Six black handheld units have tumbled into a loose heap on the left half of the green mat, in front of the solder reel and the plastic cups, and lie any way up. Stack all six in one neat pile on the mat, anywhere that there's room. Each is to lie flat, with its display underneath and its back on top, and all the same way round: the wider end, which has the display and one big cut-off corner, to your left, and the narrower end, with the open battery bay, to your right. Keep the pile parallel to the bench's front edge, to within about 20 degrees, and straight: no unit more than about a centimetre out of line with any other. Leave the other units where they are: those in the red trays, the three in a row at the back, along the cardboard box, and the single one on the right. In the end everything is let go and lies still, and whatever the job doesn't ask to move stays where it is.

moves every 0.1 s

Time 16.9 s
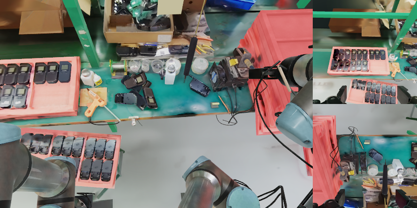C567 R591638334500587550400503495088 L362567290496588547600500508087

R496506502499503502493 L501505505500501500485
R492512503498506503493 L503511510499502501485
R480529508494515507493 L507526525498505502485
R469544512491522511490 L511539537497508503490
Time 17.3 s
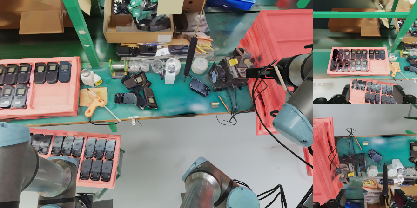C567 R589641335500588548400500500082 L363570292496588547600501506074

R457561516488531515500 L517554551496511504500
R448573519486537517500 L521566560496514505500
R442581521485542517500 L526574566495515505500
R438586522484545517500 L529579568495516505500
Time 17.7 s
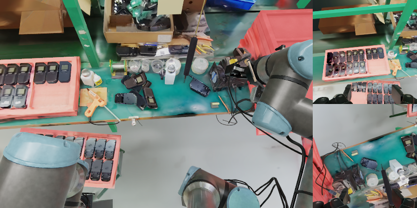C567 R577657339500592538405488529078 L367584306498590544600505496072

R436588522483547516500 L533581568495516505500
R435589522483548514500 L536582568495517505500
R435589522483549513500 L539583566495517505500
R435590521483549511500 L541583565495517505500
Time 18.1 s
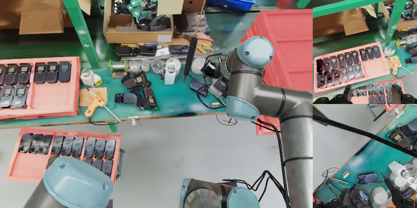C567 R562679345500597524426483566078 L375604322500592540598508482072

R435590521483550509500 L544583562495517505500
R436590521483550507500 L546583561495517505500
R439586520484548505500 L549583558496518505500
R442581520485546504500 L550584556496518505500
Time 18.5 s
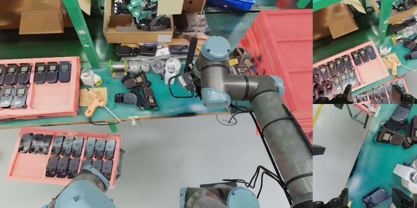C567 R547700351500599510461491591078 L386623337502593536594511467072

R452566517488537502500 L553584554496518504500
R462552513490529501500 L555584552496518504500
R475534509494519500500 L558584549495518504500
R485520505496512500500 L560583547495518504500
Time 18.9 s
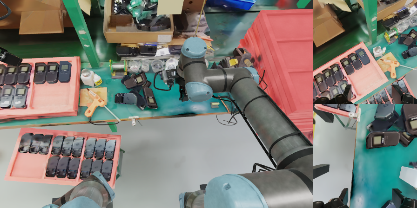C567 R538714354500600501486499599078 L399643349504594533587513453072

R492511503498506500500 L562583545495518504500
R496505502499503500500 L564582543496518503500
R498502502 L566582540496517503500
R498501501 L568582538496517503500
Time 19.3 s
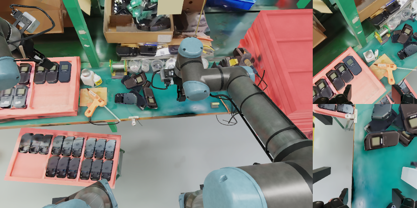C567 R536716355500600500490500600078 L414663360505596529579514440072

R499500501 L570581535496517502500
L571581533496517502500
L573580531496517502500
L575579529496517502500
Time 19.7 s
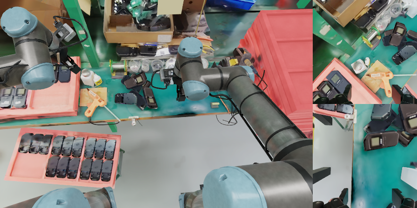C567 R536716355500600500490500600078 L431682368507597525569513429072

L576579526497517502500
L578578524497517502500
L579577522497517502500
L580577520497517502500
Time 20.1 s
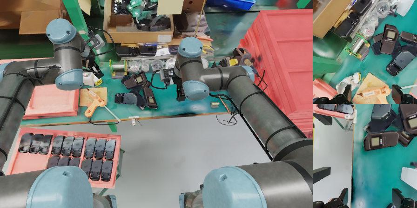C567 R536716355500600500490500600078 L450701374509597521558512419072

L581576518497517501500
L582575517497517501500
L580570515497516501500
L577566513498515501500
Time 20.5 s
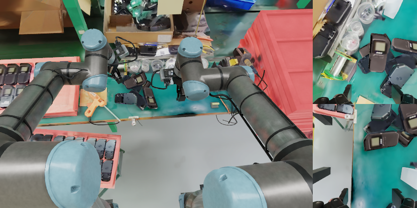C567 R536716355500600500490500600078 L469719378511598517546510412072

L563554510498512501500
L550543507499510500500
L533528505499506500500
L520517503499504500500
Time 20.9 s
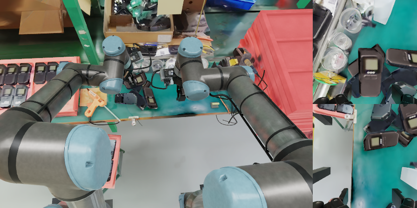C567 R536715355500600500490500600078 L482730380512598515538509408072

L511509502
L506504501
L503502501
hold
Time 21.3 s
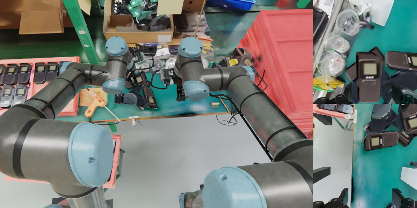C567 R536716355500600500490500600078 L484731380512598514537509408072

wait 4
L504501503
L509503506
L517510511501500499500
L523517515
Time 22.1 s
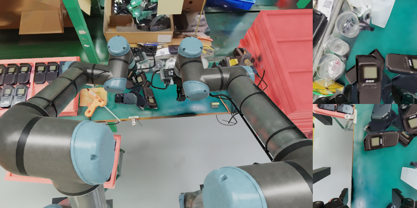C567 R536716355500600500490500600078 L486733381512598514537509407072

L522525515
L520530514
L514529511
L510527508
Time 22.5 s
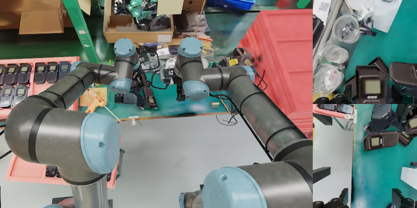C567 R536716355500600500490500600078 L491739385513598514537509407072

L506521505
L504515504
L502509502
L501505502
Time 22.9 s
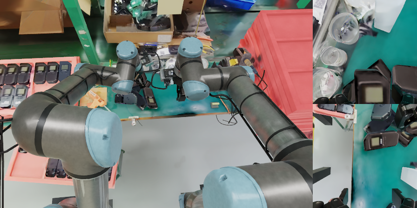C567 R536716355500600500490500600078 L493743385513598514537509407072

L500502501500500500493
L500501501500500500493
L500500501500500500467
L499500500500500500467
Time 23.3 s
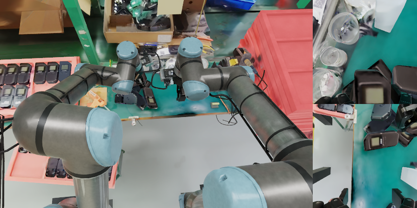C567 R536716355500600500490500600078 L493744386513598514537509407066

L499500500500500500472
L499500500500500500474
L499500500500500500484
L500500500500500500484
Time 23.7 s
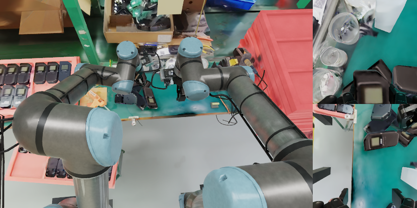C567 R536716355500600500490500600078 L493744386513598514536509407056

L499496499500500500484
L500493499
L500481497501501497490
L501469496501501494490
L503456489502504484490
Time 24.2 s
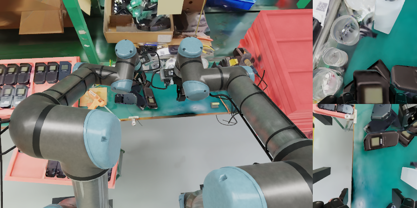C567 R536716355500600500490500600078 L493740385515598515536508407056

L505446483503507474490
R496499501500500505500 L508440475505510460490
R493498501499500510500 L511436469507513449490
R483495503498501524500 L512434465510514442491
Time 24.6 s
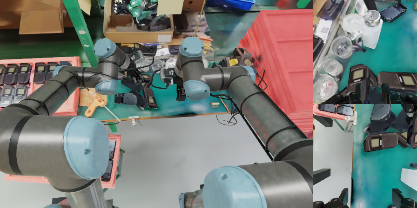C567 R535716355497600499490500600078 L494727380544589514530500405041

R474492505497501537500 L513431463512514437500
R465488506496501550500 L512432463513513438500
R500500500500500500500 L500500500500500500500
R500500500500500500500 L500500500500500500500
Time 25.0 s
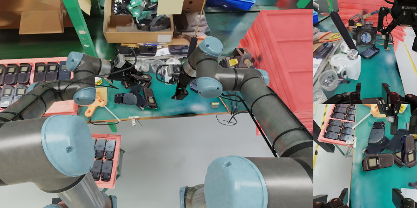C567 R529715356469595497491500600078 L497715372579561512518496402040

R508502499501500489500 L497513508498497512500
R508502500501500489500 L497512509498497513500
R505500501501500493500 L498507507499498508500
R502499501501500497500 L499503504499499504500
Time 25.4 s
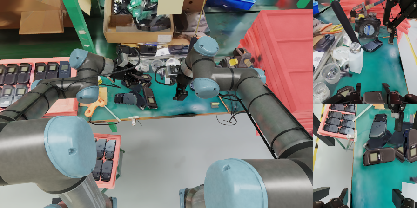C567 R531715355477597497490501600078 L496718373572568513521496402040

L500501502
hold
hold
hold
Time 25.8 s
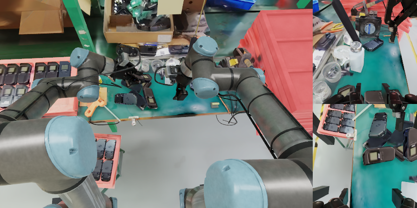C567 R531715355478598498490500600078 L496718374571569513521496402040

hold
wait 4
L498503503498499504529
L496505506496498508529
L491511514489496520529
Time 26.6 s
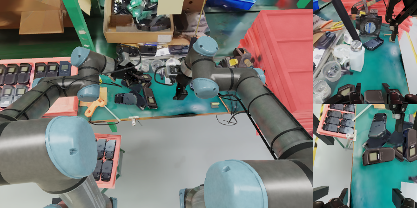C567 R531715356478597498491500600078 L496718374569571512522495403046

L487515521483494530529
L482520529477491541517
L478523534474488549500
L476523536475487553500
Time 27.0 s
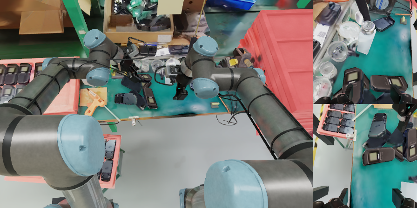C567 R531715355478597498491500600078 L492724381544590501531486406068

L476522535477486554500
L480517529482489546500
L484512523487491537500
L490507516492494524500
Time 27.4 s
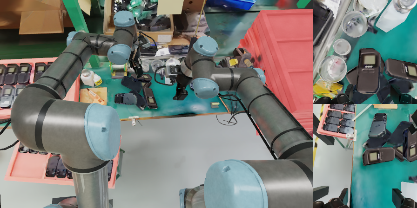C567 R531715355478597498490500600078 L488728388506599488546487412068

L494504510495497515500
L497502505498498508500
L498501503499499504500
hold
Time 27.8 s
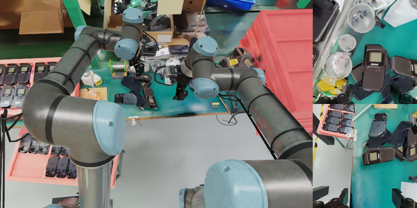C567 R531715355478597498490500600078 L487729390497599485549489414068

hold
hold
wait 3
L502505498500501498500
L504510496500501497500
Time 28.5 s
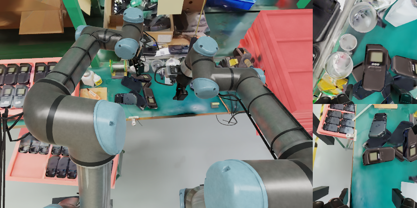C567 R531715355478597498490500600078 L487729390497599485549489414068

L507522493500501495500
L508532491500501493500
L507535491500501494500
L505536492500501496500
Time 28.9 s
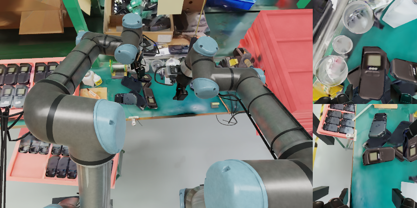C567 R531715355478597498490500600078 L488736388501599486548487413068

L503529494
L501522496
L500514497
L500508498
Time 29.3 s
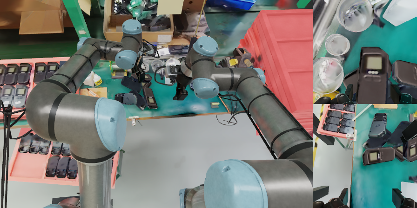C567 R531715355478597498490500600078 L489741387502599486547486413068

L500504498500500499493
L500503499500500499493
L500502499500500500467
L500501500500500500467
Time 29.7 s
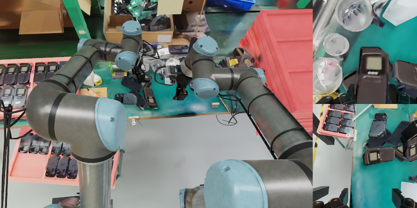C567 R531715355478597498490500600078 L489742387503599486547486413062

L500500500500500500472
L500500500499500500474
L500500500499500500481
L500500500499500500481
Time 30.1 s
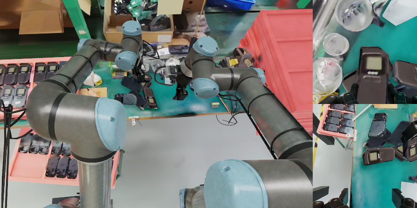C567 R531715355478597498490500600078 L489742387503599485547486413055

L500499500500500500481
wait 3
L500496500
L500492500
L500480499500501497490
L501469498501501494490
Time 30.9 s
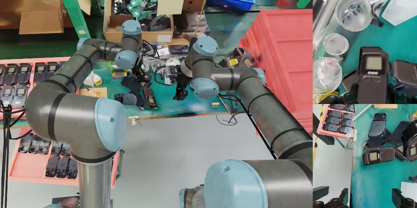C567 R531715355478597498490500600078 L489741387503599485547485413055

L504457492502503482490
L507448487504505470490
L510446479507508456490
L512444474509509445490
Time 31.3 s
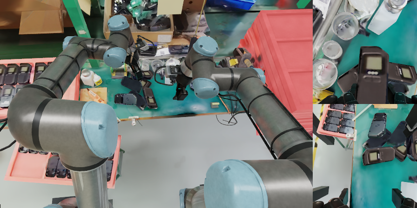C567 R531715355478597498490500600078 L490730384525596486539477411054

R497497501500500505500 L514443471513509438490
R494494501499500510500 L514442469517509434490
R486485503498501524500 L514441469520506434490
R479477504496501536500 L512441470522504434490
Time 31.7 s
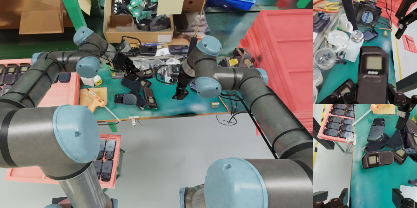C567 R530714356469595497491500600078 L494717375570571490517471406054

R471468505495501550500 L510445472522501439490
R466461507495501560500 L508449475521499444490
R464456509494502565500 L506456480518497453490
R464453511494503567500 L504463484516496460490
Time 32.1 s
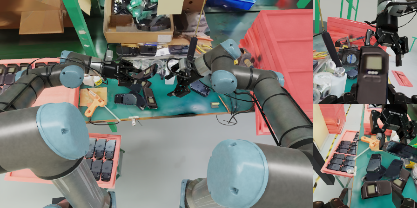C567 R521706356430571492490501599078 L497705368595530497502481402054

R467454512495503564500 L503470488513495468490
R471456514495504560500 L502476490511495473490
R476462513496504552500 L502479493510495477490
R480467513496504546500 L502482493508495480490
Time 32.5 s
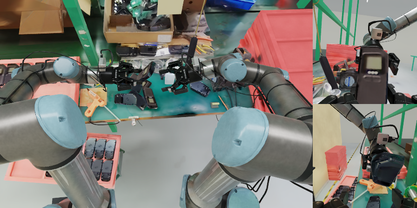C567 R513695358404527490490500600078 L498699365600506501502490401054

R483472512496504540500 L502482493508495481490
R484475510496503535500 L502482493508495481490
R485477509496503532500 L502481493508495481490
R485478507496502530500 L502481493508495480490
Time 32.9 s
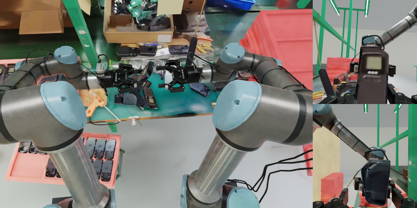C567 R509690360400497492492500600078 L498696363600492504504495400054

R488481507497502525500 L502482494507496482490
R490484506498502521500 L502484496506496484490
R494489505498502514500 L501488498504497489490
R496493504499501508500 L500492500503498493490
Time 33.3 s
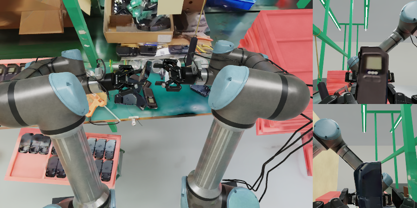C567 R507686361403479493493500600078 L498692361598479506506499400054

R498496502499501504500 L500496501501499496490
R499498501 L500498500
hold
hold
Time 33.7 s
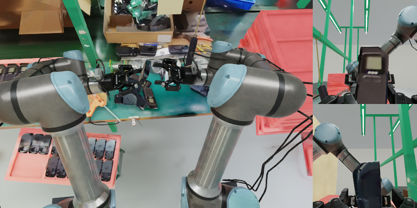C567 R506685362403476494494500600078 L498691361597476507507500400054

hold
hold
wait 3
R497497499502502500500 L500499501501498500490
R494494498504504500500 L500497501501497500490
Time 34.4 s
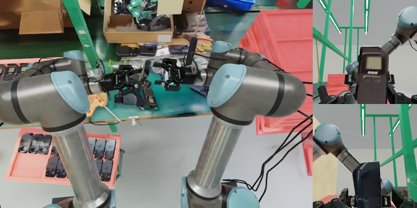C567 R506685362403476495494500600078 L498691361597476507507500400054

R487488497506507501500 L500494501502494500490
R481483496508510501500 L500492500502491500490
R477483496507509501500 L500492500502491500490
R474485497505507500500 L499492500502492500490
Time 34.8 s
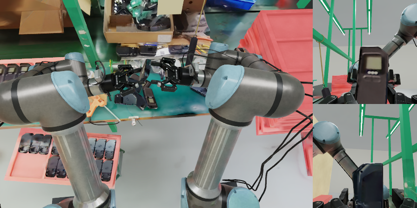C567 R502681361403475500501495600078 L499689361596476512513502401054

R477489498503504500500 L499495501501494500490
R481493499 L499497500501496500490
R487497500501501500493
R493498500501501500493
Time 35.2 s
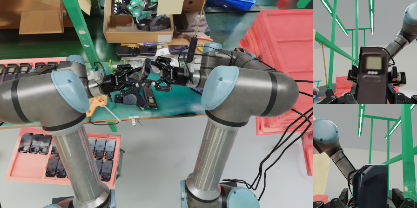C567 R498679361403475502504493600078 L499688361596476516517503401054

R496500500500500500487
R498500500500500499487
R499500500500500499465
R500500500500500499468
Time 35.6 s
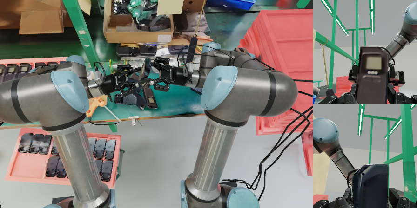C567 R497679361403476502504493600066 L499688361596476516517503402054

R500500500500500500471
R500499500500500500474
R500499500500500500483
R500500500500500500485
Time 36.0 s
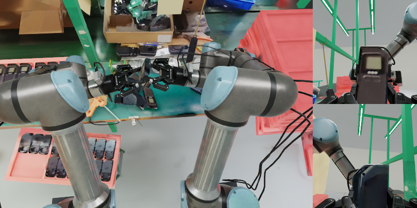C567 R497679361403476502504493600055 L498688361596476516517503402054

R500500500500500500485
R500500500500500500485 L500500500500501500518
L500500500500501500518
L500500501500500500518
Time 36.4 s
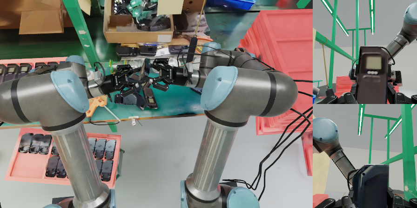C567 R497679361403476502504493600055 L498688361596476516517502401055

L501499501500500500518
L501499501500500500515
hold
hold
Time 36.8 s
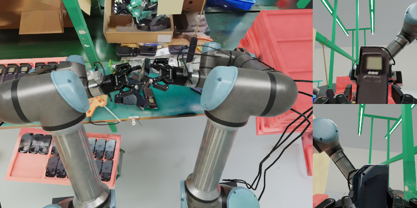C567 R497679361403476502504493600055 L498688361596476516517502401072

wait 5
L499500499
hold
R505502500 L493502498
R510504500500500499490 L486503497
R517510499500500495490 L476506496502500504506
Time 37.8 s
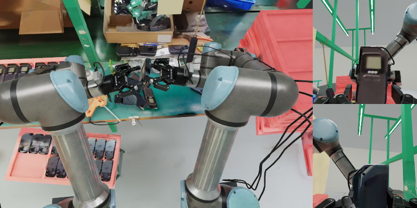C567 R498680361403476502504493600055 L497689361596476516517502401072

R522515499501500491490 L468509494503499508506
R521520498501500486490 L470511494506499514506
R519524499501501483490 L473512496508499519506
R516525499500501481490 L481511498509499521500
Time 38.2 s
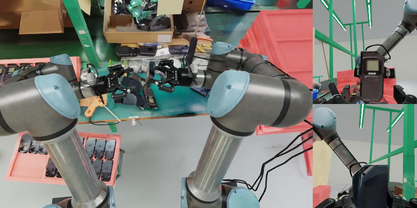C567 R503684360401486501502492600055 L491692359598484515516508402078

R514525500500501481490 L486509501509499522500
R513524501500501480490 L490507502509500522500
R513524501500501480490 L493506502509500522500
R513526500501501478490 L494506502510501524500
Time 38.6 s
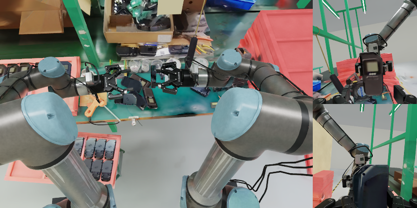C567 R506691359400502501501492600055 L488694359599500514514518403078

R514528499501501476490 L494506501511502526500
R517536498501501470490 L493509500513504533500
R521543498501501464490 L492511500516507540500
R527555497501501455490 L490516499520511550500
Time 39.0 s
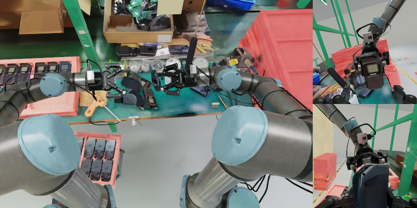C567 R509699358403524500498491600055 L487696359598518510505528404078

R532566497501501447490 L488520500523515559500
R537575498502502439490 L485523501524520565500
R541580498502502435490 L482523503524523567500
R544582499503502432490 L480521505521528566500
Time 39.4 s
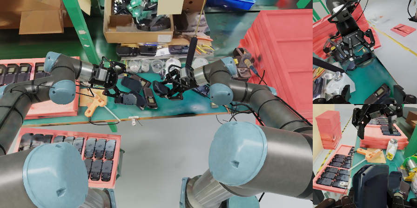C567 R517717356425566498493494600055 L485703357578563503471540413078

R546582499503502432490 L480519504518531564500
R545577499503501434490 L481518503513535562500
R543573499503501437490 L481517502509538561500
R534558500502500449490 L482517501503541560500
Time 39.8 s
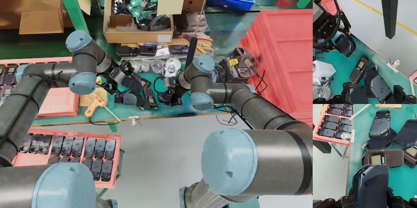C567 R528737355472596499491499600055 L480708357535593496430524432078

R527544500502500460490 L482517500498543559500
R517528501502500474490 L484515500493542556500
R510516501501500484490 L485514500490540553500
R505508501501500492490 L488510500490532543500
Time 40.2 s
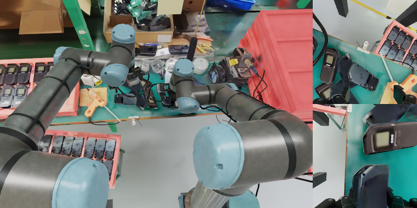C567 R533745355498600499491500600055 L476713357486598489410483461078

R502504501501500496490 L491507500491526534500
L495504501494517522500
L497502501496510513500
L499501501497506507500
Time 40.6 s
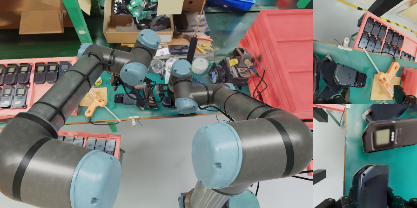C567 R533746355500600500490500600055 L474714357463592488411461477078

L500500500498503503500
hold
hold
hold
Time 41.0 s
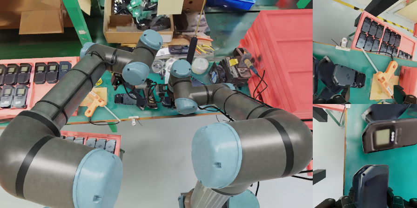C567 R533746355501600500491500600055 L474714357461591488411459479078

hold
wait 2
R503503500
R507506500
R513513501
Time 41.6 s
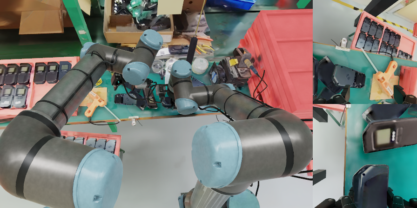C567 R534747355500600500491500600055 L475714357461591488411459480078

R518519502
R517521502
R514522501
R509518501
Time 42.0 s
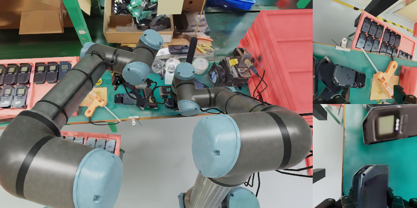C567 R538751355500600500491500600055 L475714357461591488411459480078

R506514501
R503509501
R502505500
R501503500500500500519
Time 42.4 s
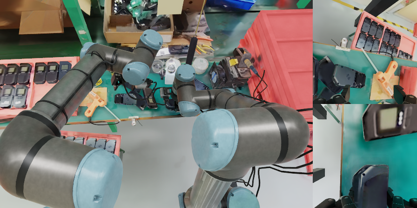C567 R539754355500600500491500600055 L475714357461591488411459480078

R500502500500500500519
R500501500500500500519
R500501500500500500519
R500500500500500500517
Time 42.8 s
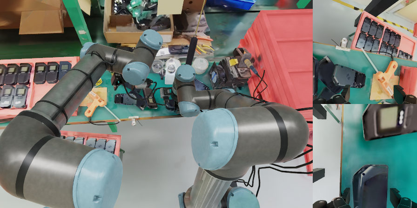C567 R539754355500600500491500600072 L475714357461591488411459480078

hold
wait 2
R500494500
R501489500
R508474499
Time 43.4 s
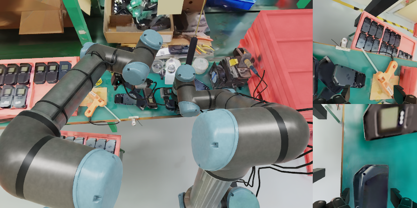C567 R539753355500600500491500600073 L475714357461591488411459480078

R515460498
R531446495 L506504501
R544437492 L512508501
R557430489 L531519503
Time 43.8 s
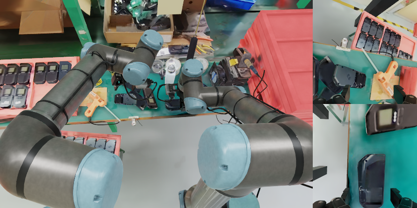C567 R545742354500600500491500600073 L475715357461591488411459480078

R566428485 L547530505
R571426484 L565540506
R574426483 L577548507
R572429483 L581550507
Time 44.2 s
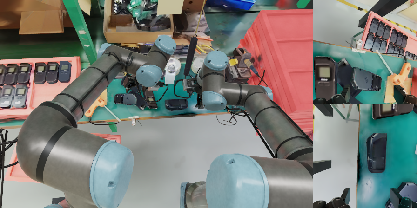C567 R562724350500600500491500600073 L489723358461591488411459480078

R569431484 L582551507
R556443487 L568543506
R544455489 L555535504
R529470493 L536523502
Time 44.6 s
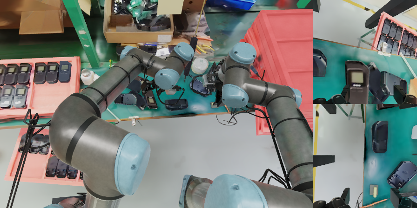C567 R576710346500600500491500600073 L506734360461591488411459480078

R517482496 L522515501
R509490498 L512508500
R504494500 L506505500
R502496500 L503503500
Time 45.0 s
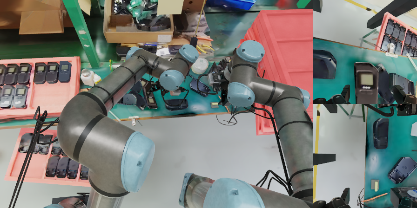C567 R579707346500600500491500600073 L510736360461591488411459480078

R501497500 L502502500
L502501500
hold
hold
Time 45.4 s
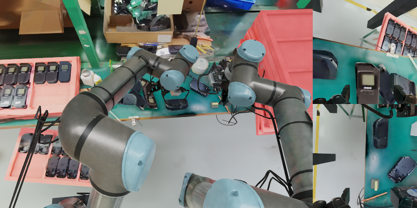C567 R579707346500600500491500600073 L510736360461591488411459480078

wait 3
L498506499
L497511498501500500500
L493524496
L489535494502500501500
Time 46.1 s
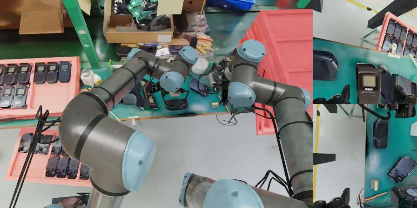C567 R579707346500600500491500600073 L510739359461591488411459479078

L487538494
L485538494
L488530496
L490523497
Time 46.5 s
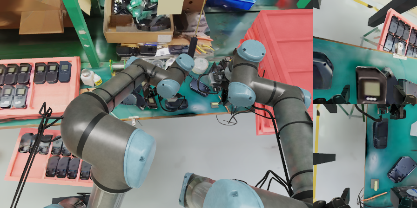C567 R579707346500600500491500600073 L507747358460591489411459479078

L493514498500500500493
L496509499500500500493
L497505499500500500488
L498503499500500500488
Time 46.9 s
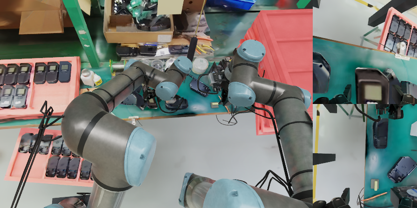C567 R579707346500600500491500600073 L506750358460591489411459479072

L498502500500500500467
L498501500500500500469
L499501500499500500473
L499500500499500500474
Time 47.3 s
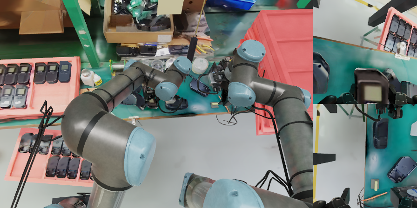C567 R579707346500600500491500600073 L506750358460591489411459479056

L500500500500500500483
L500500500500500500483
L500500500500500500483
hold
L501496500
L501492500
L501480501501497497490
L502468502503495494490
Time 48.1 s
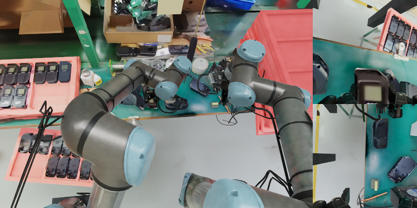C567 R579707346500600500491500600073 L506749357461591489411459479056

L501457503506487484490
L500451503509479475490
L498451503510469464490
L496451504511462456490
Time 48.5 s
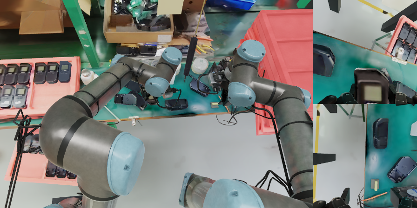C567 R579707346500600500491500600073 L506739358480597489410478462056

R491501502500500505500 L495452504508457450490
R483501504500501510500 L495451505505454446490
R459502508500502523500 L494451505499454444490
R438502512501504535500 L494450505495454443490
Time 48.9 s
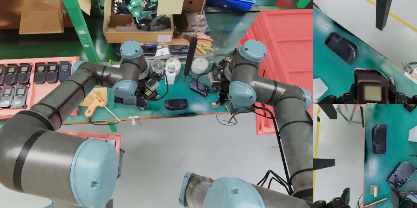C567 R575707346491600500491499600073 L504728359527596494429515431056

R415503516500505548500 L493449506489456442490
R399502519500506557500 L493448506485458441490
R389501522499506563500 L492447506480462440490
R384500522498507566500 L491447506477465439490
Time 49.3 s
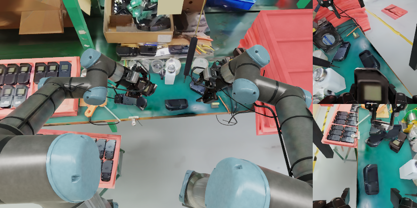C567 R551709351449586502496496600073 L503717360570571500470529409056

R382499523497506568500 L490449506474470441490
R383498523496506568500 L489451506473475442490
R392498522496505564500 L490459505476481450490
R401499521496505559500 L490466506479485458490
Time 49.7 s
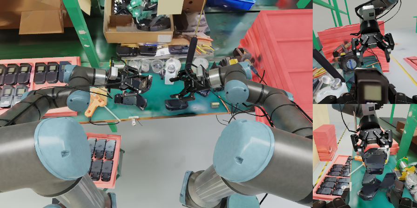C567 R523709356411545502502498600073 L501706360595532506501514401056

R425500517496504545500 L492475506485490470490
R445500515497504533500 L494483505489493480490
R466501511498503520500 L496489504494496488490
R481501507499502512500 L498494502497497493490
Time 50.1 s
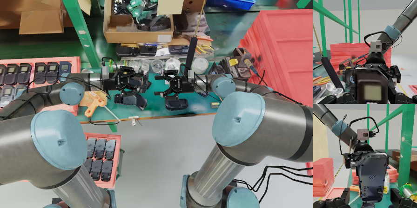C567 R507708360401515504505501600073 L500701361599513510510502400056

R490501504500501506500 L499496501498499497490
R495501502500501503500 L500498501
R498501501
hold
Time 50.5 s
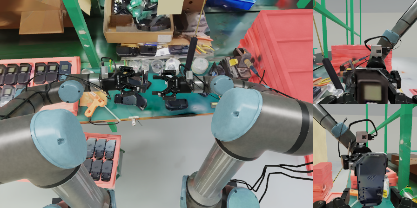C567 R506708360401511505505501600073 L500701361599511511511500401056

hold
hold
hold
hold
R496501501500498500500
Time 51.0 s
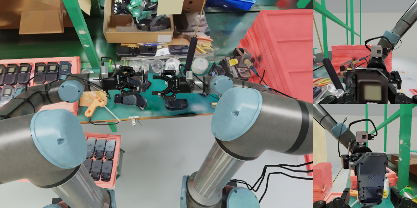C567 R506709361401511506506501600073 L500700362599511511511500401056

R492502502500497500500
R484503503500495500500
R478504504501494500500
R476504503501495500500
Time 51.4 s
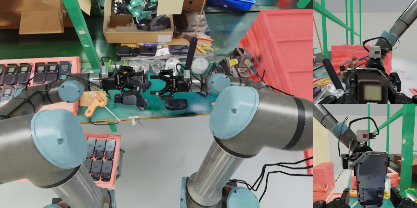C567 R502709361401511502502501600073 L500700362599511510510500401056

R475503503501497500500
R479502502
R483501502
R489501501500500501495
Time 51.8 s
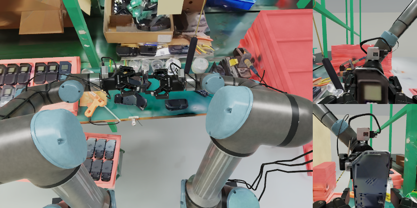C567 R497710362401511500500501600073 L500701362599511510510500401056

R493501500500500501495
R497500500500500500490
R498500500500500500490
R499500500500500500467
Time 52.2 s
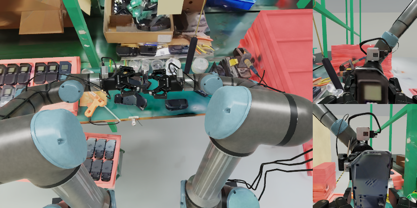C567 R496710362401510500500501600067 L500701361599511510510500401056

R500500500500500500469
R500499500500500500472
R500500500500500500474
R500500500500500500483
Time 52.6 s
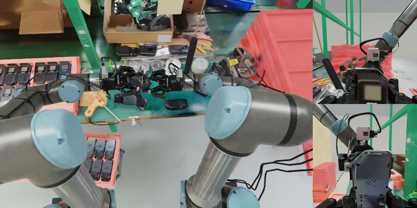C567 R496710362401510500500501600053 L500701362599511510510500401056

R500499500500500500485
R500499500500500500485
R500499500500500500485 L500500500500500500520
L500500500500500500520
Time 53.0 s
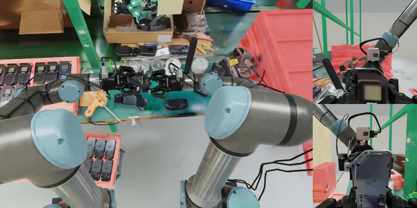C567 R496710362401510500500501600053 L500701362599511510510500401056

L500500500500500500520
L500500500501500500520
L500500500500500500515
hold
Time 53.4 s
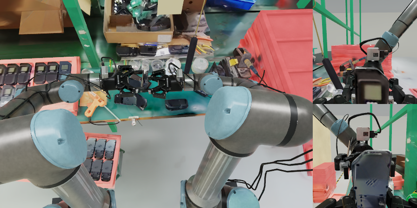C567 R496710362401510500500501600053 L500700362599511510510500401076

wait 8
R505501500 L493499499
R510501500500500499490 L487499498
R518503500500500495490 L472498496500500503500
R525505500501500491490 L460498495500500506500
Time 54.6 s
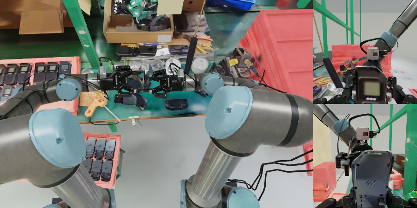C567 R498710362401512500500501600053 L497700361599512510511500401076

R529511498502500481490 L446503492499500517500
R532517497502500473490 L436507491498500527500
R537525496503500461490 L424514488496500541500
R541532495504501452490 L415519486495500552500
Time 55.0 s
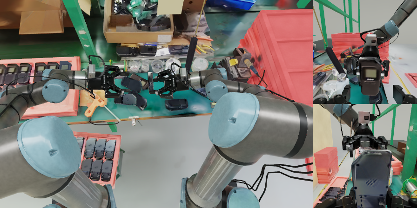C567 R505714360405532499498499600053 L483702359595531509509500400076

R547537495505501444490 L406523486494499561500
R551540496506501439490 L400525486494499566500
R554541496506500436490 L395524486494499569500
R556541496506500435490 L392522487494499570500
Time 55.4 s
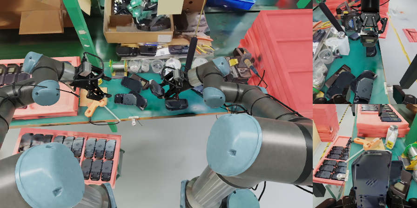C567 R516724358432573499496497600053 L460709355566575505507500400076

R557540496505499434490 L396519487494500568500
R558537497505498434490 L400516487494500565500
R555534497504498436490 L419511490496500553500
R553531497504497439490 L436507493497500542500
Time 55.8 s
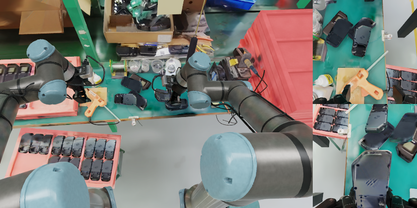C567 R530735356481598500493498600053 L437714352518598501507500400076

R543525497503498450490 L458503496498500527500
R533519498502498461490 L475502498499500516500
R521512499502499475490 L487501498499500509500
R512507499501499485490 L494501499499500504500
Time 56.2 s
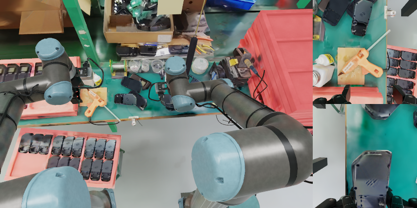C567 R538740355516599502491500600053 L429714351501600500507500400076

R506504500501500492490 L497501499
R503502500500500496490
R502501500
hold
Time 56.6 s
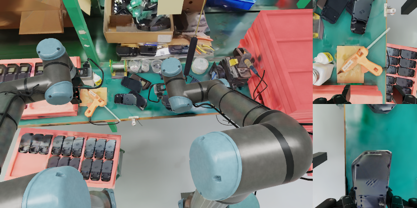C567 R540740356521598502490500600052 L428714351499600500507500400076

hold
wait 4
R503503500
R506507501
R513514501
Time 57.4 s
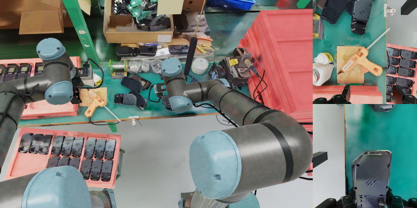C567 R540741355521598502491500600052 L429714351499600500507500400076

R518520501500501500490
R517522501
R515523501
R510519500
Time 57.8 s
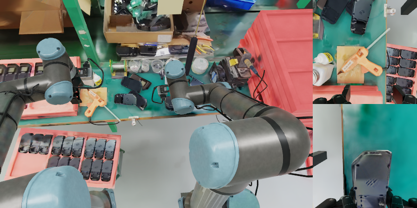C567 R544746356521598501491500600052 L429714351499600500507500400076

R506515500
R503510500
R502506500
R501503500500500499519
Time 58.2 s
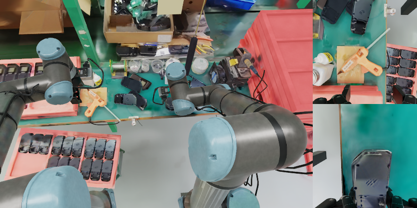C567 R545749356521598501492500600052 L429714351499600500507500400076

R501502500500500499519
R501501499500500499519
R500500500500500500519
R500499500500500500517
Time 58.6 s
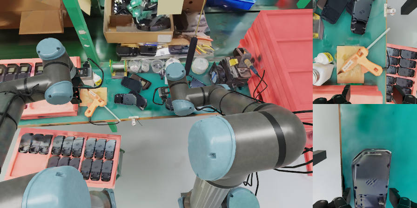C567 R545749356522598501492501600071 L429714351499600500507500400076

R500499499
R500499500
R500499500
R498494500
R497489500
R489481500500492501500
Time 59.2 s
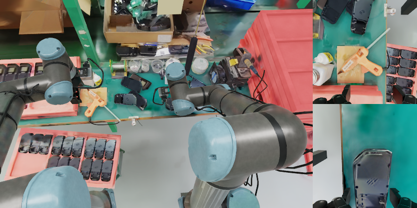C567 R545748355522598501491501600071 L429714351499600500507500400076

R481475501499484501500
R469476501497468501500
R460478501496455501500
R451484501495443500500
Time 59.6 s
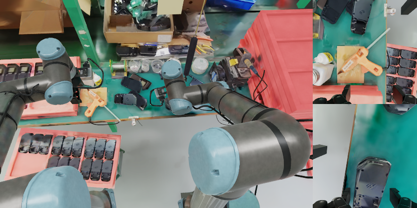C567 R539743356520598504469503595071 L429714351499600500507500400076

R446488501495435500500
R443491502495430499500
R441493502495428498500
R440494502496427496500
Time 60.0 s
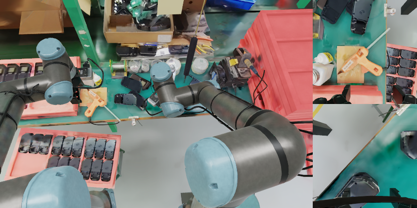C567 R525740356517598510423507563071 L429714351499600500507500400076

R440495502496426495500
R439495502497426494500
R439495502497426493500
R439495502498426492500
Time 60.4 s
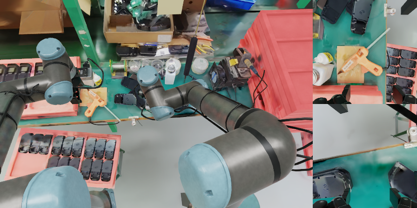C567 R511739357513598516401512506071 L429714351499600500507500400076

R439495502499426491500
R440496502500426490500
R440496501501426489500
R440496501502426487500
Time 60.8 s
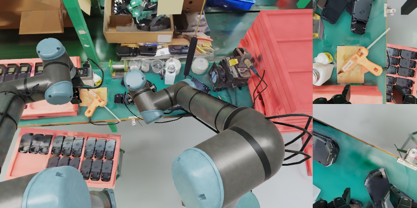C567 R497738357509597522417519448071 L429714351499600500507500400076

R439495501503427486500
R442495502503430486500
R444495502504434486500
R455497502503446488500
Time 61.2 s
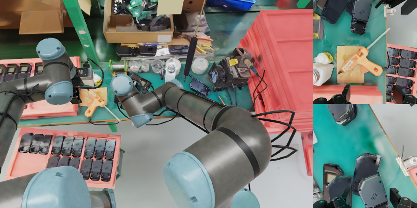C567 R483737358505596528463528411071 L429714351499600500507500400076

R464498501503458490500
R476499501502472493500
R486499501502483496500
R492500501501491498500
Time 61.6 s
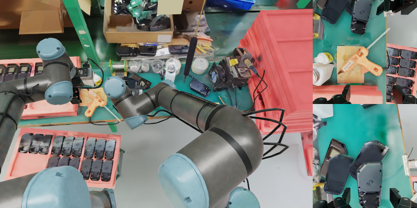C567 R476736358503595531491531405071 L429714351499600500507500400076

R496500501501496499500
R498500501
hold
hold
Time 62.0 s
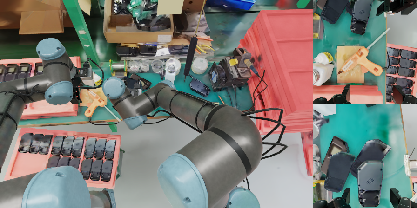C567 R475736358502595531493532405071 L429714351499600500507500400076

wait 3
R500506501
R500512503
R500525506499501499500
R501536509
R501539511
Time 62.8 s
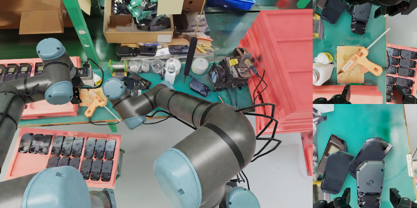C567 R475741359503595531493531405071 L429714351499600500507500400076

R501539511
R501531509
R501523507
R501515505
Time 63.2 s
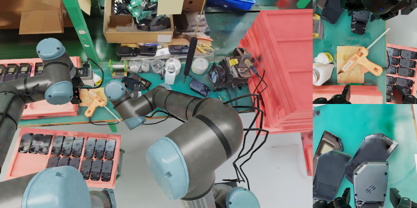C567 R475749361504595531493531405071 L429714351499600500507500400076

R501508503
R501504502500500500494
R501502501500500500494
R501501500500500500467
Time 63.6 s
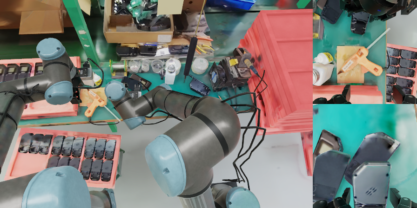C567 R475751362504595531493531405069 L429714351499600500507500400076

R501501500500500500467
R501500500499500500471
R501500500499500500474
R501500499499500500483
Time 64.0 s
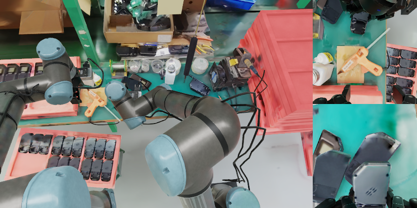C567 R475751362503595531493531405054 L429714351499600500507500400076

R501500499499500500484
R501500499500500500484
R500500499500500500484
hold
R500496499
R500493498
R502483498500503500490
R504473497500506501490
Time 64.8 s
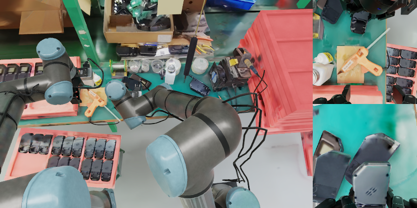C567 R476749362504595530492531405054 L429714351499600500507500400076

R512469497499518504490
R520468497498528507490
R530474497498542510490
R538481496498552512490
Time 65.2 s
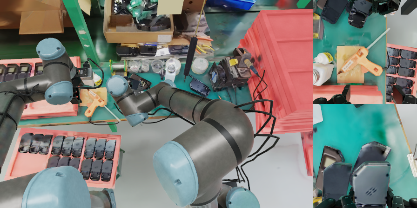C567 R480742361505596528471529409054 L429714351499600500507500400076

R544487495498560513490
R547490495498565513490
R549492495499567512490
R549493494499568512490
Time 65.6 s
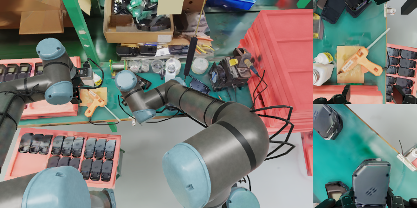C567 R491740360509597523427522436054 L429714351499600500507500400076

R550494494500569511490
R550494494501569510490
R550494495501570509490
R550494495502570508490
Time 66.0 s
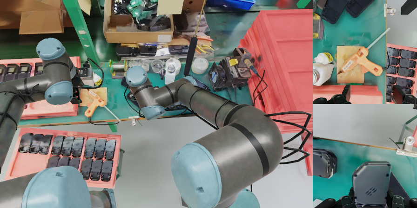C567 R503739359512598518402514487054 L429714351499600500507500400076

R550494495503570507490
R549494494503570506490
R550494494504570505490
R550494494504570504490
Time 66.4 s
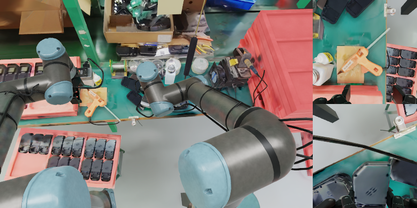C567 R515738357516598512411509545054 L429714351499600500507500400076

R550494495505570503490
R550494495506570502490
R548495495506567501490
R546495495506564500490
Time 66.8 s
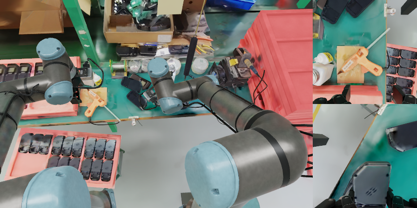C567 R527736356519598506450504587054 L429714351499600500507500400076

R537496496505552500490
R529496496504541500490
R519497497503527500490
R511498498502516499490
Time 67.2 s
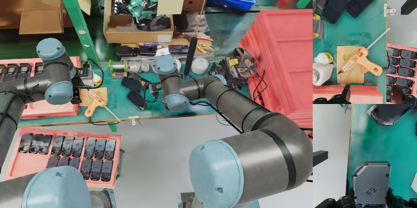C567 R535736355520598502485501599054 L429714351499600500507500400076

R506498499501508499490
R503499499501504499490
R502499500
R501499500
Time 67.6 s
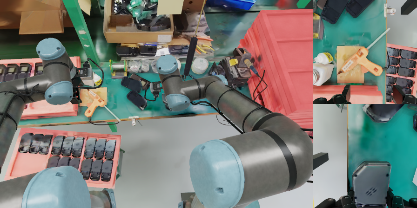C567 R536736355521598502490500600054 L429714351499600500507500400076

hold
hold
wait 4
R502503500
R505506500
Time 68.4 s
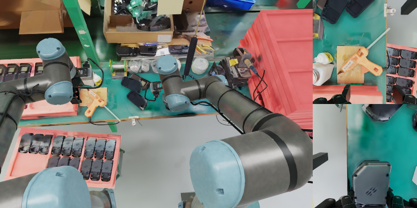C567 R536735355521598502490500600054 L429714351499600500507500400076

R510513501
R515520501499499501490
R514523501
R512523501
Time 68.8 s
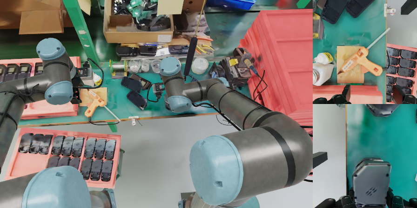C567 R539739355521598502490500599054 L429714351499600500507500400076

R508519500
R505515500
R503510500
R502506500
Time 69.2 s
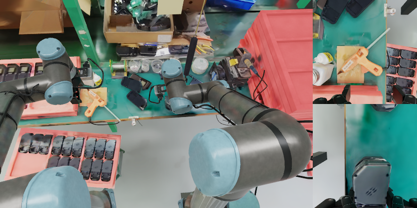C567 R540743355521598502489500599054 L429714351499600500507500400076

R501504500500500500519
R501503499500500500519
R500502499500500500519
R500501500500500500519
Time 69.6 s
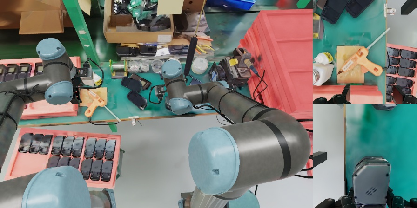C567 R540743355521598502489500599063 L429714351499600500507500400076

R500500500500500500517
hold
hold
hold
R498495500 L493500500500500500504
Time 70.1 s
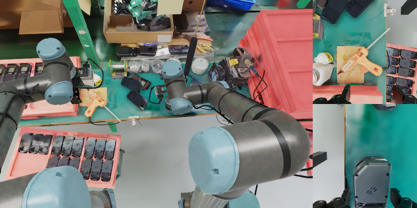C567 R540744355521598502489500599073 L429714351499600500507500400076

R497489500 L486500499
R490482502499493499500 L471500498
R482475505499486499500 L457500496
R470477510497470498500 L456500496
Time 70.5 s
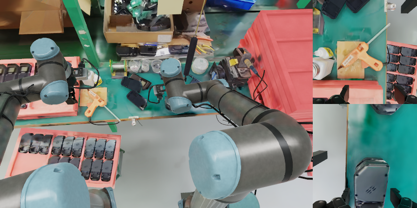C567 R538740356521598502484501599073 L423714351499600500507500400080

R460480515496457497500 L458500496
R451486519495445496500 L470500497
R446492521494438494500 L481500498
R442496522494433493500 L489500498
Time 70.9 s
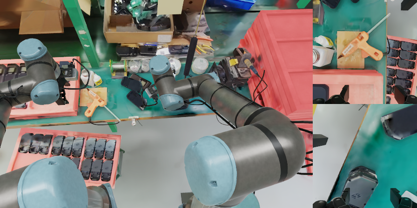C567 R528737360522597507446506584073 L415714350499600500507500400080

R441498523493431491500 L495500499
R439499524493430490500 L498500499
R439499525493429489500
R439499525492429487500
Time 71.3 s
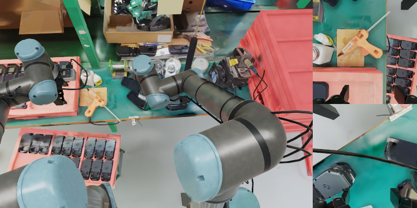C567 R514736366523596514409515539073 L413714350499600500507500400080

R439499525492429486500
R439499524492430484500
R438499524492430483500
R438499524492431482500
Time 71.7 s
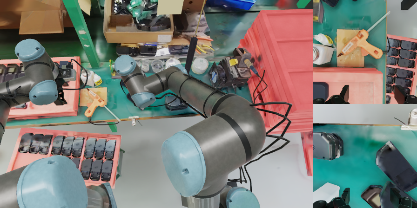C567 R499736372524595522406528481073 L414714350499600500507500400080

R438500524492431481500
R441500523492434481500
R444500522493438481500
R454500518494449484500
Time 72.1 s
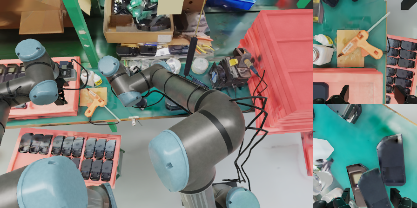C567 R485736378524593529436537433073 L414714350499600500507500400080

R464499514495460487500
R476499509497474491500
R485499506498485494500
R492500503499492497500
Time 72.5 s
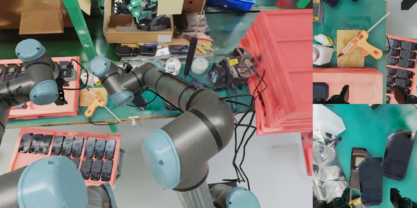C567 R479736381524592532459540418073 L414714350499600500507500400080

R496500501500496498500
R498500500
hold
hold
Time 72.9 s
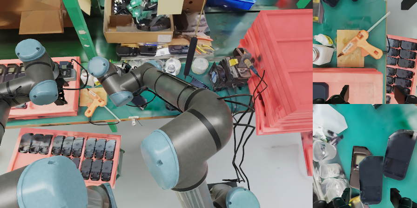C567 R478736381525591532461540417073 L414714350499600500507500400080

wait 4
R501506502499500501500
R502512503497500501500
R504525506495500502500
R506537510494500502500
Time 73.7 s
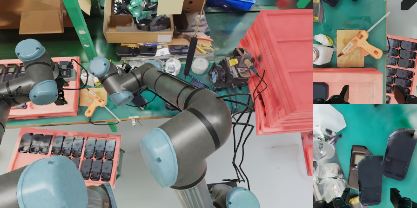C567 R478739381524592531461538416073 L414714350499600500507500400080

R507540511495500502500
R508540511496500502500
R507531509
R506523507
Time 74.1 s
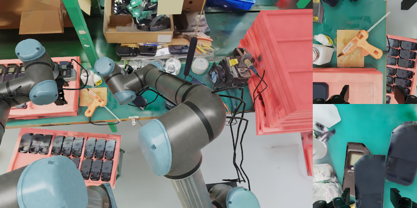C567 R480748384522593528461535415073 L414714350499600500507500400080

R504514504
R503509502
R502505501500500500491
R501503500500500500491
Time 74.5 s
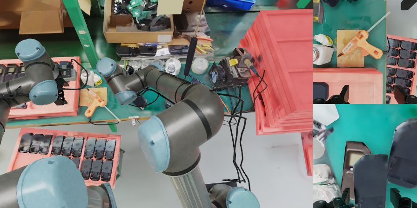C567 R480750385522594528461534415073 L414714350499600500507500400080

R501502500500500500465
R501501500500500500465
R501501500500500500470
R501501500500500500474
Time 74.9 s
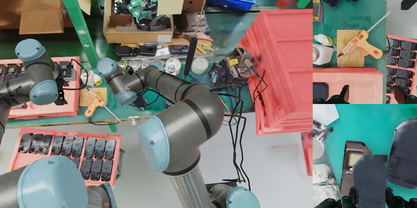C567 R480751385522594528461534415055 L414714350499600500507500400080

R501500500499500500483
R501500500499500500483
R500500500499500500483
R500497499
R500493499
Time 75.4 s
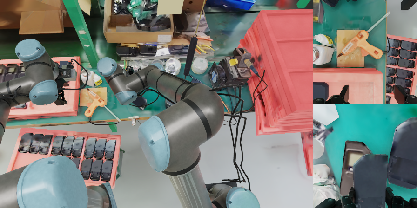C567 R480751385522594527461534415055 L414714350499600500507500400080

R502483497500502500490
R503473496501505502490
R511467493503516506490
R520465489505526510490
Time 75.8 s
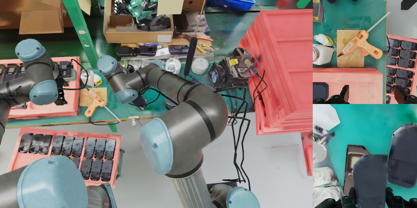C567 R482746384522594526456534417054 L414714350499600500507500400080

R531470484506539515490
R540475480507550518490
R546480477507557520490
R549483476508561522490
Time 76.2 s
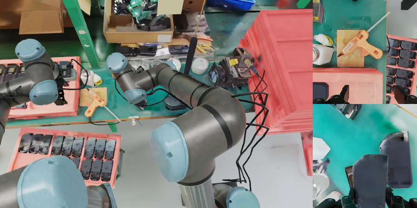C567 R491740379519595524424529442054 L414714350499600500507500400080

R551485475507564522490
R552486475507565522490
R552487475506566521490
R552487475505566520490
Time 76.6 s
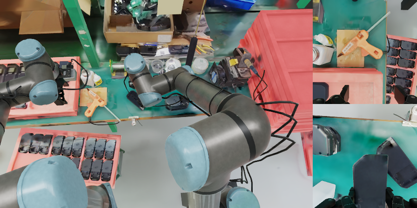C567 R503737373513597521402515492055 L414714350499600500507500400080

R552487475504567520490
R553487474503567519490
R553487474502567519490
R553487474501567518490
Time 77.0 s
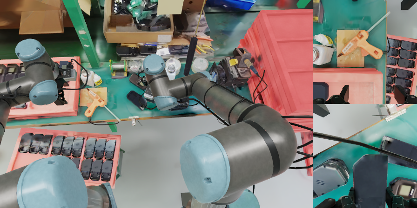C567 R516735366508598517411499546055 L414714350499600500507500400080

R553487474500567518490
R552487475500567517490
R550488475499565516490
R548488477498562514490
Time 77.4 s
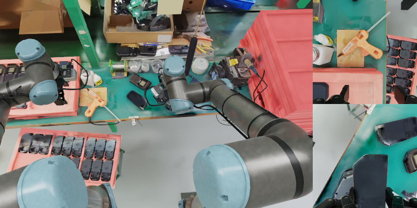C567 R529732360503599514450489586054 L414714350499600500507500400080

R539490481498551512490
R530492485498540509490
R519494490499526506490
R511496494499515503490
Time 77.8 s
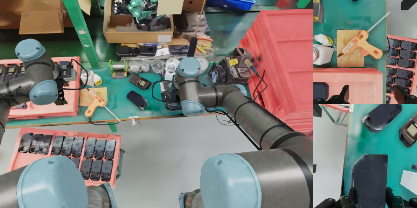C567 R537730356500599512485488598054 L414714350499600500507500400080

R506497497500508502490
R502498498500504501490
R501498499
hold
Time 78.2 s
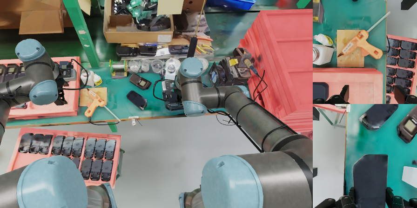C567 R538730355499599512490488599054 L414714350499600500507500400080

hold
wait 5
R503503501499500500490
R506506501498500499490
R512513501497500499490
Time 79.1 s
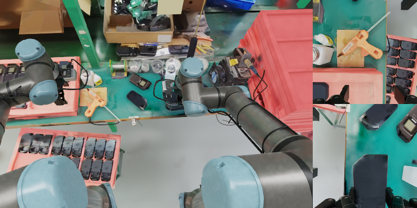C567 R539730355499599511491489599054 L414714350499600500507500400080

R517519502495500498490
R516521501496500498490
R513522501496500498490
R509518501
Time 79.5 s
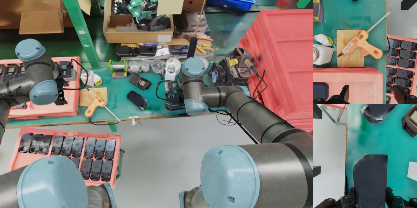C567 R542734355500600508490492599054 L414714350499600500507500400080

R505514501
R503509501
R502506500
R501504500500500500517
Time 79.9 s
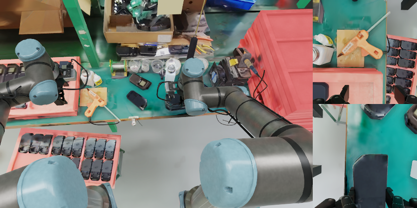C567 R543737356501600507490493599054 L414714350499600500507500400080

R501503500500500500517
R501502500500500500517
R501501500500500500517
R501501500500500500516
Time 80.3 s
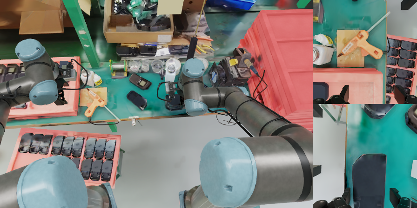C567 R543737356501600507490493599071 L414714350499600500507500400080

hold
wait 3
R499494500
R499488499
R496475499500496500500
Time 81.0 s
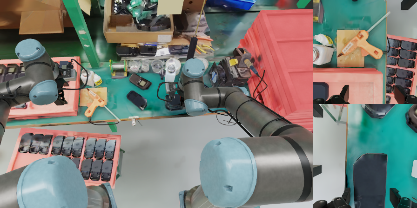C567 R543737355501600507490493599071 L414714350499600500507500400080

R494464500500493500500
R483464501499480499500
R474467502499468499500
R462479504498454498500
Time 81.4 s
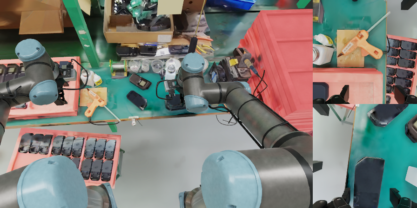C567 R540729356501600506476494597071 L414714350499600500507500400080

R454490505497442497500
R448499506497435497500
R444505506497430497500
R443508507497428498500
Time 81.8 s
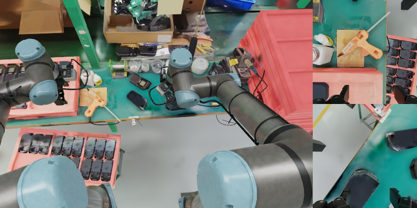C567 R528728357500600504431497573071 L414714350499600500507500400080

R442509507497427498500
R441510507497426499500
R440510507496426499500
R440510506496426500500
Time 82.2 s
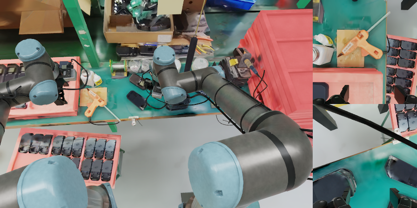C567 R515730359500600501402500519071 L414714350499600500507500400080

R440510506497426500500
R441511506497426501500
R441511506497427502500
R447516506497434502500
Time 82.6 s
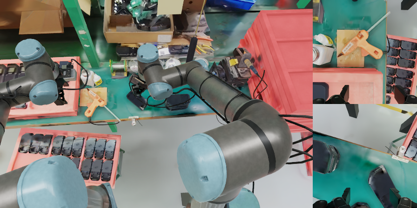C567 R500733361499600498409499459071 L414714350499600500507500400080

R453519505497442502500
R465521503498457501500
R476521502499471501500
R485516501499483501500
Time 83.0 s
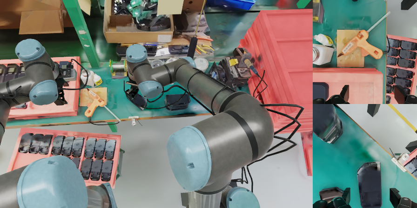C567 R492738362500600496432497427071 L414714350499600500507500400080

R491510501500491501500
R495505501500495501500
R497502501
hold
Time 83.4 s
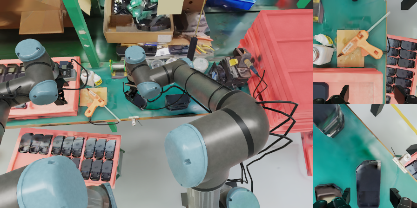C567 R490740362499600496437496423071 L414714350499600500507500400080

hold
hold
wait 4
R501506499
R501512499
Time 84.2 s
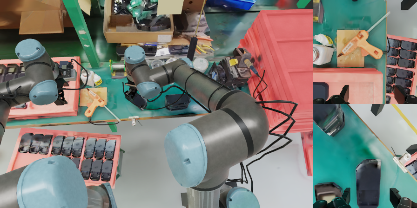C567 R490740362499600496437496422071 L414714350499600500507500400080

R501526499
R501538498
R501542498
R501542498500500501500
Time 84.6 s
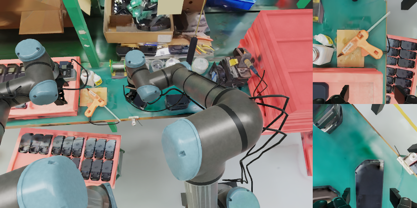C567 R490747362499600496437496422071 L414714350499600500507500400080

R501533498
R501525498
R501515498
R501509499
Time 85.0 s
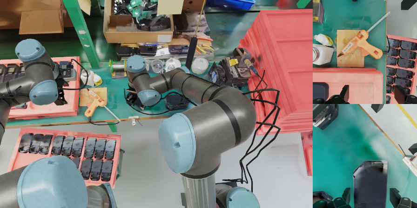C567 R490754362498600496437496422071 L414714350499600500507500400080

R501505499500500500493
R501503499500500500493
R501502499500500500467
R501501499500500500467
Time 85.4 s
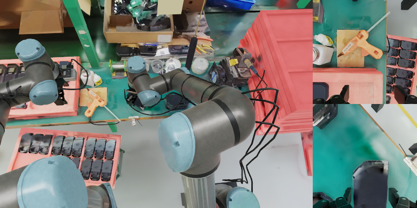C567 R490755362498600496437496422066 L414714350499600500507500400080

R501501499499500500471
R501501500499500500474
R501500500500500500483
R501500500500501500484
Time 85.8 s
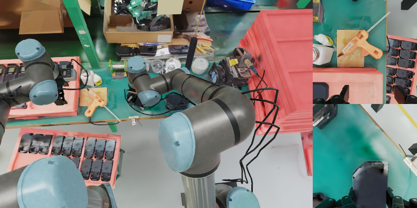C567 R490755362497600496437495422054 L414714350499600500507500400080

R501500500500501499484
R501500500500501499484
R501497500
R501494500
R502483499500503500490
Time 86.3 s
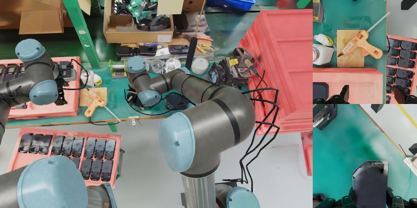C567 R490754362498600496437496423054 L414714350499600500507500400080

R504472500500505500490
R511462500500517500490
R518456499500528499490
R527457497500542498490 L507501504500502500500
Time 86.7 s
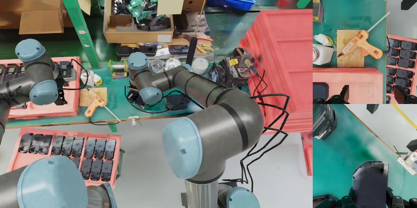C567 R492747361498600496428496431054 L414714350499600500507500400080

R535460495500553498490 L514503507500504500500
R541463494500561497490 L534508517500508501500
R544465494500566497490 L551512526500512501500
R546466494500568497490 L570517535499516502500
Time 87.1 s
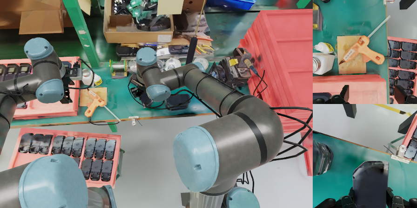C567 R501738360498600496404497472054 L421716353499600499501499400080

R546466494501570497490 L584521541498520502500
R547467494501570497490 L593523545498522502500
R547467493501570498490 L599525547498523502500
R547467493501570498490 L601526548498524501500
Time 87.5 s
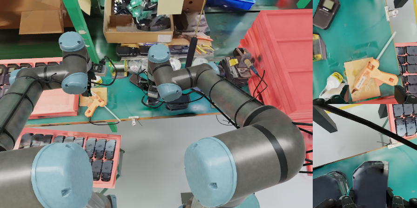C567 R513730358499600498405500530054 L442721363497600498484498401080

R547467493501570498490 L603526549498524501500
R547467493501570498490 L603526549497524501500
R547467493501570498490 L604527548497524501500
R545472494501567499490 L599526546497523501500
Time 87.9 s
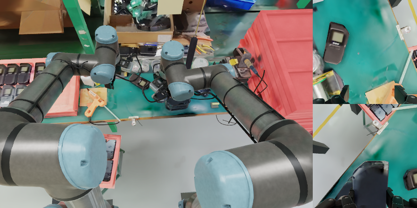C567 R524723357500600499437501578054 L467727375496600497464496407080

R543477494501565499490 L595525543497522501500
R535492495501553499490 L577520535498518501500
R528506496501542499490 L561516528498514501500
R518516497501528500490 L540511518499509501500
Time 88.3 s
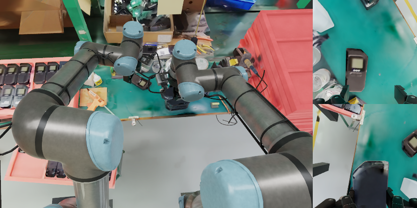C567 R533720355500600499479501598054 L486732384495600496450494414080

R511521499501517500490 L524507511499505501500
R506516500501509500490 L513504505500503500500
R503512500500504500490 L506502502
R501506500 L503501501
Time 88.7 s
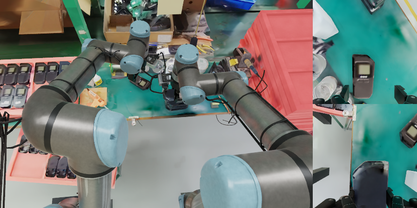C567 R535724355500600500490500599054 L491733385494600496447493415080

R501503500
hold
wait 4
R503503500
R506506501
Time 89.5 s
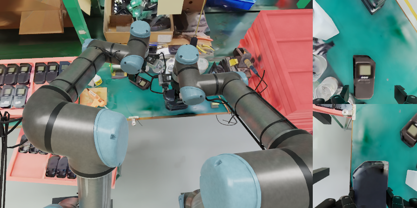C567 R535725355500600500490500600054 L491733386494600496447493416080

R511513501
R516518501
R515521501
R512521501
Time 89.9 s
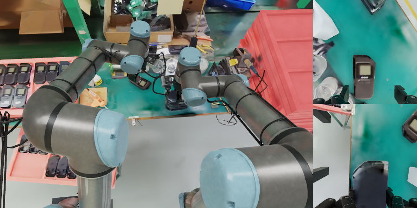C567 R538729355500600500490500600054 L491733386494600496447493416080

R508517500
R504513500
R502509500
R501505500
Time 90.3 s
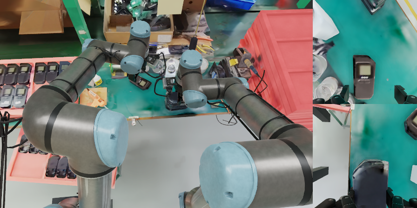C567 R540732355500600500490500600054 L491733386494600496447493416080

R501503500500500501519
R500501500500500501519
R500501500500500501519
R500500500500500500519
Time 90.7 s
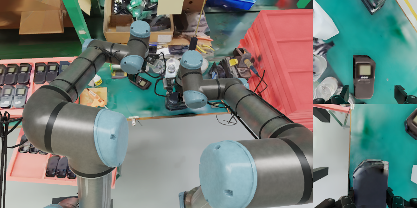C567 R540733355499600500490500600063 L491733386494600496447493415080

R500500500500500500517
hold
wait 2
R500496500 L502505500
R500492500 L504510500
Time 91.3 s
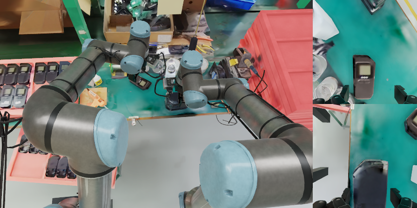C567 R540733355499600500490500600073 L491733386494600496447493415080

R500480500 L510524499501501499500
R500467501 L515538499501502498500
R500456501 L517548498502502498500
R500448501 L517553498502502498500
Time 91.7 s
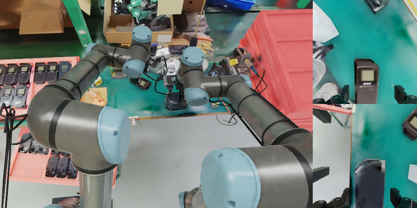C567 R540727355500600499490500600073 L494741385495600497446495416080

R500452500 L512550498
R500459500 L508545498
R500471500 L505534499
R500482500 L503525499
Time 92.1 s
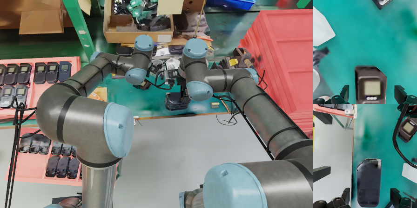C567 R540717355500600500490500600073 L496751385496600498445496416080

R500489501 L502516499500500500491
R500494501 L502510499500500500491
R499496501 L501506499500500500486
R499497501 L501504499500500500486
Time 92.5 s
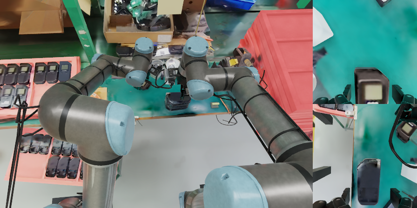C567 R540715355500600500490500600073 L496754385496600498445496416072

R500498500 L501503499500500500466
L501502500500500500468
L501501500499500500472
L501500500499500500473
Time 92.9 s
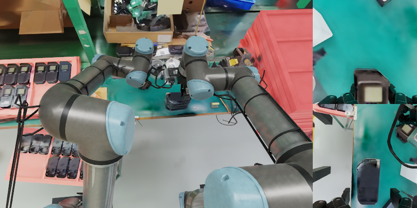C567 R540714355500600500490500600073 L496754385496600498445496416056

L500500500500500500484
L500499500500500500484
L500499500500500499484
hold
L500496500
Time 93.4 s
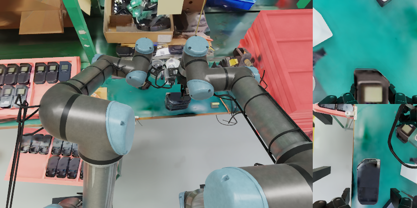C567 R540715355500600500490500600073 L496754385496600498446496416056

L500492500
L500478501
L499463501
L500446499501498496490
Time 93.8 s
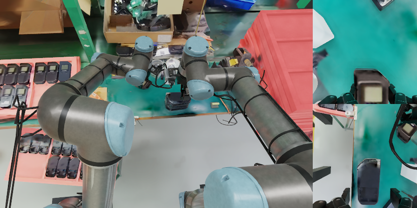C567 R540715355500600500490500600073 L497751385497600497445496416056

L500434497501497492490
R495500501499500505505 L502430489501491479490
R491499502499500510505 L503431483501486467490
R478498504498500524505 L504435474499480455490
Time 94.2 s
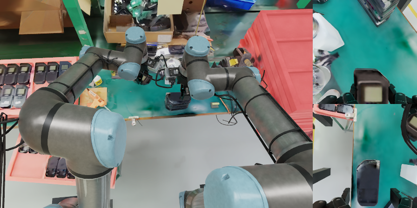C567 R539715355496600500490500600074 L497735382512599498451504413056

R468496505497500537505 L505438470498476445490
R456493506495501551500 L506440467495475439490
R448490508495501561500 L506441466493474436490
R443488510494502567500 L505440465489476434490
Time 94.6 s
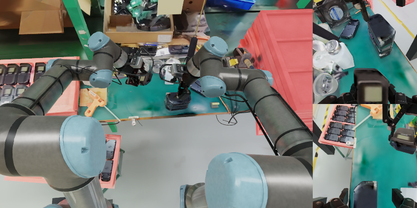C567 R529714356459591496490500600078 L499722374558582500475517405056

R441486511494502571500 L504440465487478433490
R443485512494503571500 L503443468485482437490
R446484513494503569500 L501446471485484441490
R454485513494504561500 L499455477487488451490
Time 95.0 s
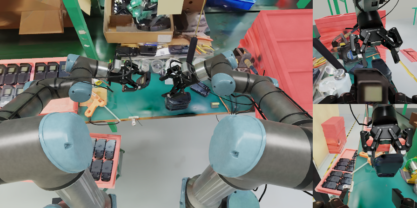C567 R514711358415552491490500600078 L501709365591541502498510401056

R461487513495504554500 L498463483489490460490
R472490513496504540500 L498474489492493472490
R480494511497503529500 L498482493494495481490
R488497508498503517500 L498489497497497489490
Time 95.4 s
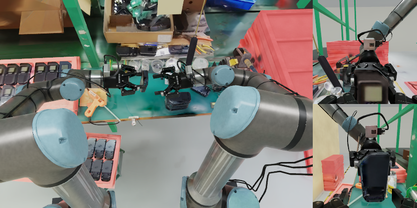C567 R507709360402517492492500600078 L500701362599515506506501400056

R493498505499502509500 L498494498498498494490
R496499503499501505500 L499497499499499497490
R498499501
hold
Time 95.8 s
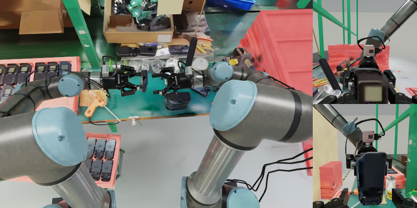C567 R505708361401511494494500600078 L500700361599511507507500400056

hold
hold
hold
hold
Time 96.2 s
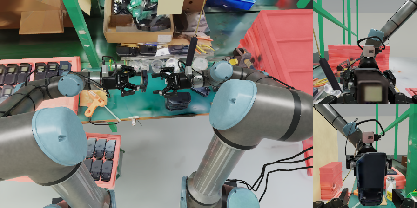C567 R505708361401510493493501600078 L500700361599511507507500400056

hold
hold
R496501501501500499500
R491502501501499500500
R484503501502499500500
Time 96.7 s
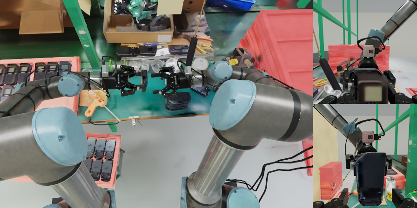C567 R504708361401510493493500600078 L500700361599511507507500400056

R477504500
R475504500
R474504499
R478503498
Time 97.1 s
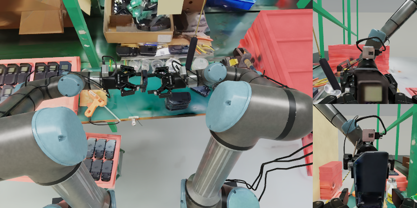C567 R499709362401510493493499600078 L500700361599511507507500400056

R483503498
R489502499500499500491
R494501499500499500491
R497501499500499500486
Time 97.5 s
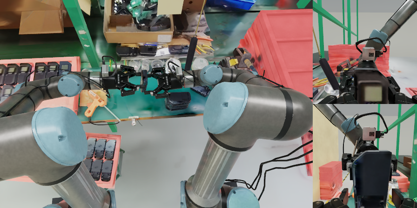C567 R495710361401510492492499600075 L500700361599511507507500400056

R498500500500500500486
R499500500500500500464
R500500500500500500468
R500500500500500500471
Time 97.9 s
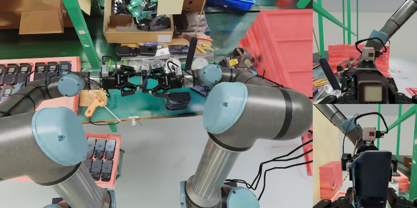C567 R495710361401510492492499600059 L500700361599511507507500400056

R500500500500500500474
R500500500500500500483
R500500500500500500484
R500500500500500500485
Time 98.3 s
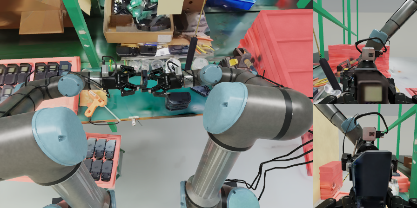C567 R495710361401510492492499600053 L500700361599511507507500400056

R500500500500500500485 L500500500500500500520
L500500500500500500520
L500500500500500500520
L500500500500500500520
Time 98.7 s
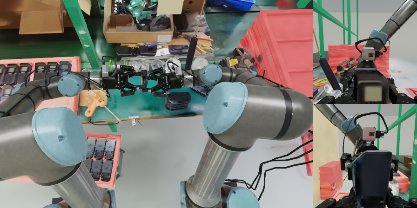C567 R495710361401510492492499600053 L500700361599511507507500400068

L500500500500500500516
hold
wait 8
R506500500500500499490 L493499500
R511500501500500498490 L487499499
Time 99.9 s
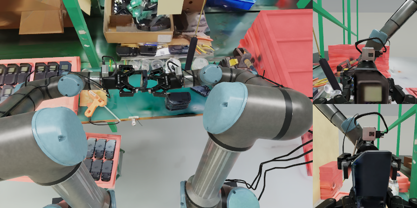C567 R495710361401511492492499600053 L500700361599511507507499400076

R521501500501500492490 L469496498
R529501500502500486490 L452493497
R536504498503500473490 L439491496
R541507496504500461490 L431488495
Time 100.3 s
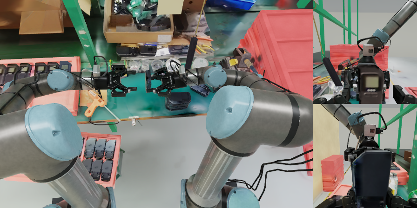C567 R501710361403522491491499600053 L490700361599511507507499400076

R547511495506501448490 L439489495
R553514495507502439490 L449490495
R559515496508503432490 L465493497
R562514497509503428490 L479496498
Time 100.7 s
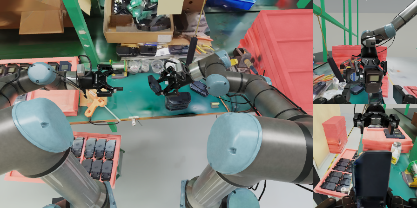C567 R513714358424564491488500599053 L477697360599511507507500400076

R565513497510503426490 L488498499
R566510497510502425490 L494499500
R564507498510502429490 L497499501
R561505498510501432490 L498500501
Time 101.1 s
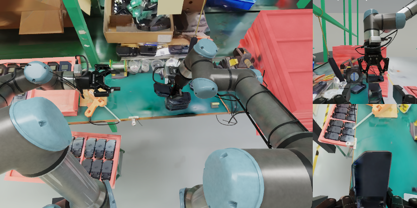C567 R528719356476597496489502599053 L476697359599511507507500400076

R549501499509501445490
R539499500507500456490
R525498501505500471490
R515498501503500483490
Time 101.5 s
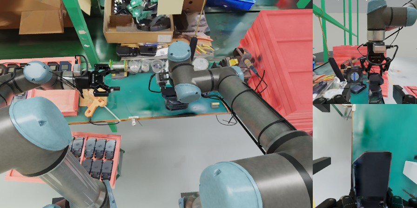C567 R538720355515599501490501600053 L475697360599511507507500400076

R507499501502500491490
R503499501501500496490
hold
hold
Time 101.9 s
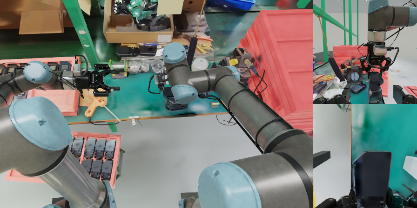C567 R539719355521598502490500600053 L475697360599511507507500400076

hold
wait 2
R504503500
R507506500
R513514501501501499490
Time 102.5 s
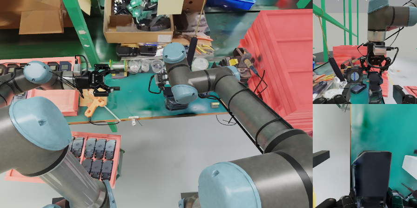C567 R540720356521598502490500600053 L475697360599511507507500400076

R519521500
R518523500
R515523500
R510519500
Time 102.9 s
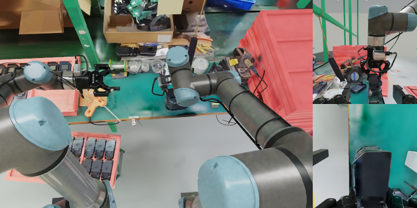C567 R544724356522598503491499600053 L475697360599511507507500400076

R506515499
R503510499
R502506499
R501504499500500500519
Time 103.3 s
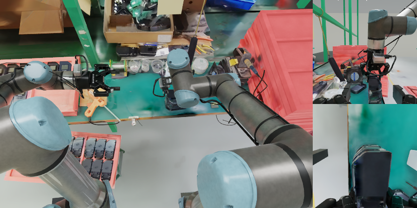C567 R545727356522598503491499600053 L475697360599511507507500400076

R501503499500500500519
R501502499500500500519
R501502499500500500519
R501501499500500500517
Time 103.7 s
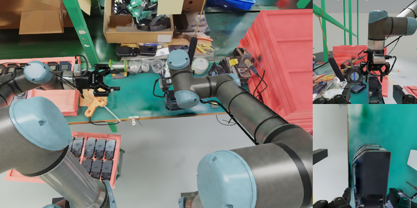C567 R545728356522598503491499600071 L475697360599511507507500400076

hold
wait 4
R498494500
R497488500
R496471500
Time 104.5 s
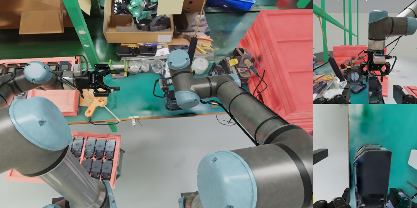C567 R545727356522598503491499600071 L475697360599511507507500400076

R495456500
R498441500
R500430500
R502436500
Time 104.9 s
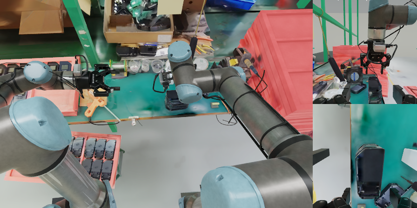C567 R544714356522598503491499600071 L475697360599511507507500400076

R502444500
R502461500
R502476500
R501486501
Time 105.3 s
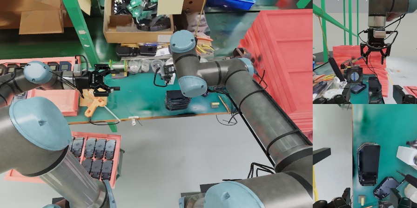C567 R545704356522598503491499600071 L475697360599511507507500400076

R501493501
R500496501
R500498500
hold
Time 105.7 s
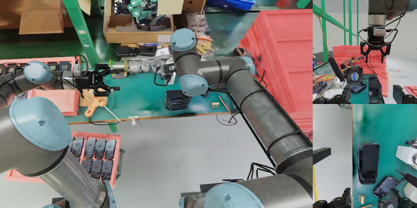C567 R545703356522598503491499600071 L475697360599511507507500400076

hold
hold
hold
hold
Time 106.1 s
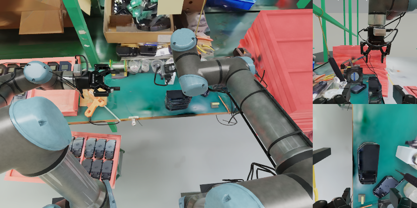C567 R545702356522598503491499600071 L475697360599511507507500400076

hold
hold
hold
hold
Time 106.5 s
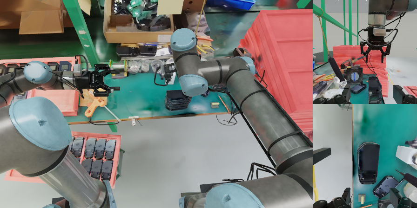C567 R545702356522598503491499600071 L475697360599511507507500400076

hold
hold
hold
hold
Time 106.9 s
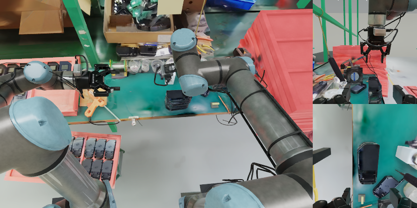C567 R545703356522598503491499600071 L475697360599511507507500400076

done
